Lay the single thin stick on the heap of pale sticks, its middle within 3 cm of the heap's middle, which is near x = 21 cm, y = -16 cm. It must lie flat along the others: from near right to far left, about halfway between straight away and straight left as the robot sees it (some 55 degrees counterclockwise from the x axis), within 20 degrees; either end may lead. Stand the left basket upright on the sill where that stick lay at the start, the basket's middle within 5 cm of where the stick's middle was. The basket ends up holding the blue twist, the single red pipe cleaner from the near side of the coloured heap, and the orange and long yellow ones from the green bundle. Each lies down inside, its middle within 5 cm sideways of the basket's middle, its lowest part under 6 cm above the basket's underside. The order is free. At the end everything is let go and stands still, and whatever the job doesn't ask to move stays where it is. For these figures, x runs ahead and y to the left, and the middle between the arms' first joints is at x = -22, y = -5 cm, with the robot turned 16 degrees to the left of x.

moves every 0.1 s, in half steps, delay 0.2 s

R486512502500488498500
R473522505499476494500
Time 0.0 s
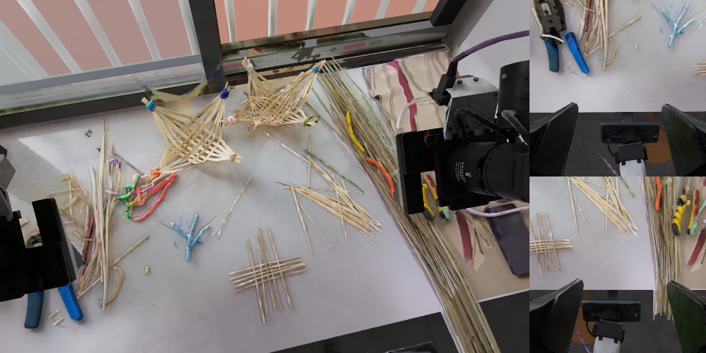C567 R560617296491588547598501517087 L426618270493589545598499518087

R459536507499462490492
R447540510501452488492
R444542512502448486490
R444536514506446487495
R446534514506444487493
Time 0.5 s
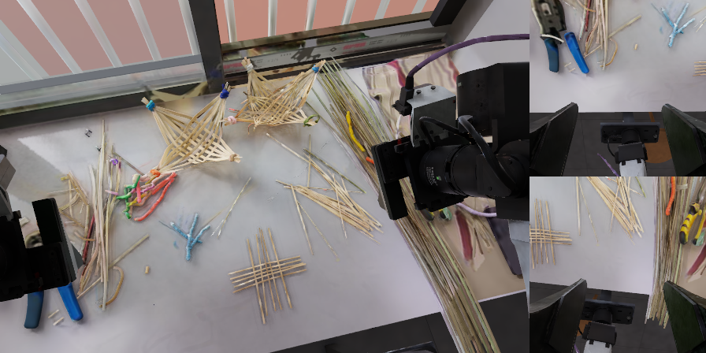C567 R554624297487590541594499534079 L426618270493589545598499518087

R446540516506444487500
R444542516503444488493
R442546515501444488495
R440548517499442488493
R440552515499442488500
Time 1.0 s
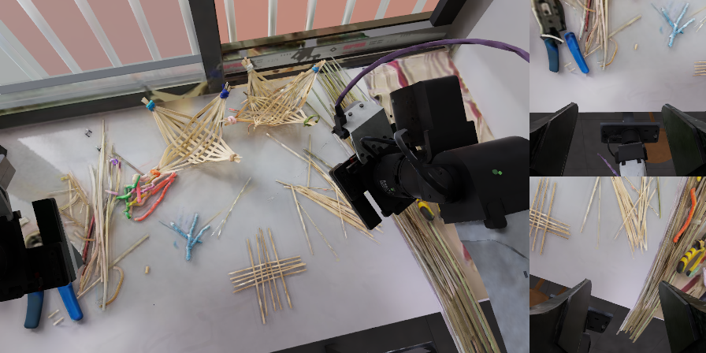C567 R543632298481591537577491563068 L426618270493589545598499518087

R438554515499442488493
R438552513497442488500
R438552513497442488493
R438552511497440488500
R439554509497440488493
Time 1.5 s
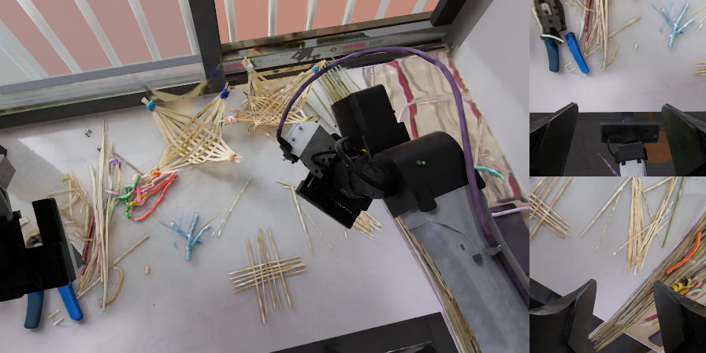C567 R532641301477593529551486585058 L426618270493589545598499518087

R439554507497440488500
R441556507495440487494
R441556505495442487500
R441556505495442487493
R439552505495440489495
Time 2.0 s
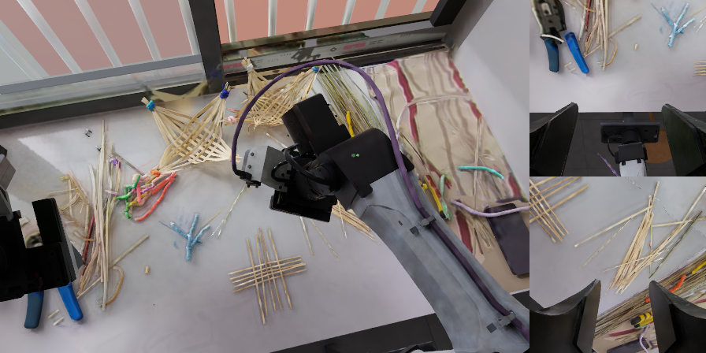C567 R521651304477595520517484597049 L426618270493589545598499518087

R439548507495440489493
R437544509497440490500
R434538513499440492493
R434536511499440492495
R436538511499440490493
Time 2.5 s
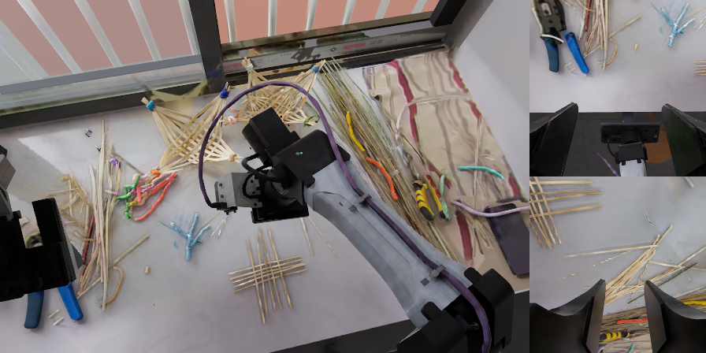C567 R511662306481598509482488598039 L426618270493589545598499518087

R437542509497440490500
R439544509497440488493
R443544507496440485495
R447544506496440485493
R453542503496442483500
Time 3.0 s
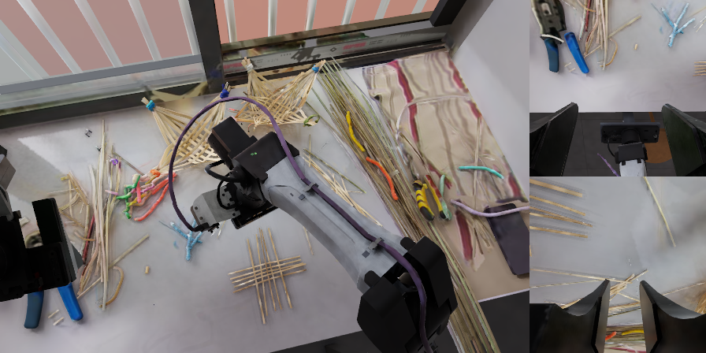C567 R498671309484599503449489585029 L426618270493589545598499518087

R476530495494456483500
R483528492494462481500
R487526490494464481500
R487526492494466483500
R491528487492470483500
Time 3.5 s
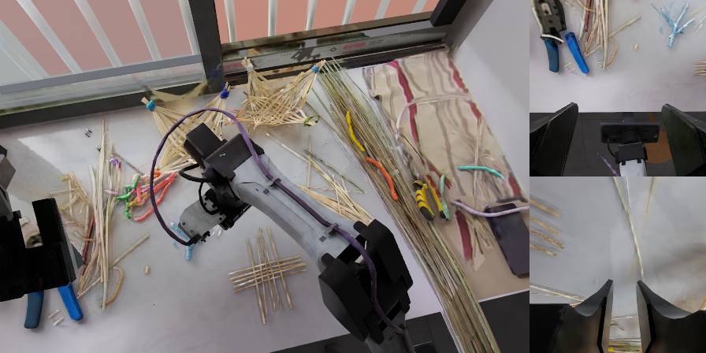C567 R488678313487599500427490568024 L426618270493589545598499518087

R498524486490474483500
R500520486492476483500
R500518486492478485500
R502520482492480483500
R502520484492480485500
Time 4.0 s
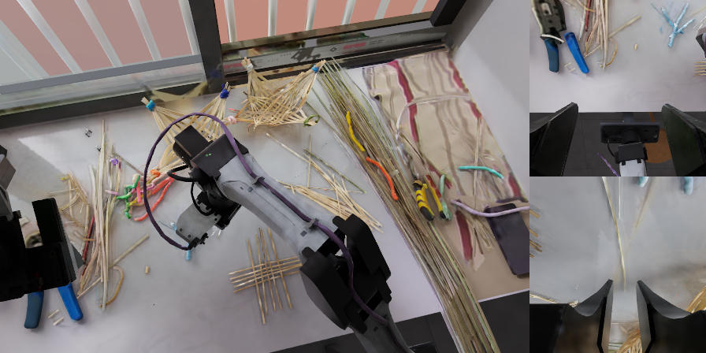C567 R483681314490600499418492556024 L426618270493589545598499518087

R504520482492482485500
R508516481492486485500
R510512481492490485500
R512508481491492487500
R514508480491494487500
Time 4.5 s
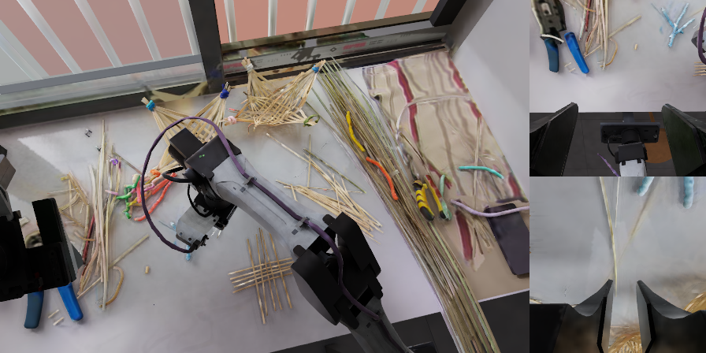C567 R481683315492600499413494550024 L426618270493589545598499518087

R517510478491496487500
R514510480491496487500
R512508481491496489500
R512506485493496491500
R509502489494498495500
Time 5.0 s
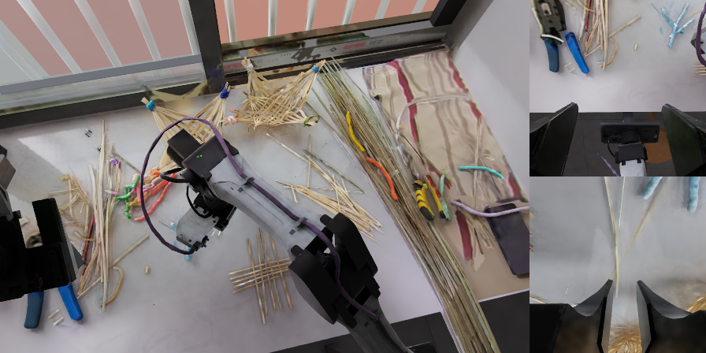C567 R482684314495600497412497548024 L426618270493589545598499518087

R507500495
hold
hold
hold
hold
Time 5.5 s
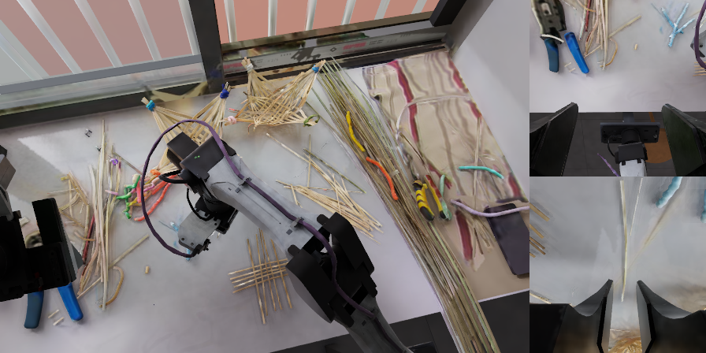C567 R483685312498600494412501547024 L426618270493589545598499518087

R498514502
R498528502
R496540502
R496550502
R494550503
R494548503
R494536503
R494526503
R494520503
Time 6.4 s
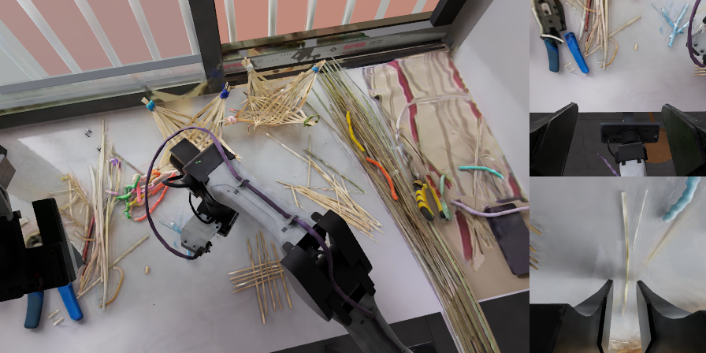C567 R483690312499600494412502547024 L426618270493589545598499518087

R496518502
R496518500
R496518500
R498516500500500500476
R498516498500500500476
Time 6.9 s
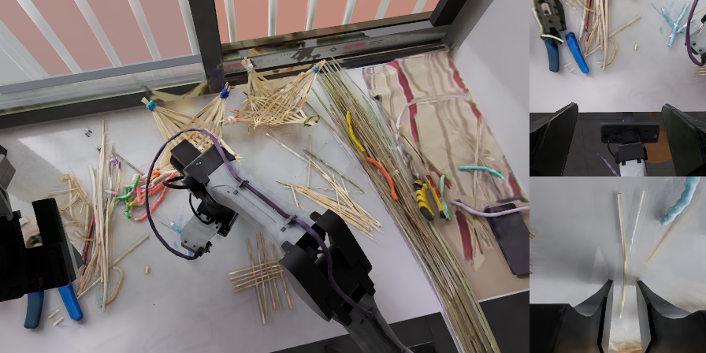C567 R483691313499600495412501547023 L426618270493589545598499518087

R505516494498500498489
R511516491494502497500
R511516491494502497500
R511514491494502497500
R511498491494502497499
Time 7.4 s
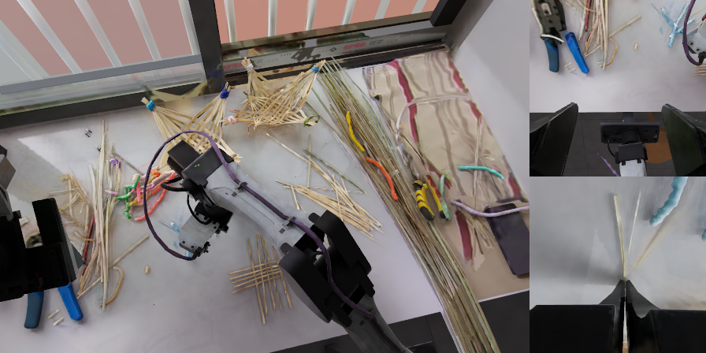C567 R481691314497600498411499546001 L426618270493589545598499518087

R511480491494502497499
R531454495494502497499
R551428498494502497499
R563420499494502497499
R568414502
R550416506
R530424501
R514438498
R510446497
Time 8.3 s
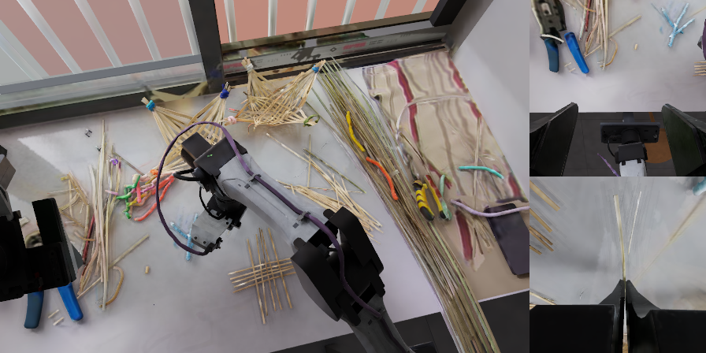C567 R489688314500600494412503547001 L426618270493589545598499518087

R510446497
R508448499
R506460503
R502478502
R498494504
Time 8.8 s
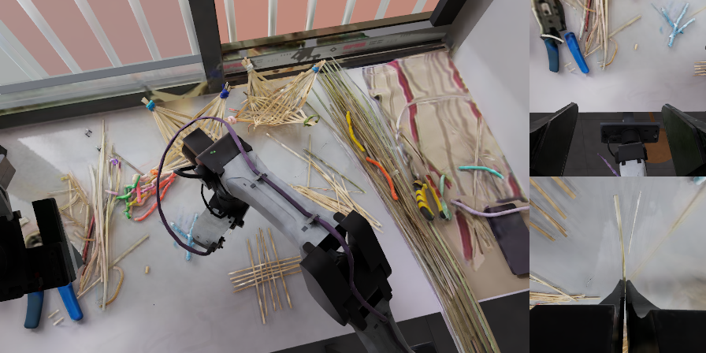C567 R490682313500600495411502546001 L426618270493589545598499518087

R494500503
R493500505
R493502505
R496504504
R498506502
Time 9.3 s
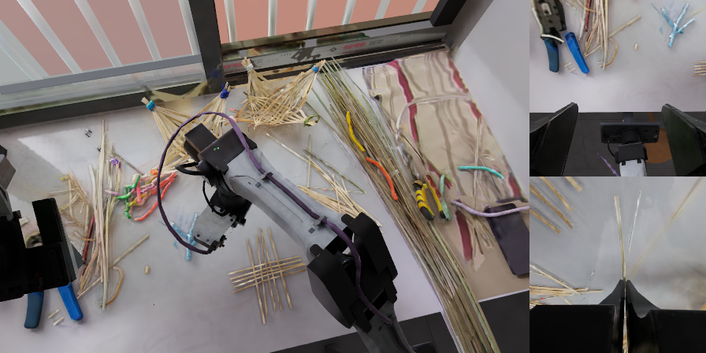C567 R491679313499600495411501546001 L425618270493589545598499518087

R498506502
R498506502
R498506502
R498506502
R512506503500514500499 L502514514502506500494
R528506505500528500499 L505528529504514500494
R536506506500538500499 L506546549506522499489
R542506505500542500499 L509550565512530499493
R540502503500542500499 L515552580516536498495
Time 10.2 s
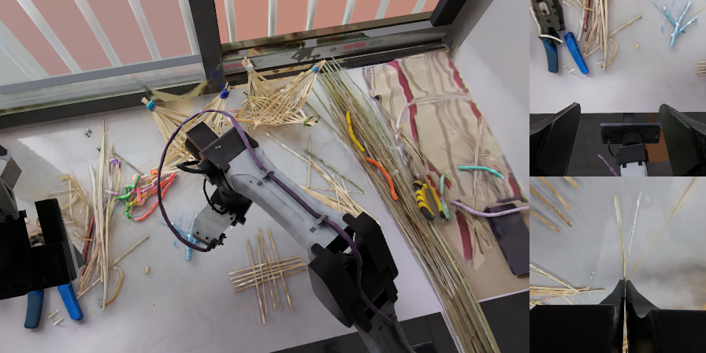C567 R492680314498600495414501551001 L425622271494590543599499517080

R536494502502540500499 L518554587518538498493
R534488502504540502499 L518556591519540496493
R534486500506540503499 L517558593519540496500
R526486499506534503499 L515542576519534496500
R526488501506532503499 L517542576519534496493
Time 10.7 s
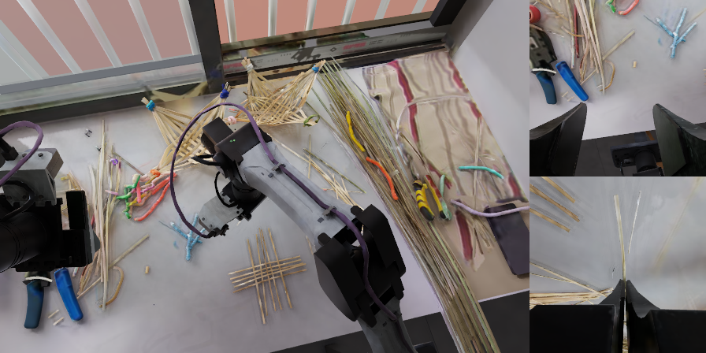C567 R499682315499600493428504569001 L426634282502588547600498500068

R526490501504534502499 L521544577519536496493
R534492502504538502499 L522554585517540496495
R528490501504532502499 L522548571515534496500
R528488501504532502499 L522546571515534496493
R526488499506532503499 L524544573517536496493
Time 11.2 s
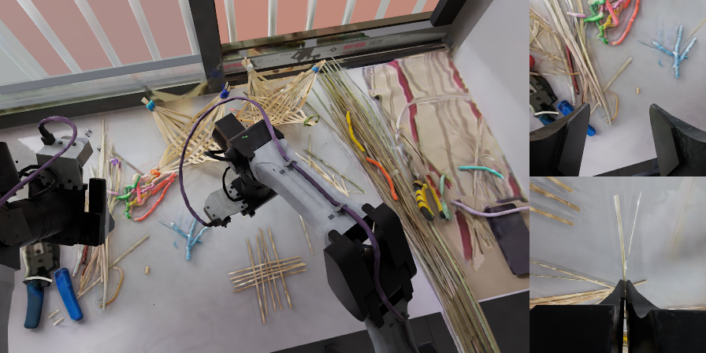C567 R504682316498600494442504581001 L427645294511586550598497482061

R530490499504536502499 L527550584517540494500
R526490499504532502499 L524546569515534494500
R528490501506534503499 L526542571515536494500
R530490499504536502499 L529532578517536496500
R534490500504538502499 L532536588519540494500
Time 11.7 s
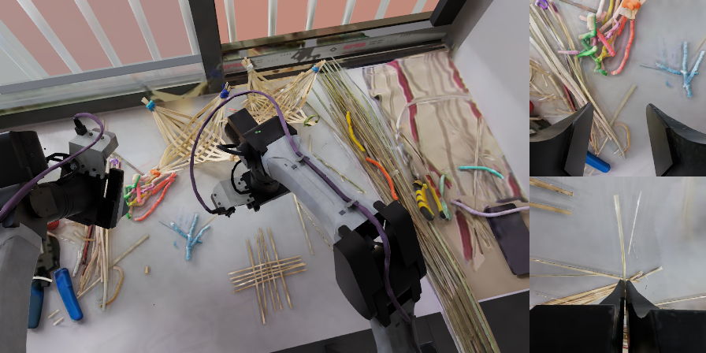C567 R509682317497600495457503590001 L429656305521584551594497466055

R542490503506546503499 L532528590519538494500
R548492502504552502499 L531516584519536494500
R550492502504558500499 L525496561519526496500
R550490504506560501499 L521486541515520496500
R550492502506560501499 L520484522511514495500
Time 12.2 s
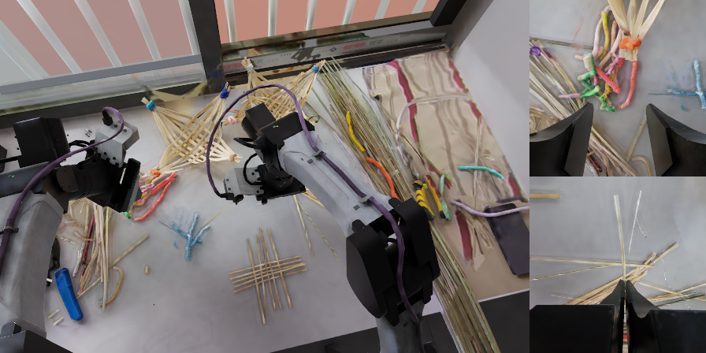C567 R517682317497600496480504598001 L431666317531581549586498450055

R552492500506560501499 L516484520509510495500
R552490504506560501499 L516490516507508495500
R552492504506560501499 L516490516507508493500
R550492504506560499499 L515492514507508495500
R550494502506560499499 L509496509504506496500
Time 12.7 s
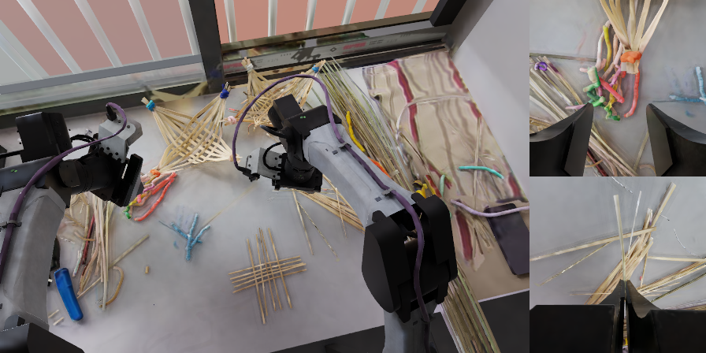C567 R527682319496600497515504599001 L432665320533580551584500446055

R550496502506560499499 L506498505
R552500502506562499499
R544510503506548499499
R532516504506534499499
R520518502506520497499
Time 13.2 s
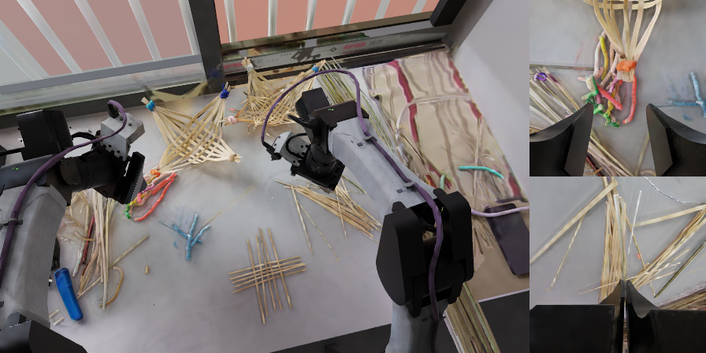C567 R537683320495600498548504588001 L434664321536578551582499443055

R512514501506514497499
R510516501506510497499
R510518501506508497499
R510518501504506496499
R510520501504506496499
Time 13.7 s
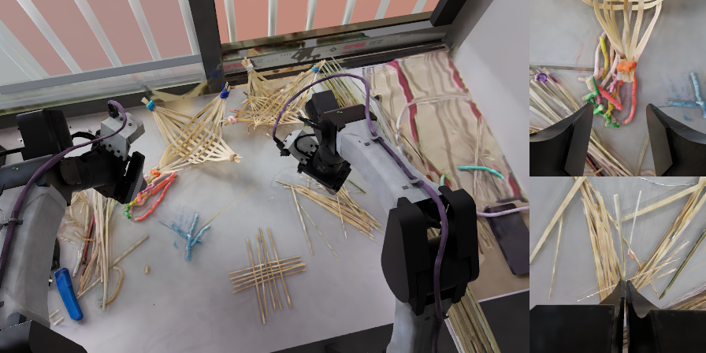C567 R539686320495600499556503583001 L434664321536578551582499443055

R510522501504506496499
R510522497502506496499
R510518497502506496499
R508512499502506496499
R508512497502504496515
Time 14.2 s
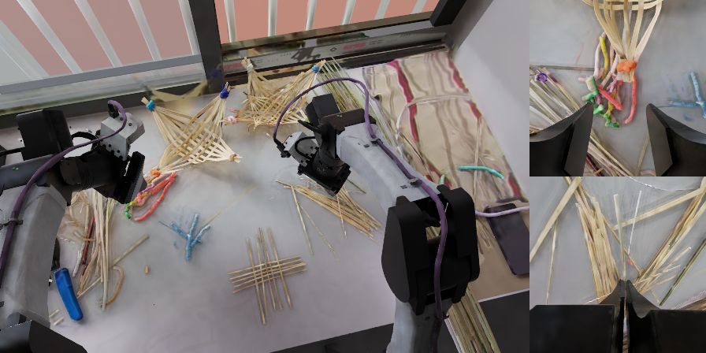C567 R540688320495600501556503582001 L434664321536578551582499443055

R509512495500504496515
R511512495500504496512
R508506497500504496500
R506502501
R504500500
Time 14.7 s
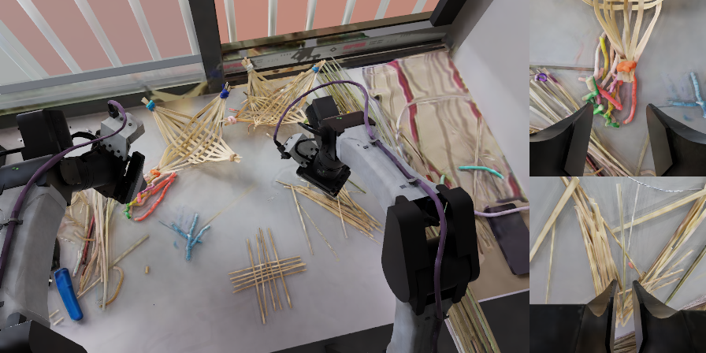C567 R540689320495600500557503582015 L434664321536578551582499443055

hold
hold
hold
hold
hold
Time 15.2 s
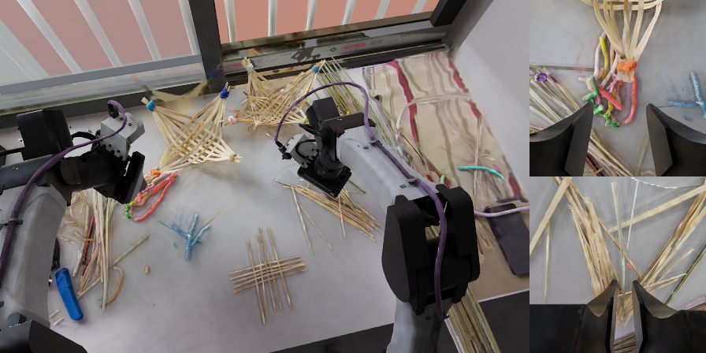C567 R541690320496600501558502581015 L434664321536578551582499443055

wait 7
R500480500504506502500 L507512507
R500462502506514505500 L515524514
R519442506511524507500 L524538521500498500500
R539430509513534512500 L530548522
R540444505509530509500 L521544512496494500500
R552466504507530511500 L515544508494494499500
R556490504507530513500 L511544505494492499500
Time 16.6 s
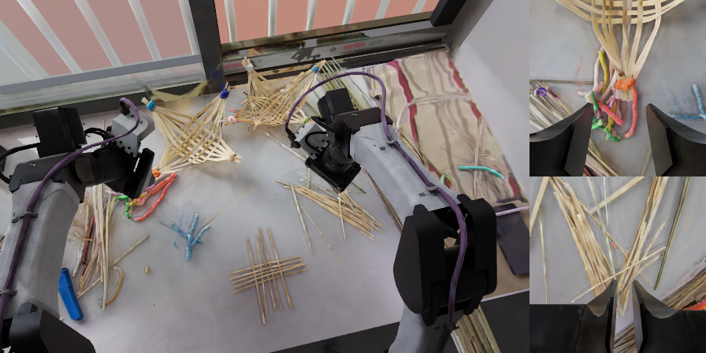C567 R545682322494599509567497574015 L438666325537577553581501442055

R550502504505526513500 L510542503494494499500
R559502515510530515506 L510540501494494497495
R560496525516530516506 L510540499494496497495
R547494526516524516500 L506536497494496497494
R555494530518526516500 L505532493492496499495
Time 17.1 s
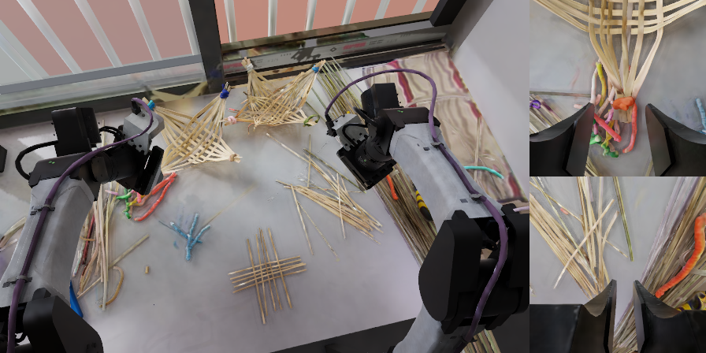C567 R559679322493599514581497558019 L440670329536576554582502443051

R556494535520528516500 L503528490492496499500
R547498530518524516500 L503524488492496499500
R541496529517522514505 L501522488494496499494
R531494528517518514505 L501522488494496499495
R513494526515510512500 L501506488494498499494
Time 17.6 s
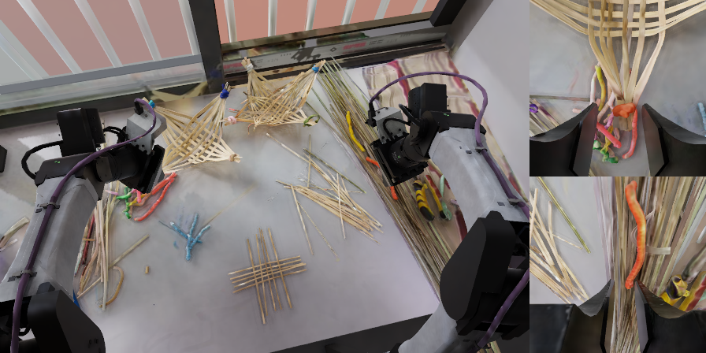C567 R573679325492597523591498541021 L441672329536577553582501443045

R502494520511506509500 L499484490496498500494
R492494517509500507500 L492466485498500500494
R488494515507498507500 L486458478498500500494
R488494515507498507500 L483450474498500500494
R488494515507498507500 L485444476500500500494
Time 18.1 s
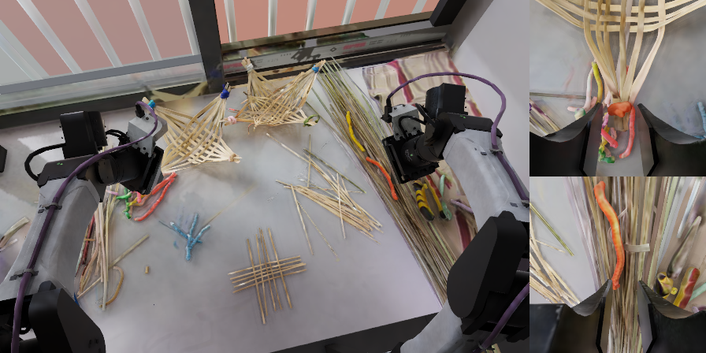C567 R577679326491596527594499534025 L441674328535578552583500444034

R490496513506498505500 L484440480504500500494
R493496509 L482436480506502501495
R495496506 L484434480508502501495
R498496504 L484432480508504501507
R500498504 L486432480508504501500
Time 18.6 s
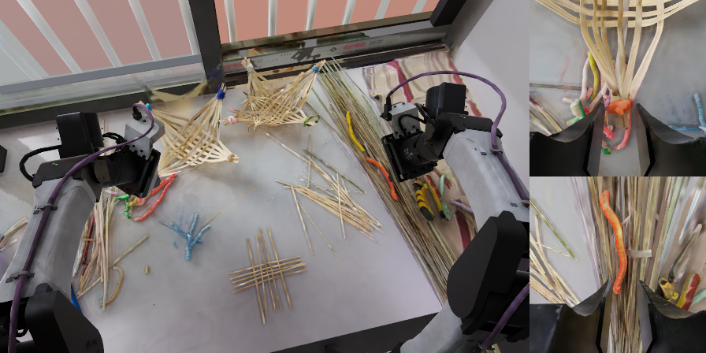C567 R576679328488595529594501535025 L440674325535580549584497445031

R500498502 L486434478508504501500
L490438483508504499500
L494440485508504499500
L495444487508504499500
L497446490508504499500
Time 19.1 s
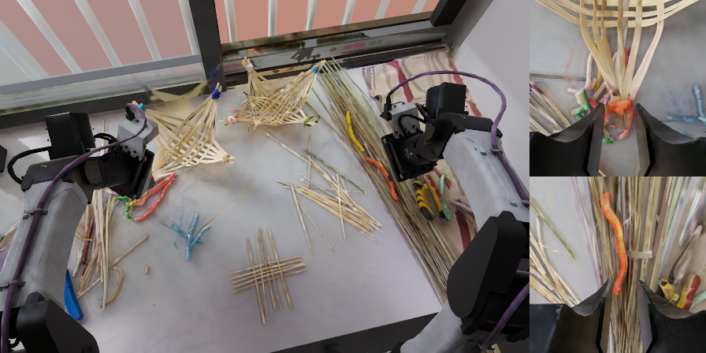C567 R576679328488595529594501535025 L438671324534580550584498446031

L499446490508506499500
L499446490508506499500
L499450494508504499500
L500462498506504499500
L504482500
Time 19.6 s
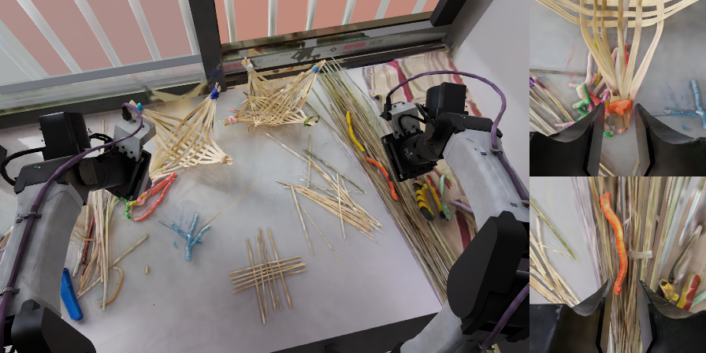C567 R576679328488595529594501535025 L437668322534579550584498445031

L504502498
L504510498
L502510500
L500510502
L500510502
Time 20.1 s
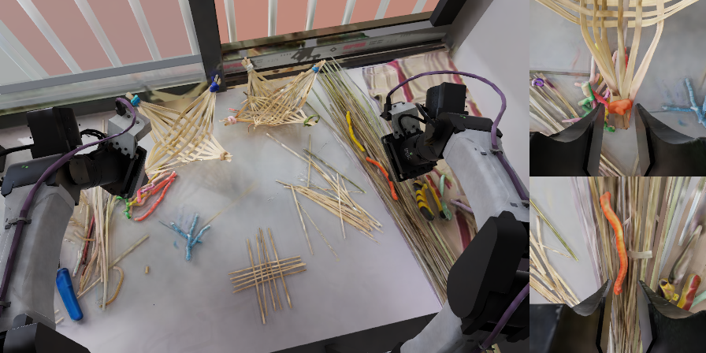C567 R576679328488595529594501535025 L437663322536578552583500444031

L500510502
L500508502
L500508502
L500508502
L500508502
L509508489500504500500
L521508476500510500500
L538508452500518500500
L552502434502526500500
L551482439506526501500
L559468442512530501500
L562472435510532499500
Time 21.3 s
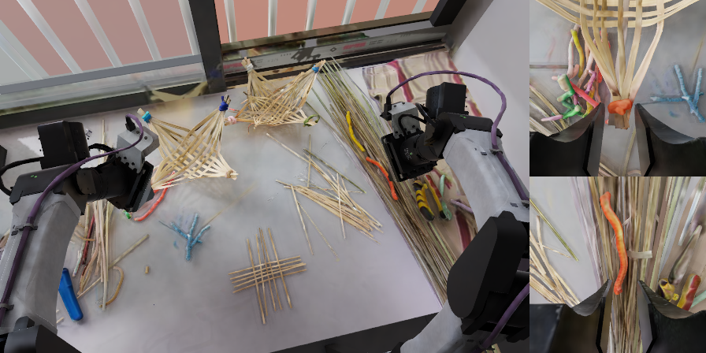C567 R576679328488595529594501535025 L441668315540580545579496439031

L563484425504532498500
L563496423504534500500
L561506425502532500500
L548508437500526500500
L536512452502516498500
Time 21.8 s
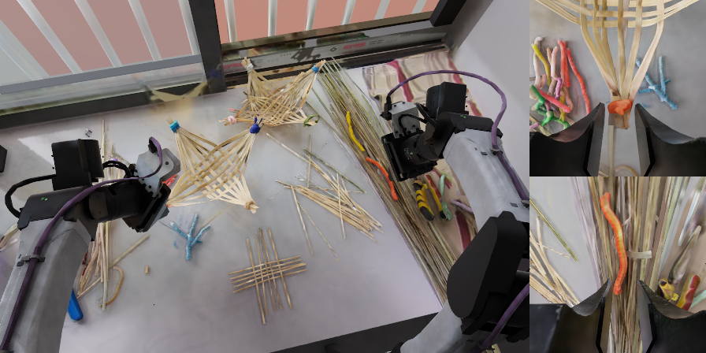C567 R576679328488595529594501535025 L451665305547578541566499425031

L527518459502510498500
L522514466
L520510482506504501500
L517506494510504501500
L515510492510502499500
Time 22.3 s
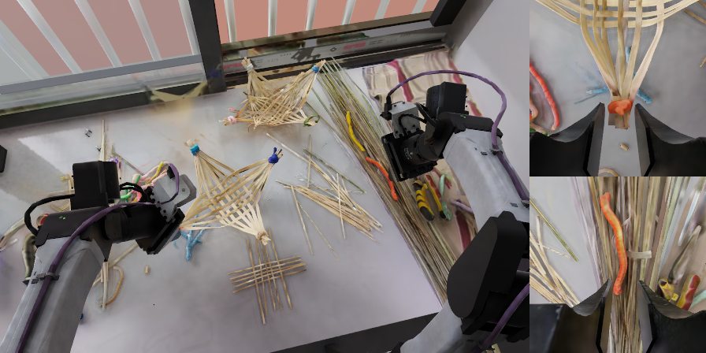C567 R576679328488595529594501535025 L456670296551579534560495420031

L511506493510500499500
L511504495510500499500
L510502499510500501500
L512504497508500501500
L513506495506500501500
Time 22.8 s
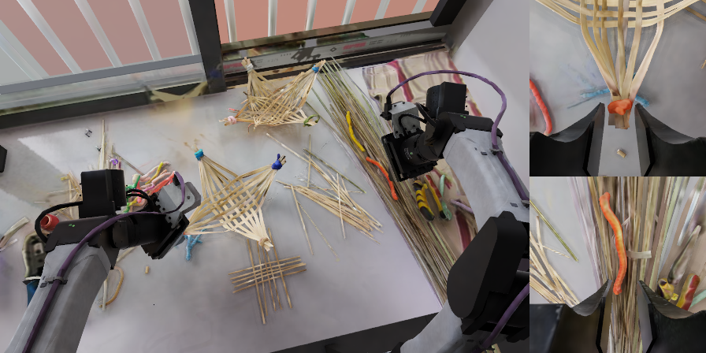C567 R576679328488595529594501535025 L457674294551579534559496419031

L509504495506500501500
L507502493
L507500493
L507498493
L507498493
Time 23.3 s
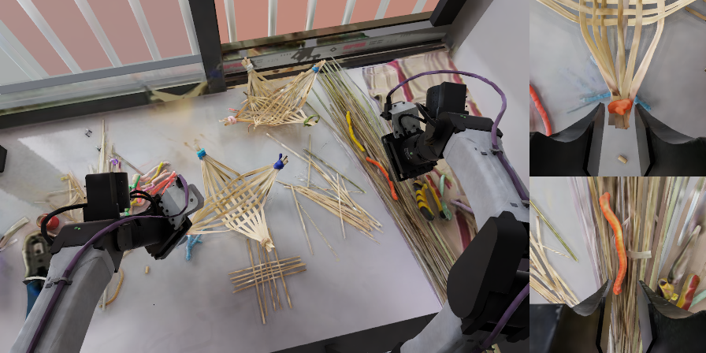C567 R576679328488595529594501535025 L458676295551578535558498419031

L505498493504498500522
L505496494502498500522
L502494498502498500515
L500496502
hold
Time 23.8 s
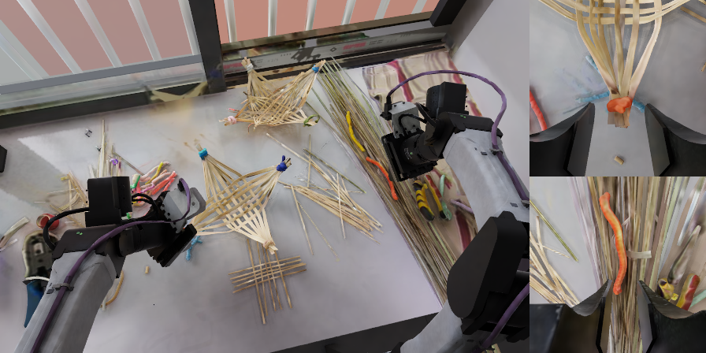C567 R576679328488595529594501535025 L459676294552578536558499419052

hold
hold
hold
hold
hold
hold
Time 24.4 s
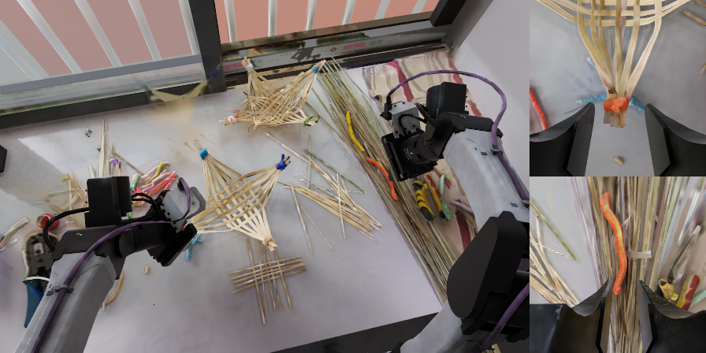C567 R576679328488595529594501535025 L459675294552578536559499419052

hold
L489486493
L480470486
L463440474
L450414462
L454410460498496500500
L471418458496492498500
L499454456495480493494
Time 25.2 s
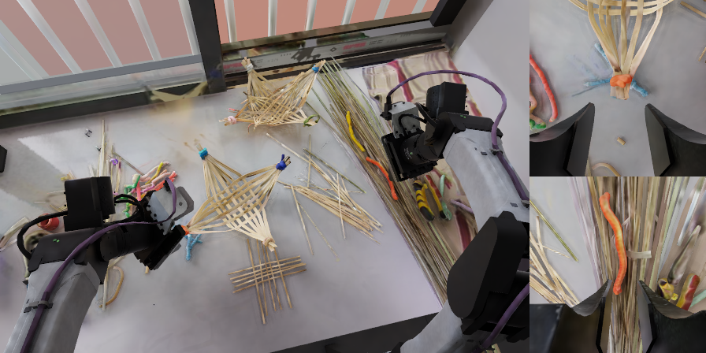C567 R576679328488595529594501535025 L454667292549578540561502421052

L515484455493466493494
L521516460493454493492
L517536474494446495500
L511540493498440498493
L504540504502436500495
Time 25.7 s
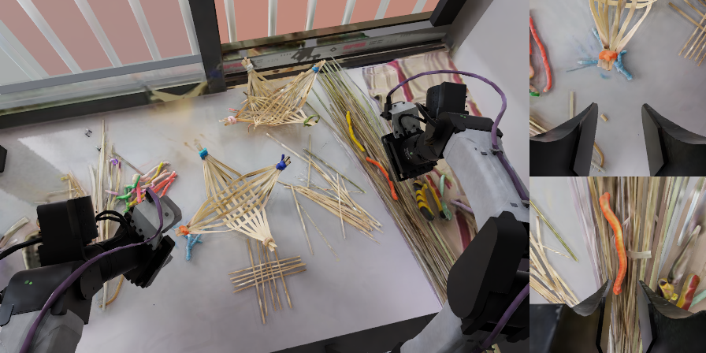C567 R576679328488595529594501535025 L454661282544577546572500431044

L499536512506434501493
L496534514510434501495
L494532517510432501493
L494530519512432501495
L489514525512448501500
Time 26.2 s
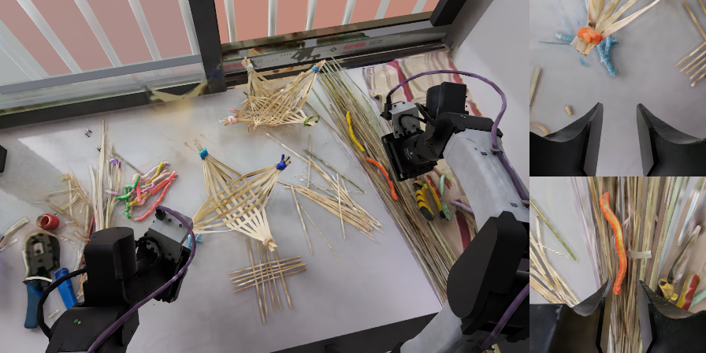C567 R576679328488595529594501535025 L459672277527579555591498458034

L487512527512452503500
L487510529512454503500
L492516521510458503500
L490514519508464503500
L488514521508468503500
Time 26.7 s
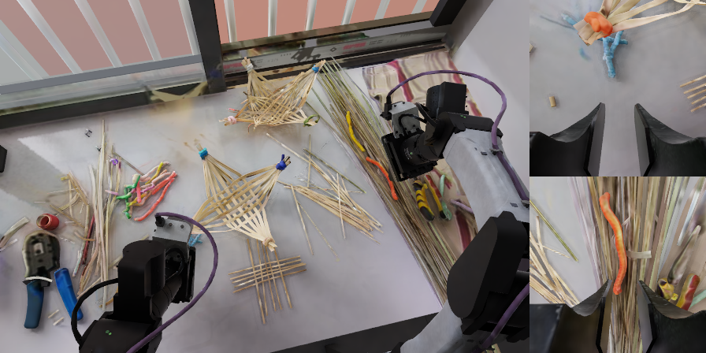C567 R576679328488595529594501535025 L461677277512578562599499483030

L488516521506470503500
L490520519504472502500
L490522517504472504500
L490520517504472504500
L488514515504478504500
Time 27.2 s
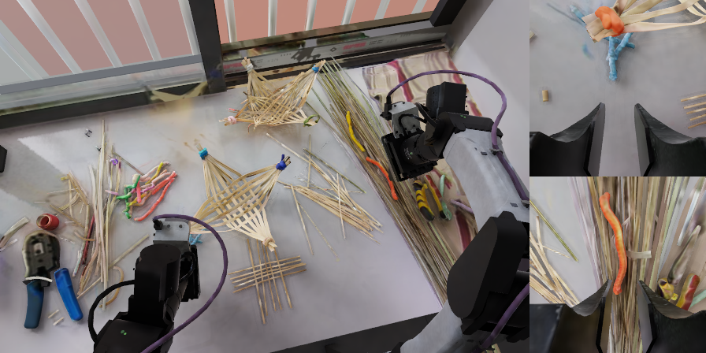C567 R576679328488595529594501535025 L461680277502577564600498498030

L486508515504484504500
L486506515504488504500
L488506513504492504500
L489506511502494504500
L489508509501494506500
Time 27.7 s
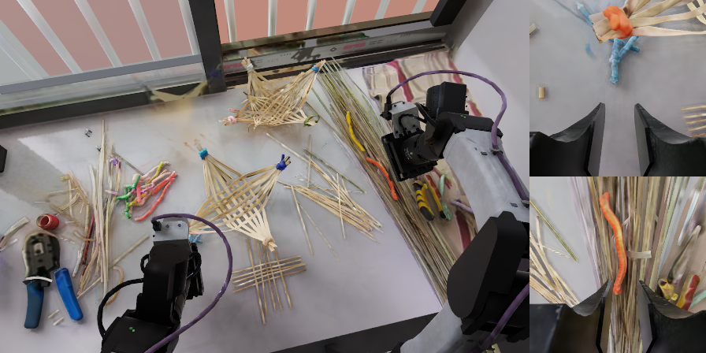C567 R576679328488595529594501535025 L461681278497576565600498506030

L491506507502496504500
L493502507
L498500504
hold
hold
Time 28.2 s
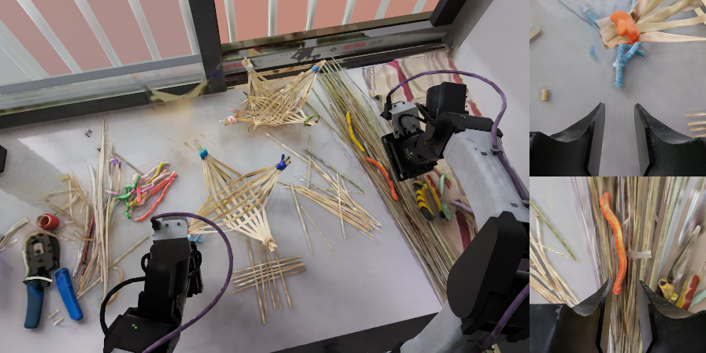C567 R576679328488595529594501535025 L460682279495575566600500508030

hold
hold
L499512510
L497524522498498500500
R497514506 L498532532
R493530509 L497530540
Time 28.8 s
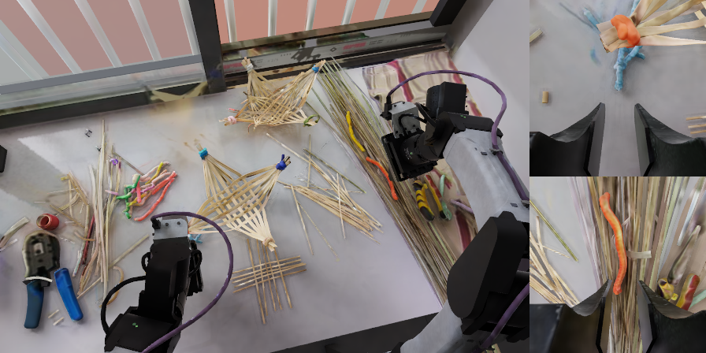C567 R576679328488595529594501535025 L460683280494575565600500509030

R492542513 L497516542506498499500
R492556515 L501506542510500497500
R489566509 L503502529506502499500
R487576505492500503500 L500502516
R487576494488500503500 L499502506
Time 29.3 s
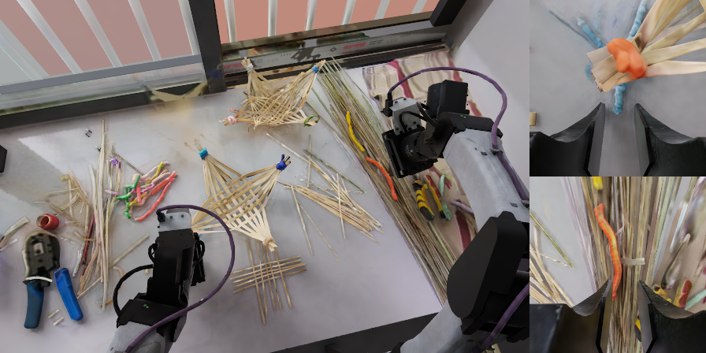C567 R577678331489593534594498535025 L460689285493575566599500510030

R489570489488500503500 L498502502
R488560484488500503489
R490556485488500503489
R488554482488500503493
R488554482486500502500
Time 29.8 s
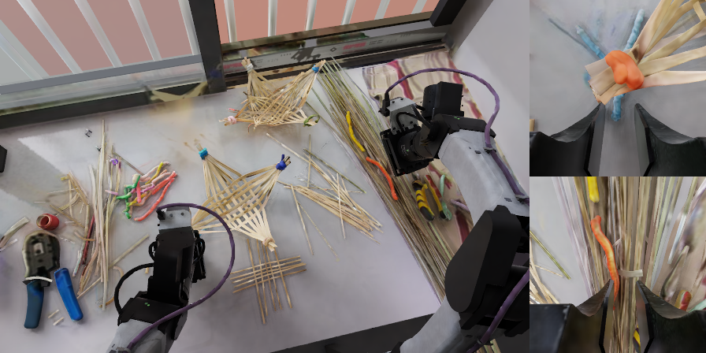C567 R576681333489593535594498535018 L460689286493574567599500511030

R490548483488500503500 L500502498
R495532489492500501500 L502502496
R499512494496500502485 L503502494496502500471
R499512494496500502485 L503502494496500500471
R498510496498500502494 L501504494496500500486
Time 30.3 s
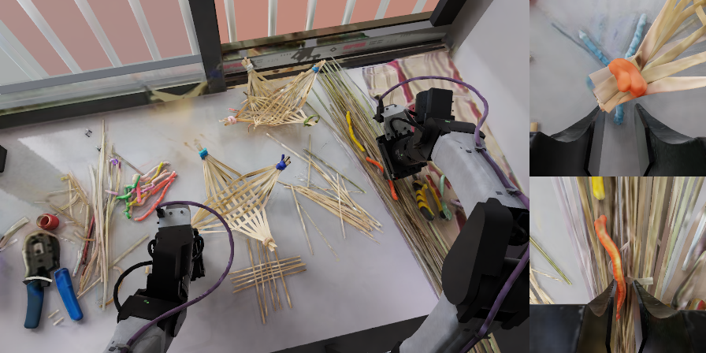C567 R575686332488594531594500535010 L459689287493574567599500510022

R498510496498500502494 L500502496498500500495
R498510496498500502494 L500502496498500500495
R498510496 L500502496498500500495
R498496496 L487494488
R498484496 L476484479
R499462494 L460470467
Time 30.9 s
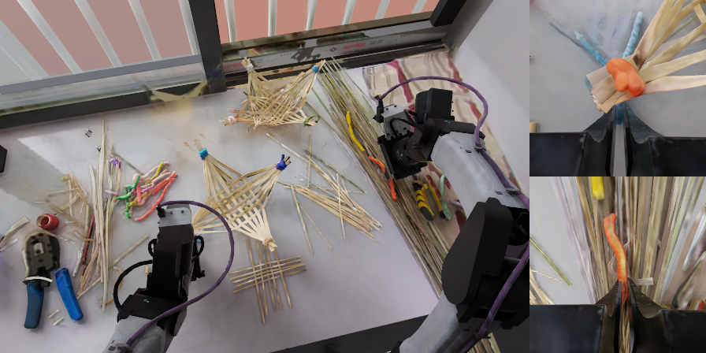C567 R575686332488594531594500535006 L459689287493575566600500510007

R499440492 L450456458
R498416484 L456440459
R497396477 L467434458
R498396480 L486436464502506500495
R498396486508500499494 L497436475502506500495
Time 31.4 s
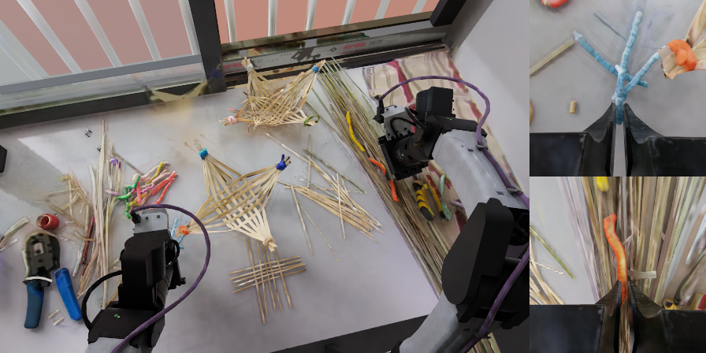C567 R575685330488595527594502535006 L450682281491576565599501513007

R500402496512500499494 L503436488504506498495
R500412500514500500495 L504438496506504499495
R500418498512500499494 L504446498506504499495
R500422500514500498494 L504456502508502499495
R502424504514500498495 L504458504510502497495
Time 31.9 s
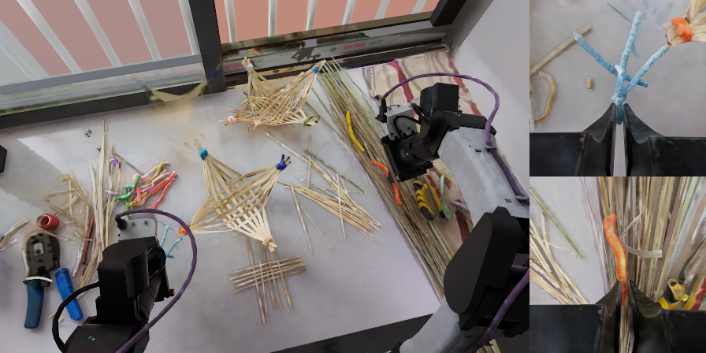C567 R574680326487596525594503535006 L448673276491578562599502511007

R501426506514500498494 L503458506510502497495
R501430506514500498494 L505454511512502497495
R501430506514500500494 L504450515514502498495
R503430508514500498494 L503452512514502498495
R503436510514500498494 L503456512514502498495
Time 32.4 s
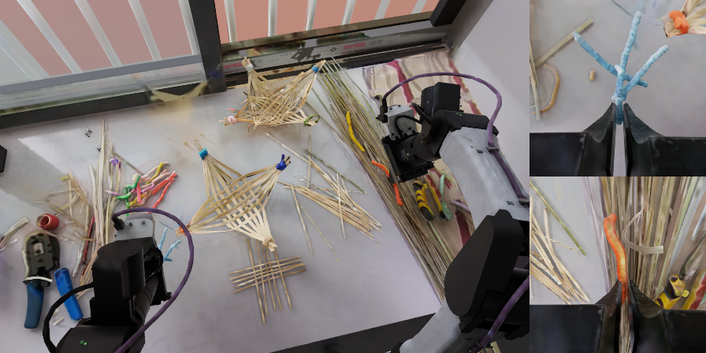C567 R574679325487596524594504535006 L448670274492579560599502511007

R501452508512500499494 L503460512514502498495
R502478500 L504466515514502498495
L504468517514502498495
R500508498 L504468519516502498495
R500508500 L504468519516502498495
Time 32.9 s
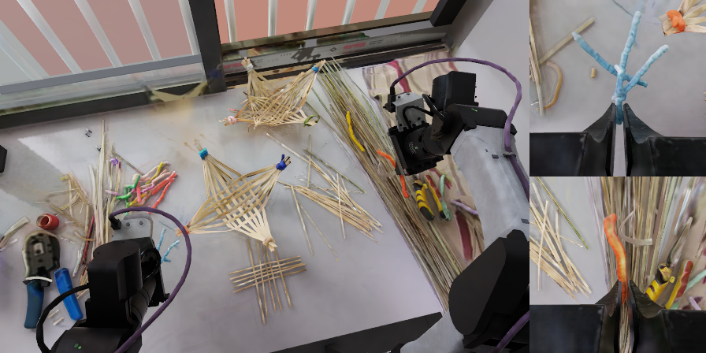C567 R574669327488594531594500535006 L448668273492580560599502511007

R500508502 L502470518514502500495
R500508502 L502478516512500499495
R500508502 L500488514508500499495
R500506502 L501494510
R498506502 L501496510
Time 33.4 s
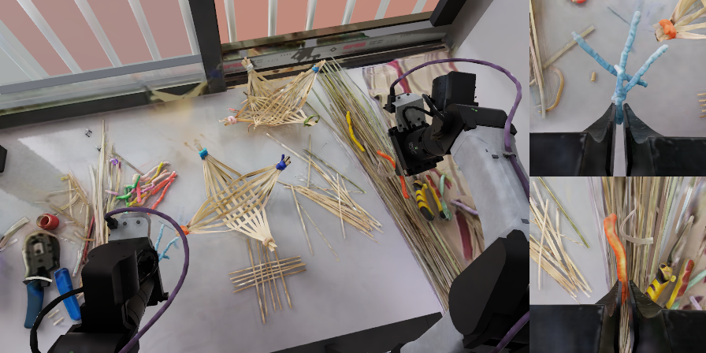C567 R574669326488594531594500535006 L448665274493577564599501510007

R498508500 L501496506
R498508500 L500498504
R500506500
R500506498
R500506498
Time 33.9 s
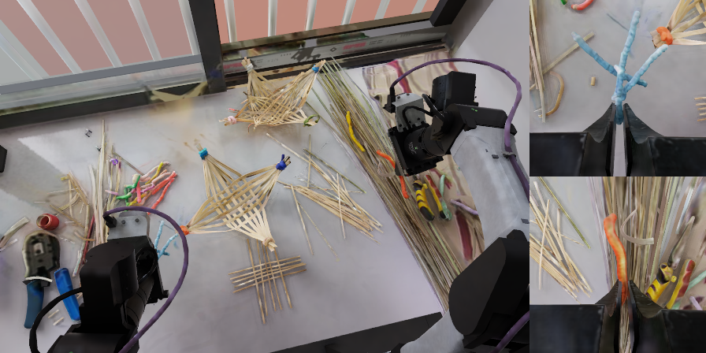C567 R574669326488594531594500535006 L448664276493575565599500510007

R500506498
R500506498 L511490507498506500495
R500506498 L522476519498512500495
R500506498 L544470537498524500495
R500506498 L559476547496532502495
R500504500 L562496537490532503495
L562514539490532503495
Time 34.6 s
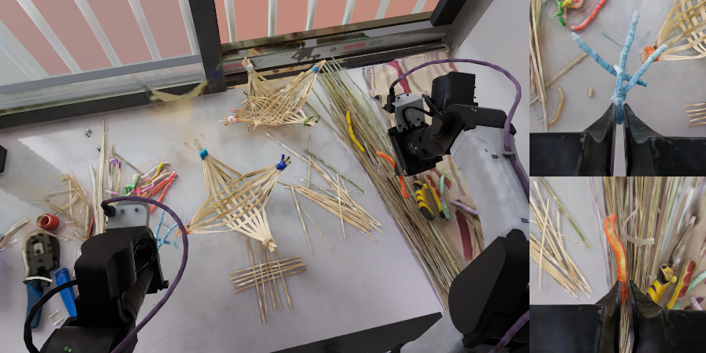C567 R574670326488594531594501535006 L451658281497572569600500505007

L563522544492532503495
L570528552492534503495
L559522545496528502495
L561512551500528500495
L564506556500530500495
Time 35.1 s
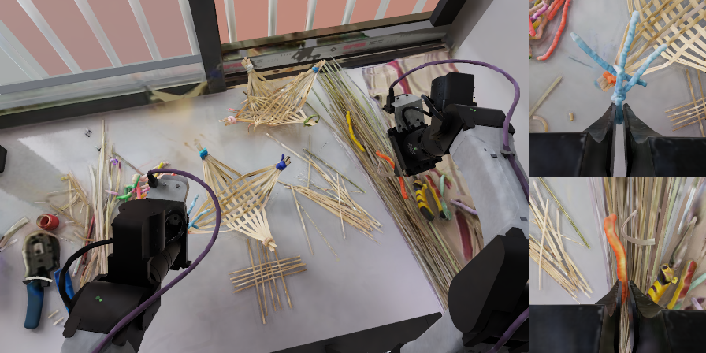C567 R574670326488595530594501535006 L463660290509576565599500486007

L575506567500534500495
L562510552500528500495
L559528543498526500495
L560540541498526502495
L552556538498522502495
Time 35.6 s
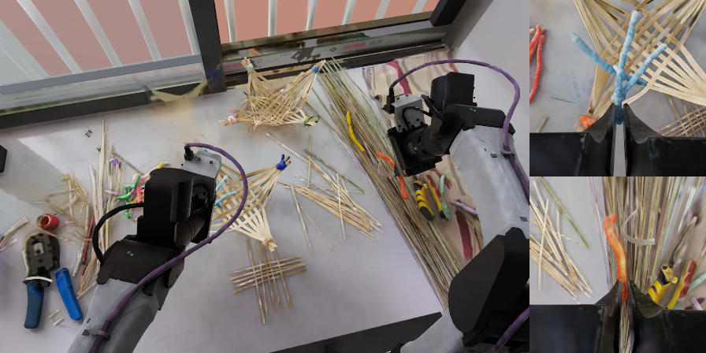C567 R574670326488595530594501535006 L473661301520575563595500470006

L539568527498516502495
L523574513498508500495
L516582504498506500495
L513592493494506501495
L511592489494506501495
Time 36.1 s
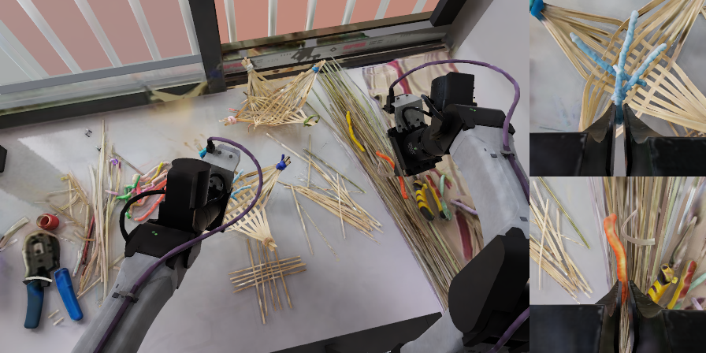C567 R574670326488595530594501535006 L479668308525574563593501463006

R483498492 L511568491496504502495
R466496482 L511548491496504502495
R443492469500498500494 L511534493496504502514
R424484461 L509534491494504501514
R422466463508498497494 L510536485492504503511
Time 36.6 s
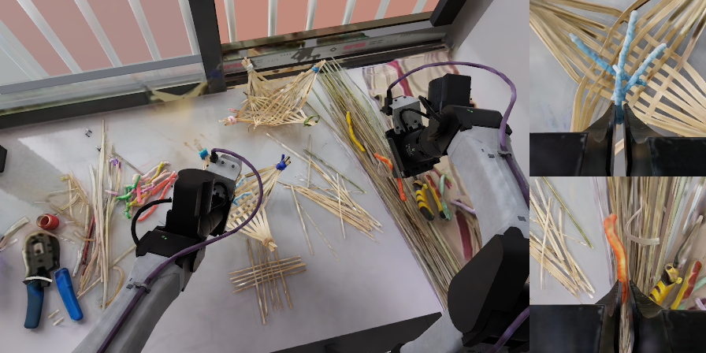C567 R572672325487595528593503536006 L479676308525573563593501462007

R425456467513502495494 L506528485490504503500
R429458470513504495494 L502516484490504503500
R429464466511506495494 L494498485492502501500
R451472474511506495494 L493494487492502501500
R450472476511508495494 L483472488492502501500
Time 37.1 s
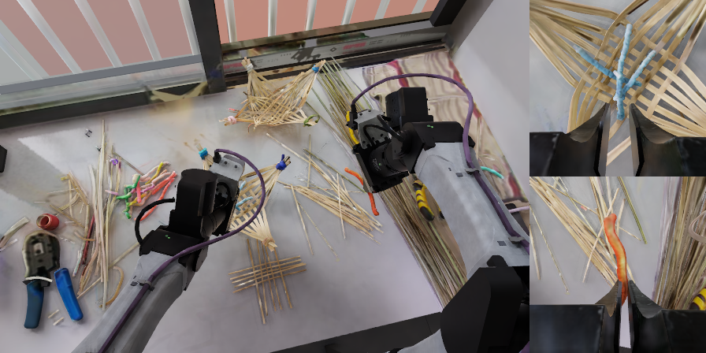C567 R554670316484596525591505541006 L480677308526573563592501461019

R446472476511508495494 L477450489494502501500
R433470472511506495494 L466428494
R446472478512506497494 L470430495
R448470484512506497494 L457434491494502503500
R443472487510508497495 L441446487485506506500
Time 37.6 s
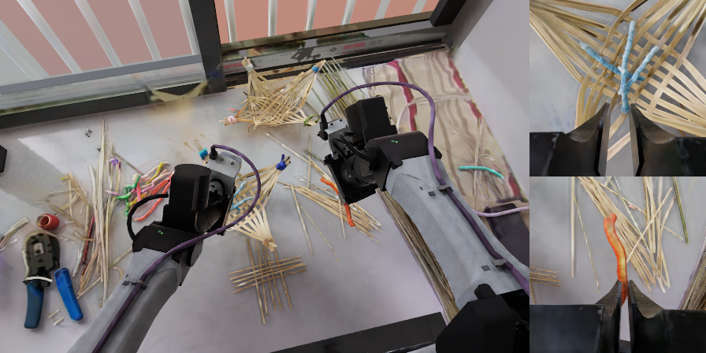C567 R540669310484596524590504543006 L478674308526575561592500460019

R429470490510506497494 L423452487479508510500
R440470495510506497494 L438464483481508508500
R443466509512508497494 L440484475477512509500
R439468519510508497494 L437504469469514510500
R425472522508506497494 L425504473467514510500
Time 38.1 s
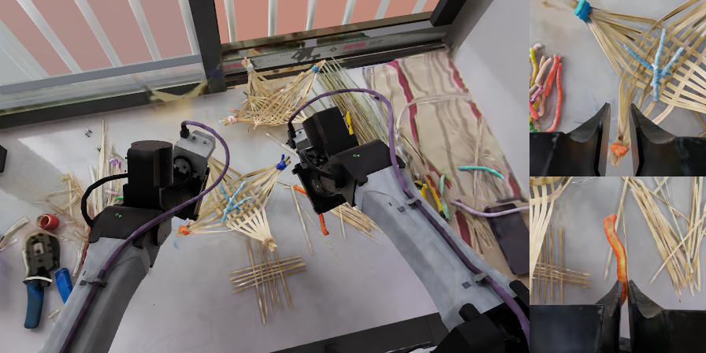C567 R527667306484595525590504544006 L466662311524576560591503459019

R440484513504506496494 L435506474471510509500
R444486512503506494495 L437514469471512509500
R442484513503508494494 L439520467469516508500
R427480522505506494494 L427522473467516508500
R442484515505506494494 L439518473471512507500
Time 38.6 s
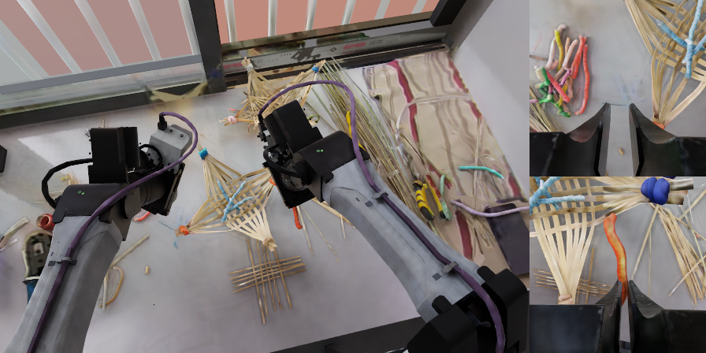C567 R513664309483595527590503544006 L453661312522583551589504454019

R444486514503506494494 L443524469471512505500
R444486514503506494494 L450530466469514505500
R429484518505504494494 L441534471469512506500
R448488510505504494494 L453530468473508503500
R459504505503504494494 L460528465473508503500
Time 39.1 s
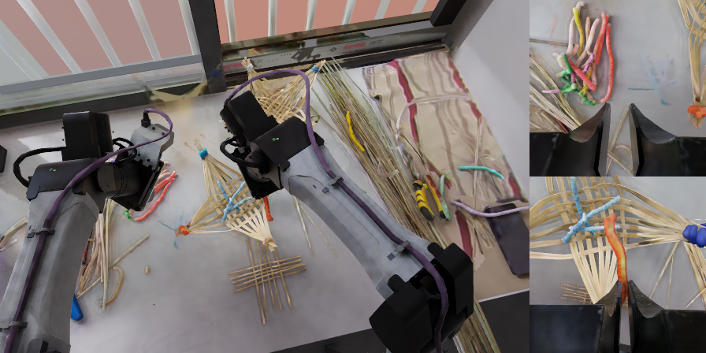C567 R497662313483595527589503545006 L441665313520589541586505448019

R465518508501506492494 L463522468475508503500
R473538511503506494494 L475516473478506501500
R481550508505506494494 L481514470480504502500
R493536505506506497494 L492508467482502500500
R497536512508506497494 L495504469484500500500
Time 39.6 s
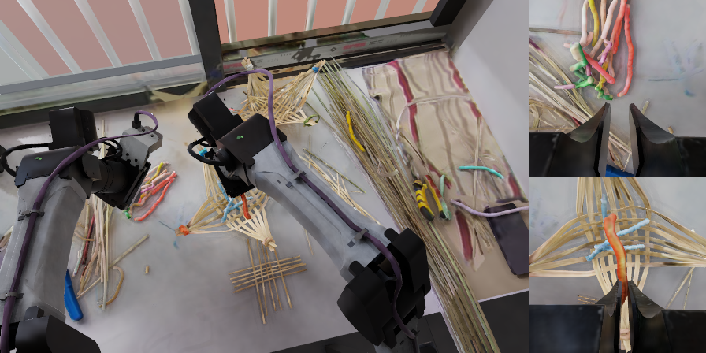C567 R488666313484595525589503546006 L433669313518592534583504445019

R496532516510504499494 L495504471486500500500
R496536514508504499494 L495504471486500500500
R497532512508504497494 L495504473486498500500
R496526514508502499494 L495506477488498501500
R497526512508502499494 L496506481490498501500
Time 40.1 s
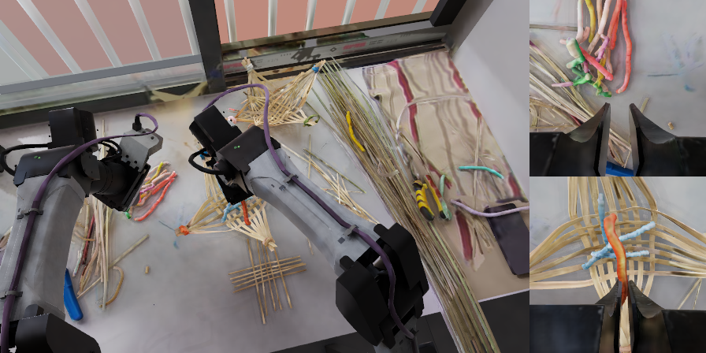C567 R488673313485596525589502545006 L433669312519593532582503443019

R499528510506502497495 L498506486494498501500
R499528508506502497494 L499502494
R499526510508502497494
R501526508506502497494
R499518508506502497494
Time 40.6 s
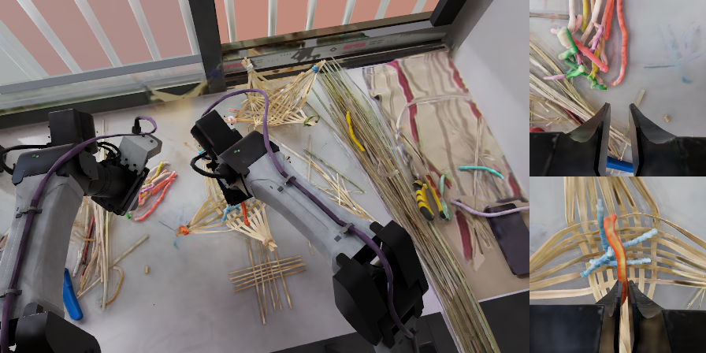C567 R488676313484595526589503545006 L432670309518594527583500444019

R499510510508502497494
R499510508506502497514
R501510508506502497513
R501510506506502497511
R502510504504502496500
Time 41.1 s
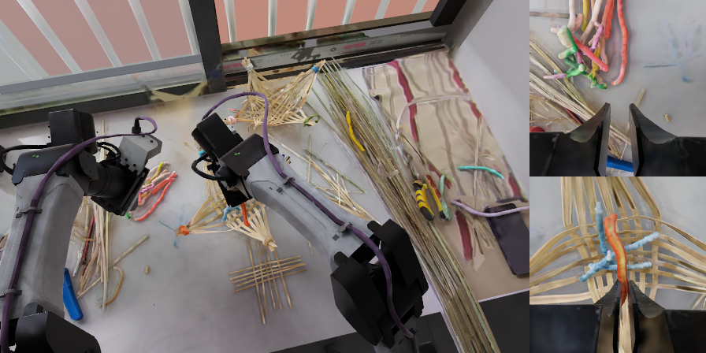C567 R487678314484595526589503545012 L432670309518594527583500444019

R500506504
hold
hold
hold
hold
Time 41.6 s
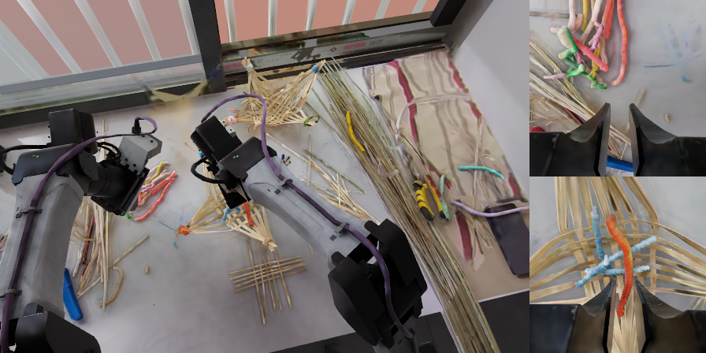C567 R488679314486595528590500545018 L432670309518594527583500444019

hold
R502480500
R504462502
R507434505
R511408507
R517406506
R538410506496500498500
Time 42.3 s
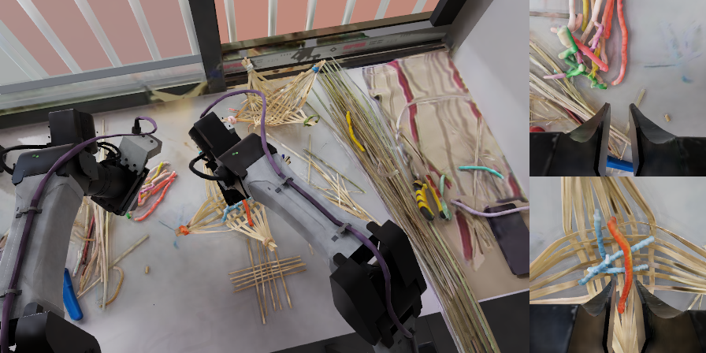C567 R487675316485594530590500544018 L432670309518594527583500444019

R555418508494502495500
R569422514494502495500
R584438524496504496500
R589454528496506496500
R593464531498506498500
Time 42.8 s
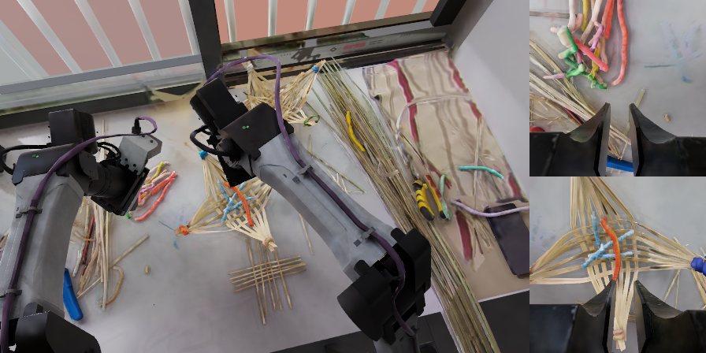C567 R491659320485593533591500542018 L432670309518594527583500444019

R566466520
R564460521502500502500
R568454520506500505500
R579448527507502505500
R566450520507502507500
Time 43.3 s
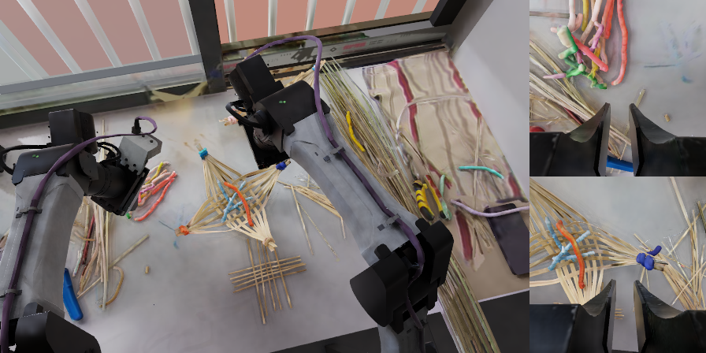C567 R505658327490594532593498535018 L432670309518594527583500444019

R571444510507502507500
R572438500509500507500
R585434498511502509500
R591446511513504510505
R590462526515506510505
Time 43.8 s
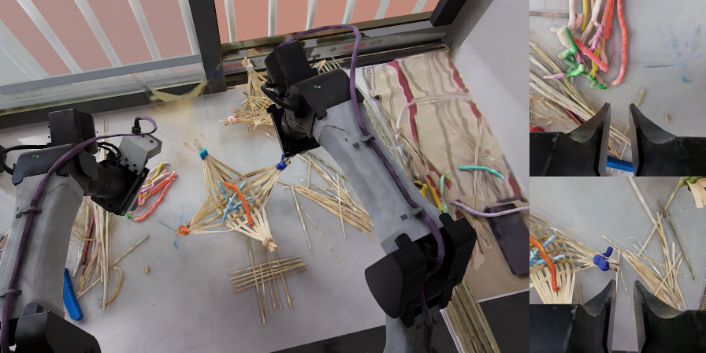C567 R518656332493594533595497530018 L432670309518594527583500444019

R580476537515504508500
R569488546515502508500
R564492554517502508500
R562502557515502508500
R544504541511498507500
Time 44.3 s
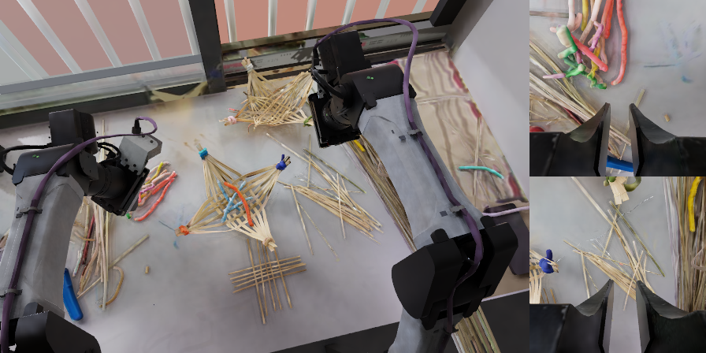C567 R536656338495592538598497521022 L432670309518595527583500444019

R541516543507498507500
R545526549507500507500
R556534559507502507500
R545520547507502505500
R540518551511502505500 L504506502
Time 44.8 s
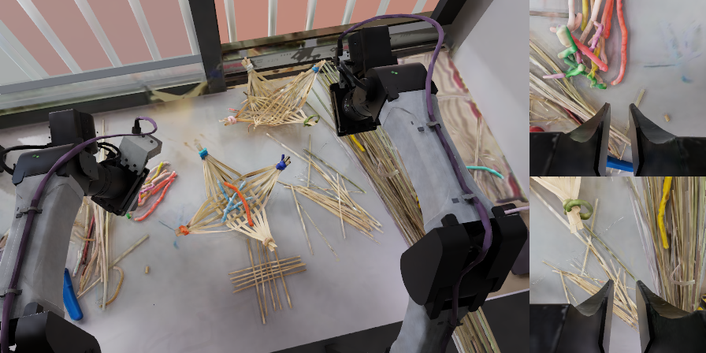C567 R546660346495591542599498517022 L432670309518595527583500444019

R534516558515500506500 L507512505
R538526569517502506500 L509516507
R534520554513502506500 L505512511
R527524549513502506500 L510516519502502500500
R515518546515500506500 L513522524
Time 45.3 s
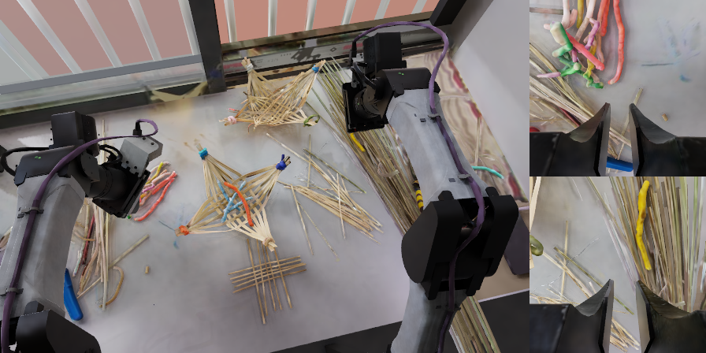C567 R554669353497590543599498511022 L433671308519595526583499445019

R509520543515500506500 L517528526
R512530536509502505500 L515530528
R513534526506502505500 L511528525
R514524520506502505500 L506524521
R514516516506504505500 L506522519
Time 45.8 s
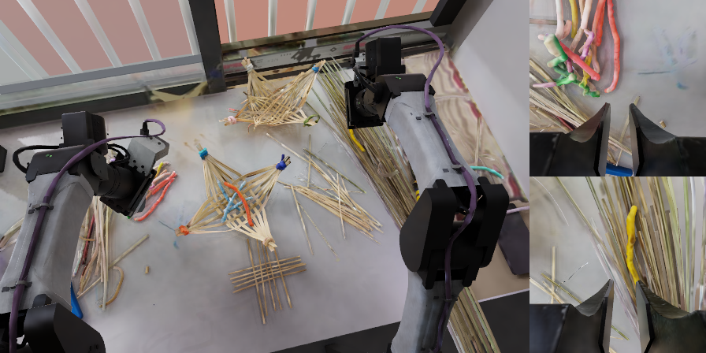C567 R555675359497588548600498509022 L435673310519595525583498444019

R512512516506504505500 L506522519
R512514516506504505500 L506524519
R513520514504504504500 L506526519
R511522511504504504500 L506526517
R511520509504504504500 L506524517
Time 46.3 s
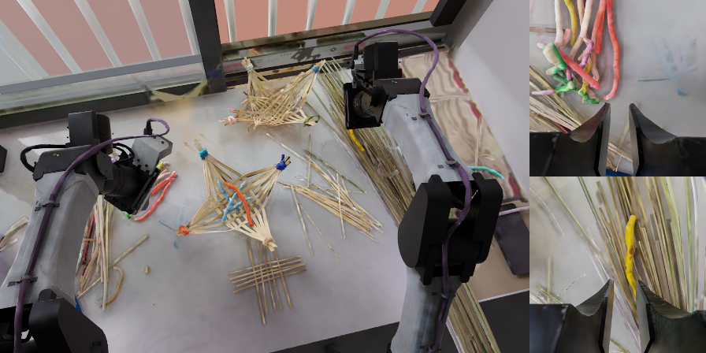C567 R556678362497587550600498508022 L436675311519595526583498444019

R511512507504502504500 L504520515
R511506507 L502518514
R511502507 L501516512
R511502505 L501516512
R512504503 L499514510
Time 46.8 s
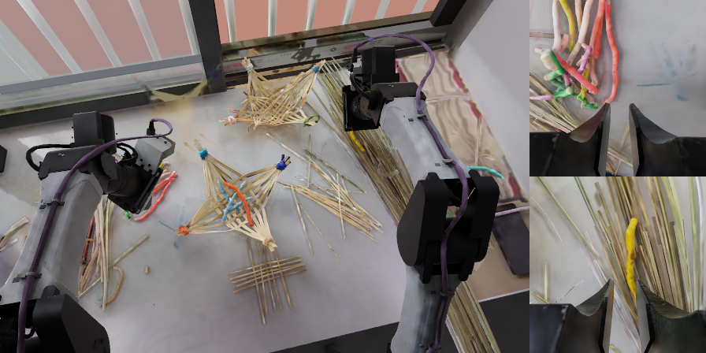C567 R555681362497586550600499507022 L437676312519595526583498444019

R510502503 L499508508
R506500503 L499502506
hold
R496500502
R496500502
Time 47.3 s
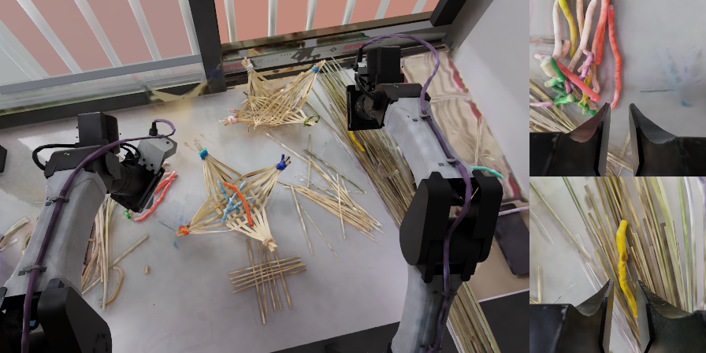C567 R558681363498586551600499506022 L437678313519595526583499444019

hold
hold
hold
hold
hold
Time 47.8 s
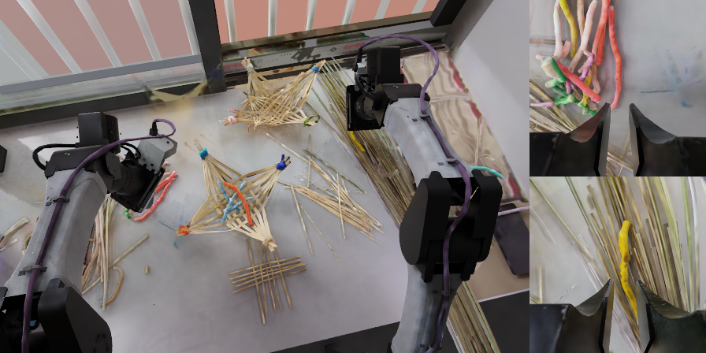C567 R557682363497586551600500506022 L437678313519595526583499444019

L504512502505496507506
L507526505511490513506
L509534505511490513500
L507520513513490512500
L497500528517492508500
L493498527515494506500
R499512510 L495506522510496503500
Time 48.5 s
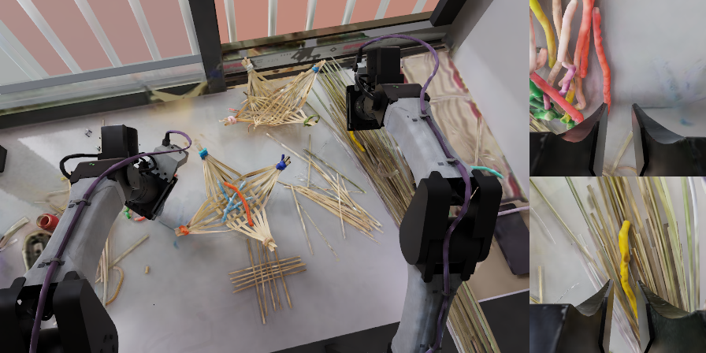C567 R557682363497586551600500506022 L440687312513596526584503446024

R498524518 L498514516506498503500
R497536526 L501522512
R497536530 L501528510
R497526530 L499522506
R497516530 L500514502
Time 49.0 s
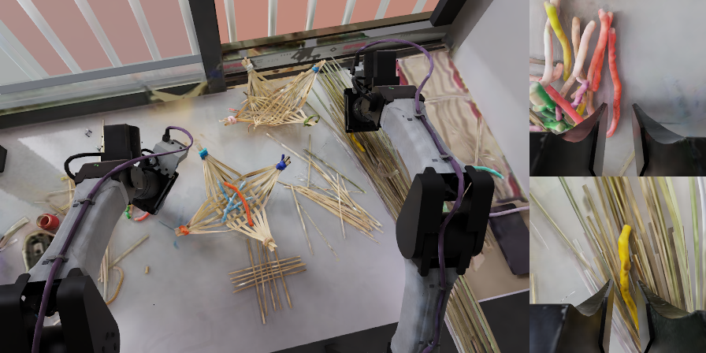C567 R557687364497587549600500506022 L440688316511594531585507448024

R498514520 L500506500
R497516512 L500504500
R497514512502502500491 L498504500
R497514512502502500491 L500504500
R497514510502500500494 L500504500
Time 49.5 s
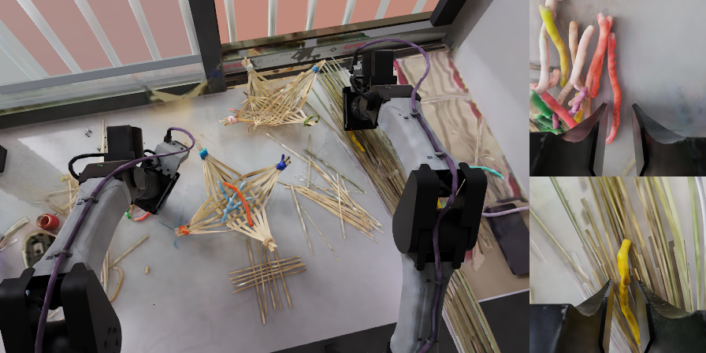C567 R557688367497586550600500506021 L440690317511594531585507448024

R497514506 L500504500
R500514502 L500504500
R500514500 L500504500
R500514498496502498486 L500504500502500500476
R502514496496502498486 L500504500502500500476
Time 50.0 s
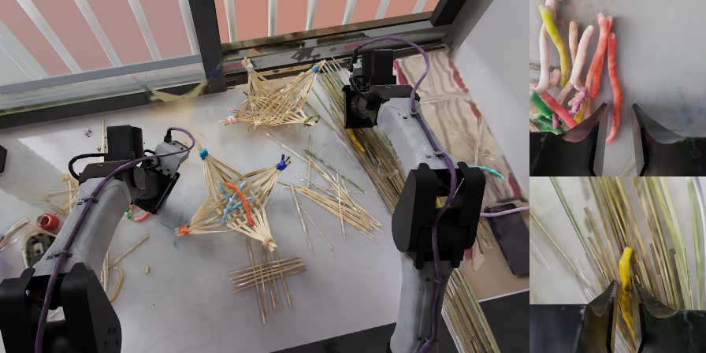C567 R557688368495585552600501507014 L440690317511594531585507448024

R505510494496502498494 L498504500502500500488
R507510491494502497494 L496504498
R505510491494502497494 L496504498
R505508491 L496504498
R505496491 L500488496
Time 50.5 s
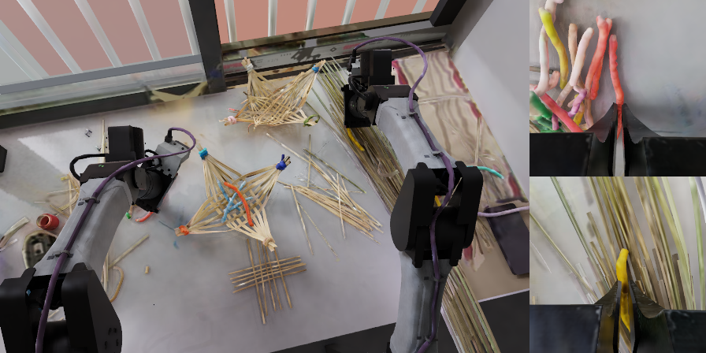C567 R556689369495585553600502507007 L440690317511594532585507448004

R505484491 L503474492
R506462487 L504440486
R506440485 L506406481
R505416476 L505372476
R503398472 L505342478
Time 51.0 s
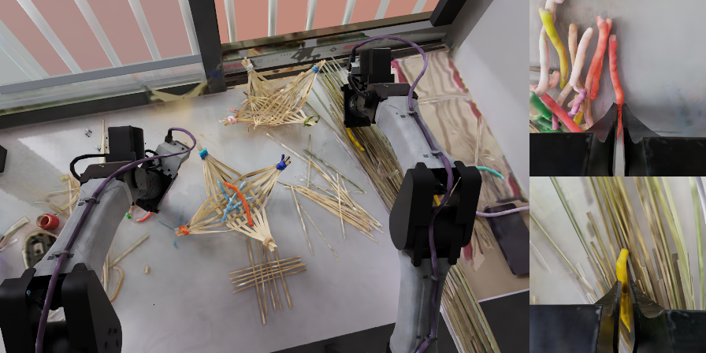C567 R556689369496586551600501507007 L440690317511594531585507448004

R499392474506500503494 L502350480
R497380477512498503494 L503376474
R495380489516498504494 L504420468
R496384498520498504494 L504450468492500499497
R496398500518498504494 L503460474
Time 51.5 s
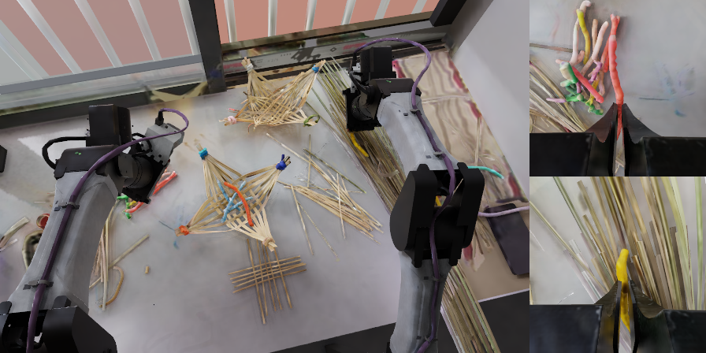C567 R557687363498590543600499506007 L441671317511593535585509449004

R494410499516498504494 L502458482
R496412500516498504494 L501458488
R496412500516498504494 L501458490
R496416502516498504494 L501462490
R494426503514498504494 L501470490
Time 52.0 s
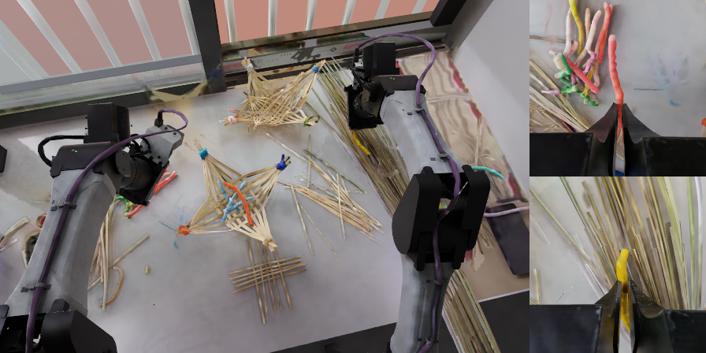C567 R557683363498590544600499506007 L441670314511594531585507448004

R496448504512498503494 L501480494
R496474502506498503494 L500490498
R496494500
R498504500 L500504502
R498506500 L500504502
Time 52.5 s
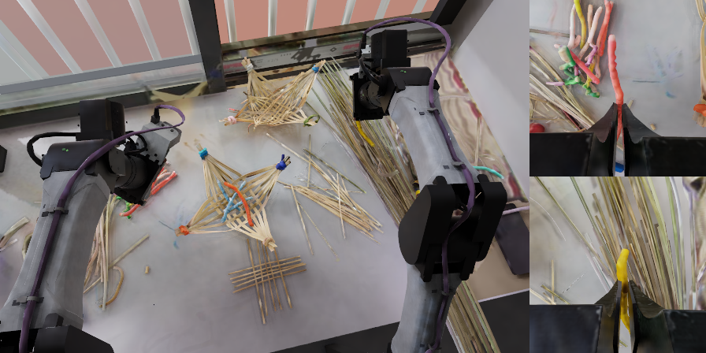C567 R557672363498586551600499506007 L441665313511594532585508448004

R500506502 L500504502
R500504502 L500504502
L500504502
R502502502 L500504502
R502504502
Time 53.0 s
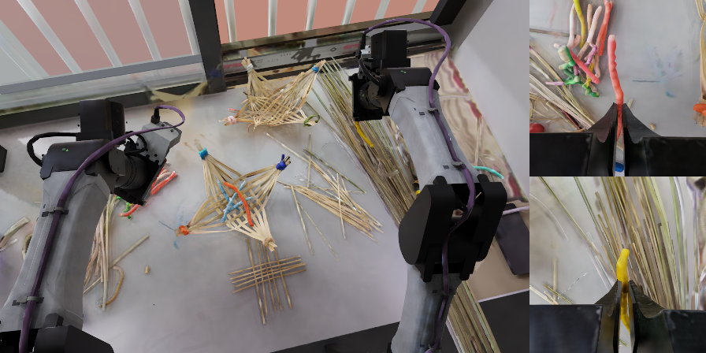C567 R557673363497586550600500506006 L441665313511594532585508448004

R502502502
L500504500
R502504502 L500504498
L518498498
L538492498498504500497
L565486497498506498497
L581480499498508496497
L583480497496506496497
L583484497496506496497
L583496496494504495497
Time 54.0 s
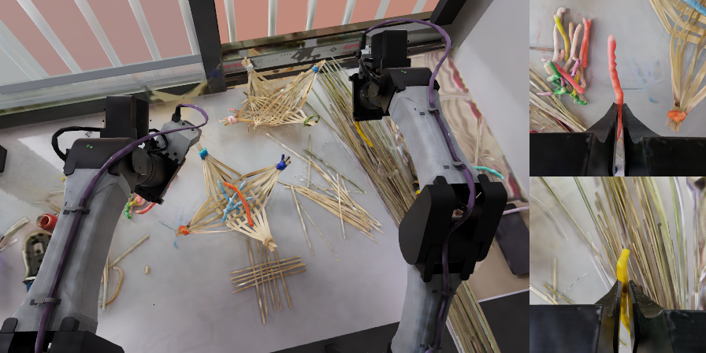C567 R557673363497586550600500506006 L452663313513594532583507444004

L583508494491504495497
L561514495490502497497
L561522497490502497497
L567530496488502497497
L579532497488504497497
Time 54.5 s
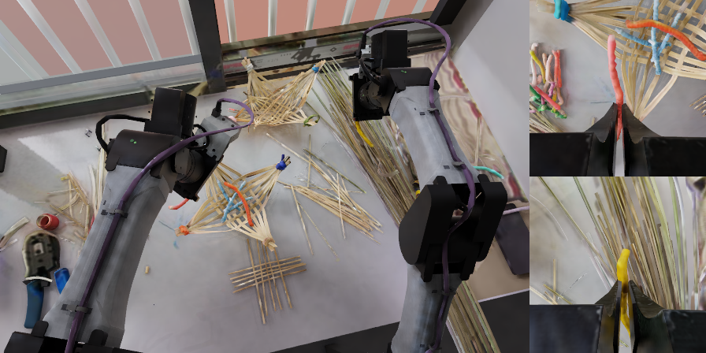C567 R557672363497586551600500506006 L469658313518593532579505439004

L564528499490504497497
L557542498490502499497
L550554500492500499497
L538572502492500499497
L526586505494498499497
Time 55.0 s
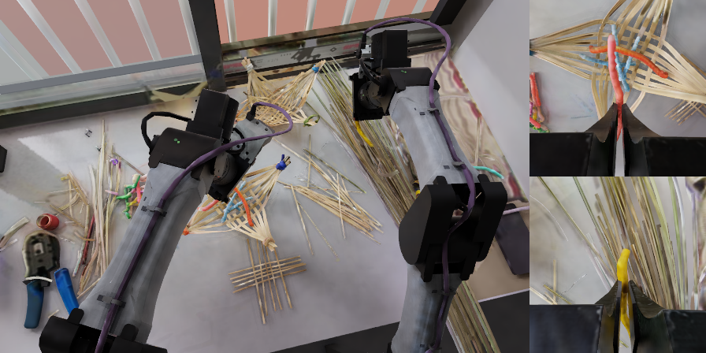C567 R557672363497586551600500506006 L483660312521594528577502436004

L513594508
L505594513
L504570519
L504550521
R501484490 L504536519502500500516
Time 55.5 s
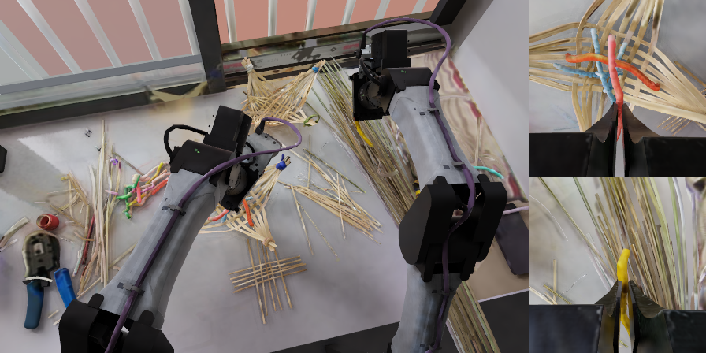C567 R557672363497586551600500506006 L486670310521595524577499436004

R500466482 L501534512500500500516
R494442467500496500494 L497522508498500500513
R485418452500494500494 L494508503
R481396441500492500494 L490488499
R457388441504490500494 L479462492
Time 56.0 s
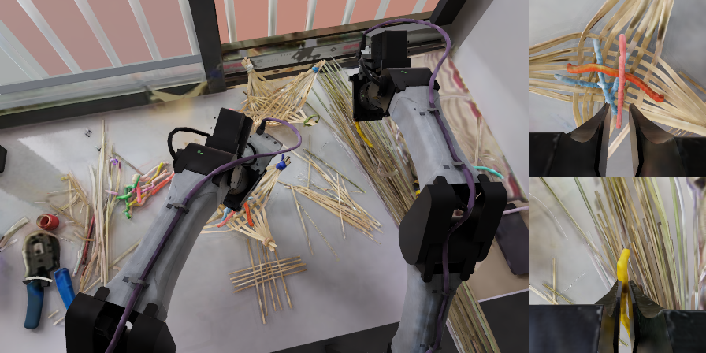C567 R557672362497587549600500507006 L487673312521594526577500436019

R437400438504490500494 L468440484
R415418436502488500494 L456420479
R424442445498490500494 L456420479
R426452447 L447416468
R432452446498498502494 L438416459504506498500
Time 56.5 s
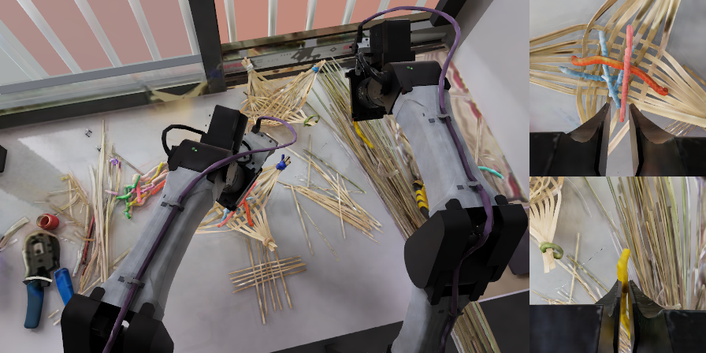C567 R549659355493586551599500513006 L484671311520595524578499437019

R426446441500500500494 L427418449502506498500
R436442448 L437438450498506498500
R432440448504500500494 L440450445496508498500
R434446448504500500494 L441458439494508497500
R428448443 L433454432492510497500
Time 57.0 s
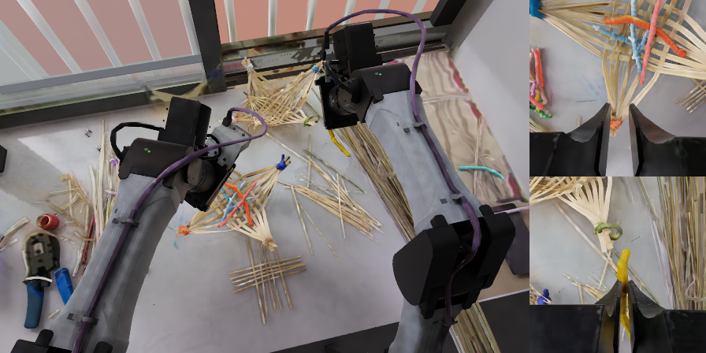C567 R535656348490587549598501519006 L472659308519594529579503439019

R439452449502502498494 L444452443496508496500
R438458448502502498494 L446450443499510494500
R438462446502502498494 L445454437497510494500
R430462444504500498494 L438452430495510493500
R443462449 L449458440494508495500
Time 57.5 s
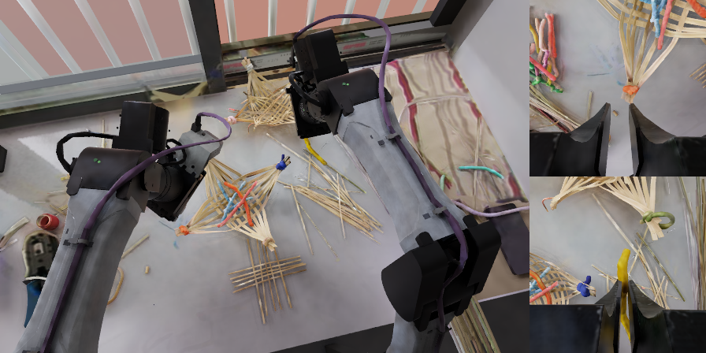C567 R521654342488587548597501522006 L460654302518594528579503439019

R443470449 L455454438497510494500
R443478451504504500494 L455450436495512493500
R434484448506502501494 L445444433497510494500
R443478457506500501494 L454444442499510494500
R440478463510500503494 L462436447501510494500
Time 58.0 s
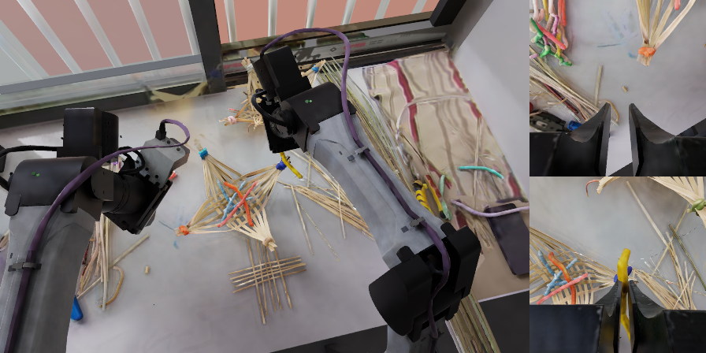C567 R508656334488588546597500526006 L447648295518595526579502439019

R437476469512502503494 L466430448503512492500
R430486464512502503494 L458426445503510492500
R437482469510502503494 L468436448501510492500
R435492468508502503494 L481442452501510494500
R437502473508502503494 L491450453499512492500
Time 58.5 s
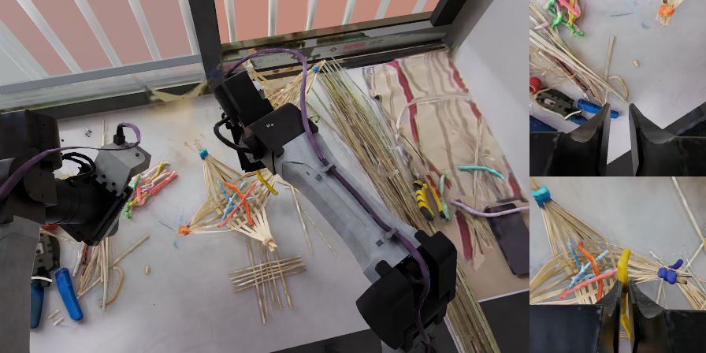C567 R495659326486588545595500531006 L434641289517595526580502440019

R433512472508502501494 L491454455499510492500
R438532475 L494462461501508492500
R452552478 L506474468499508492500
R475548491500506496494 L515480474499508492500
R486544498502508498494 L517480478501508492500
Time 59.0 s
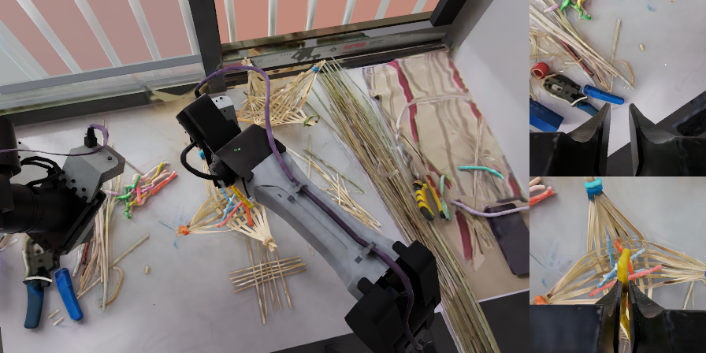C567 R482660320482586547594501534006 L429635285517595526579503439019

R490536503504506500494 L514480480501506492500
R492536501504506500494 L514478480501506492500
R490524501506504501494 L512480483503504494500
R488518503506504501494 L508482487
R490516503506504501494 L505488491
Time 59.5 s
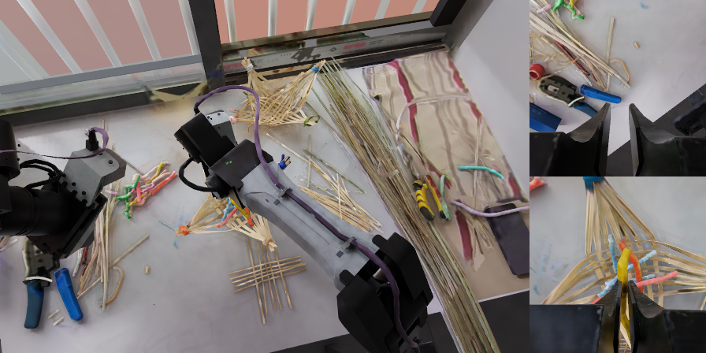C567 R481670319484587546594500533006 L430635284520595524577500437019

R490516501504504498494 L502494496
R492518499
R492520499 L498502502
R494522497 L498502504
R494520495 L498502504
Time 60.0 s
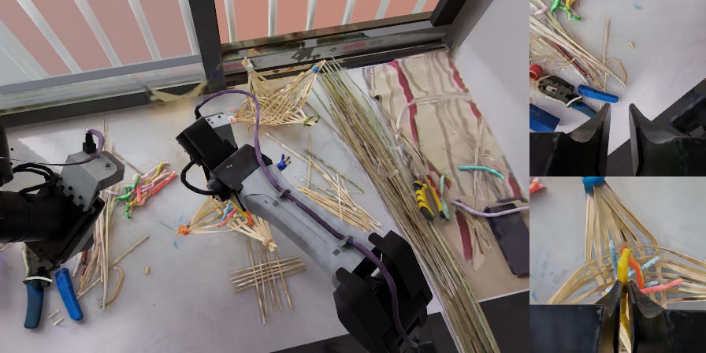C567 R481672320483587547594501533006 L431633282522594525577500436019

R494514495 L498502504
R494508497502504498514 L498502504
R494508495502504498513
R494508495502504498511
R494506495
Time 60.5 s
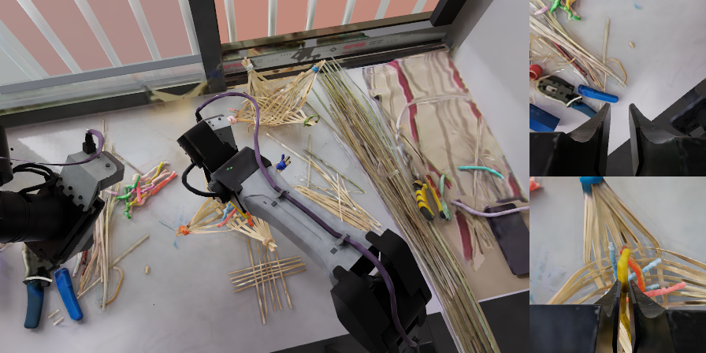C567 R481674320483586547594501533013 L431633282522594525577500436019

R494504495
R496504498
hold
hold
hold
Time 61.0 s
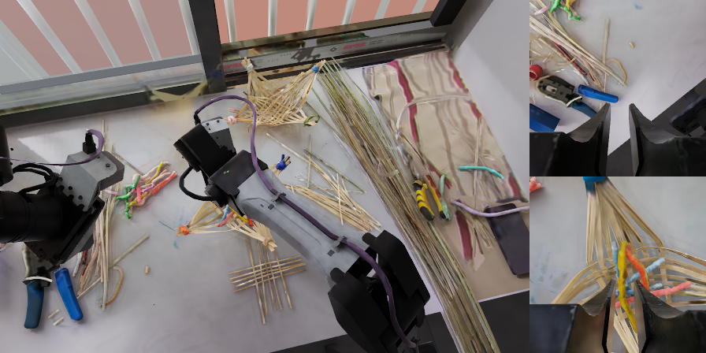C567 R480675319484586548595500532018 L431633282522594525577500436019

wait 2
R506482497
R511466495
R530434485
R549400477
R578374467
R598352457506498505500
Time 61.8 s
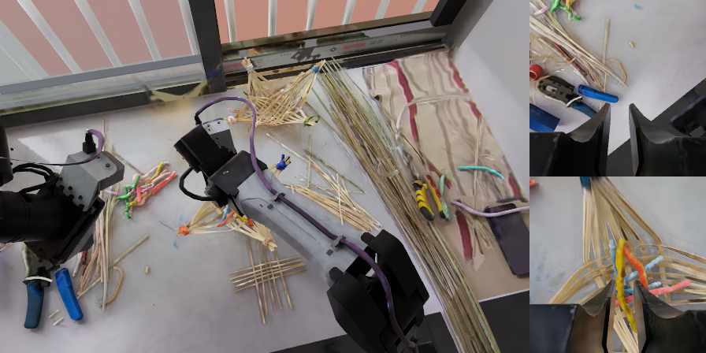C567 R481675318486587547595499531018 L431633282522594525577500436019

R584382467506498505500
R593402458
R596422451496494498500
R612424438492494497500
R614406439496494500500
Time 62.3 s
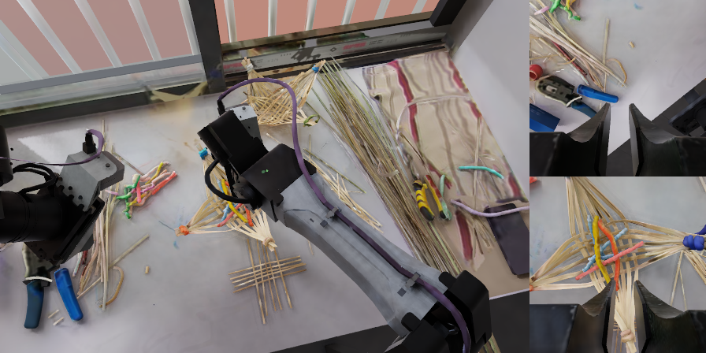C567 R494656314485585551596500529018 L431633282522594525577500436019

R593410446498492502500
R574430450498492502500
R547460459494490501500
R528478467494492499500
R517484472494492501500
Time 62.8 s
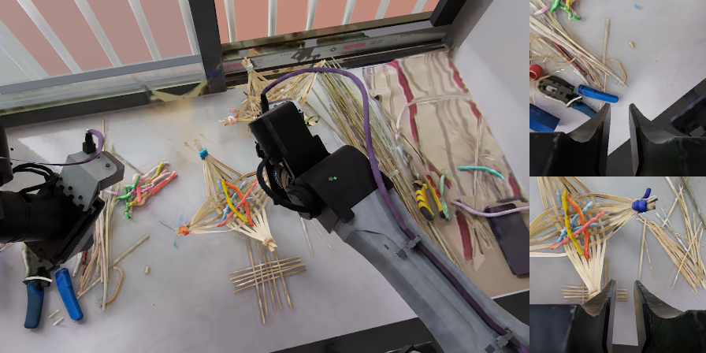C567 R511643308486585551596499528018 L431633282522594525577500436019

R515482476496492502500
R512480479498494504500
R512480479498494504500
R512480483
R509484489
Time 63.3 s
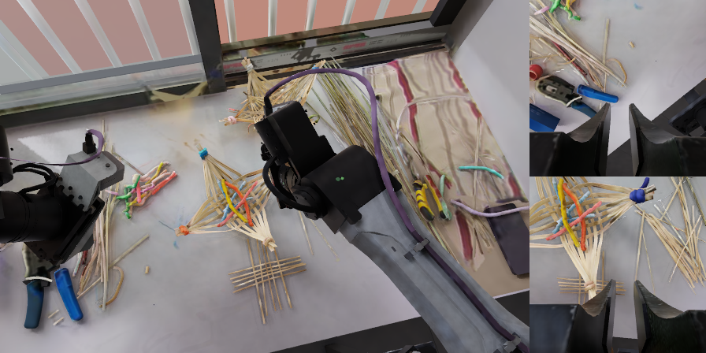C567 R512643306486586548595499530018 L431633282522594525577500436019

R505492494
hold
hold
hold
hold
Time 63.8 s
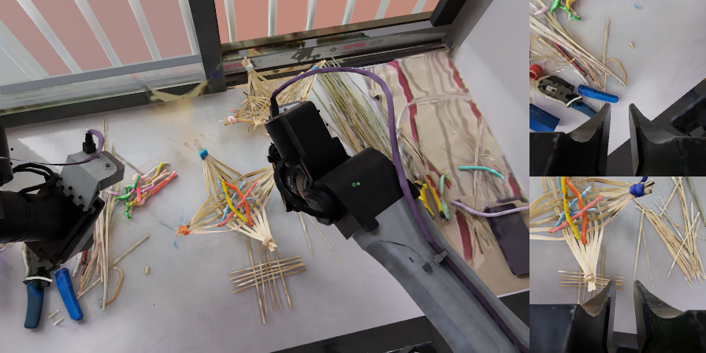C567 R514641304484586548595500532018 L431633282522594525577500436019

hold
hold
hold
hold
hold
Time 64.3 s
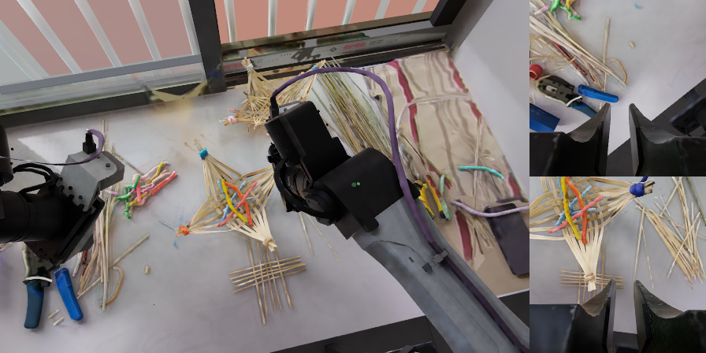C567 R514641304484586548595500532018 L431633282521594525577500436019

hold
hold
hold
hold
hold
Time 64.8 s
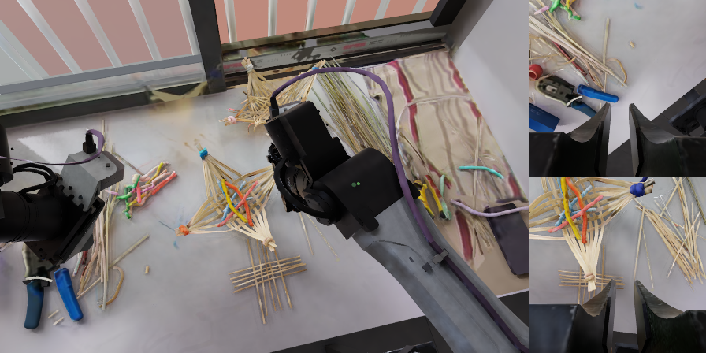C567 R514641304484586548595500532018 L431633282521594525577500436019

hold
hold
hold
hold
hold
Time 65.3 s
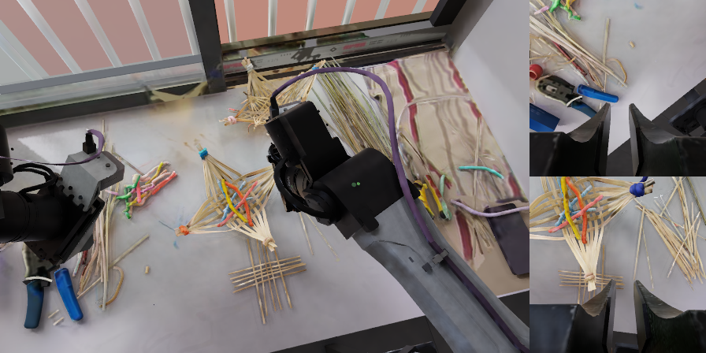C567 R514641304484586548595500532018 L431633282521594525577500436019

done
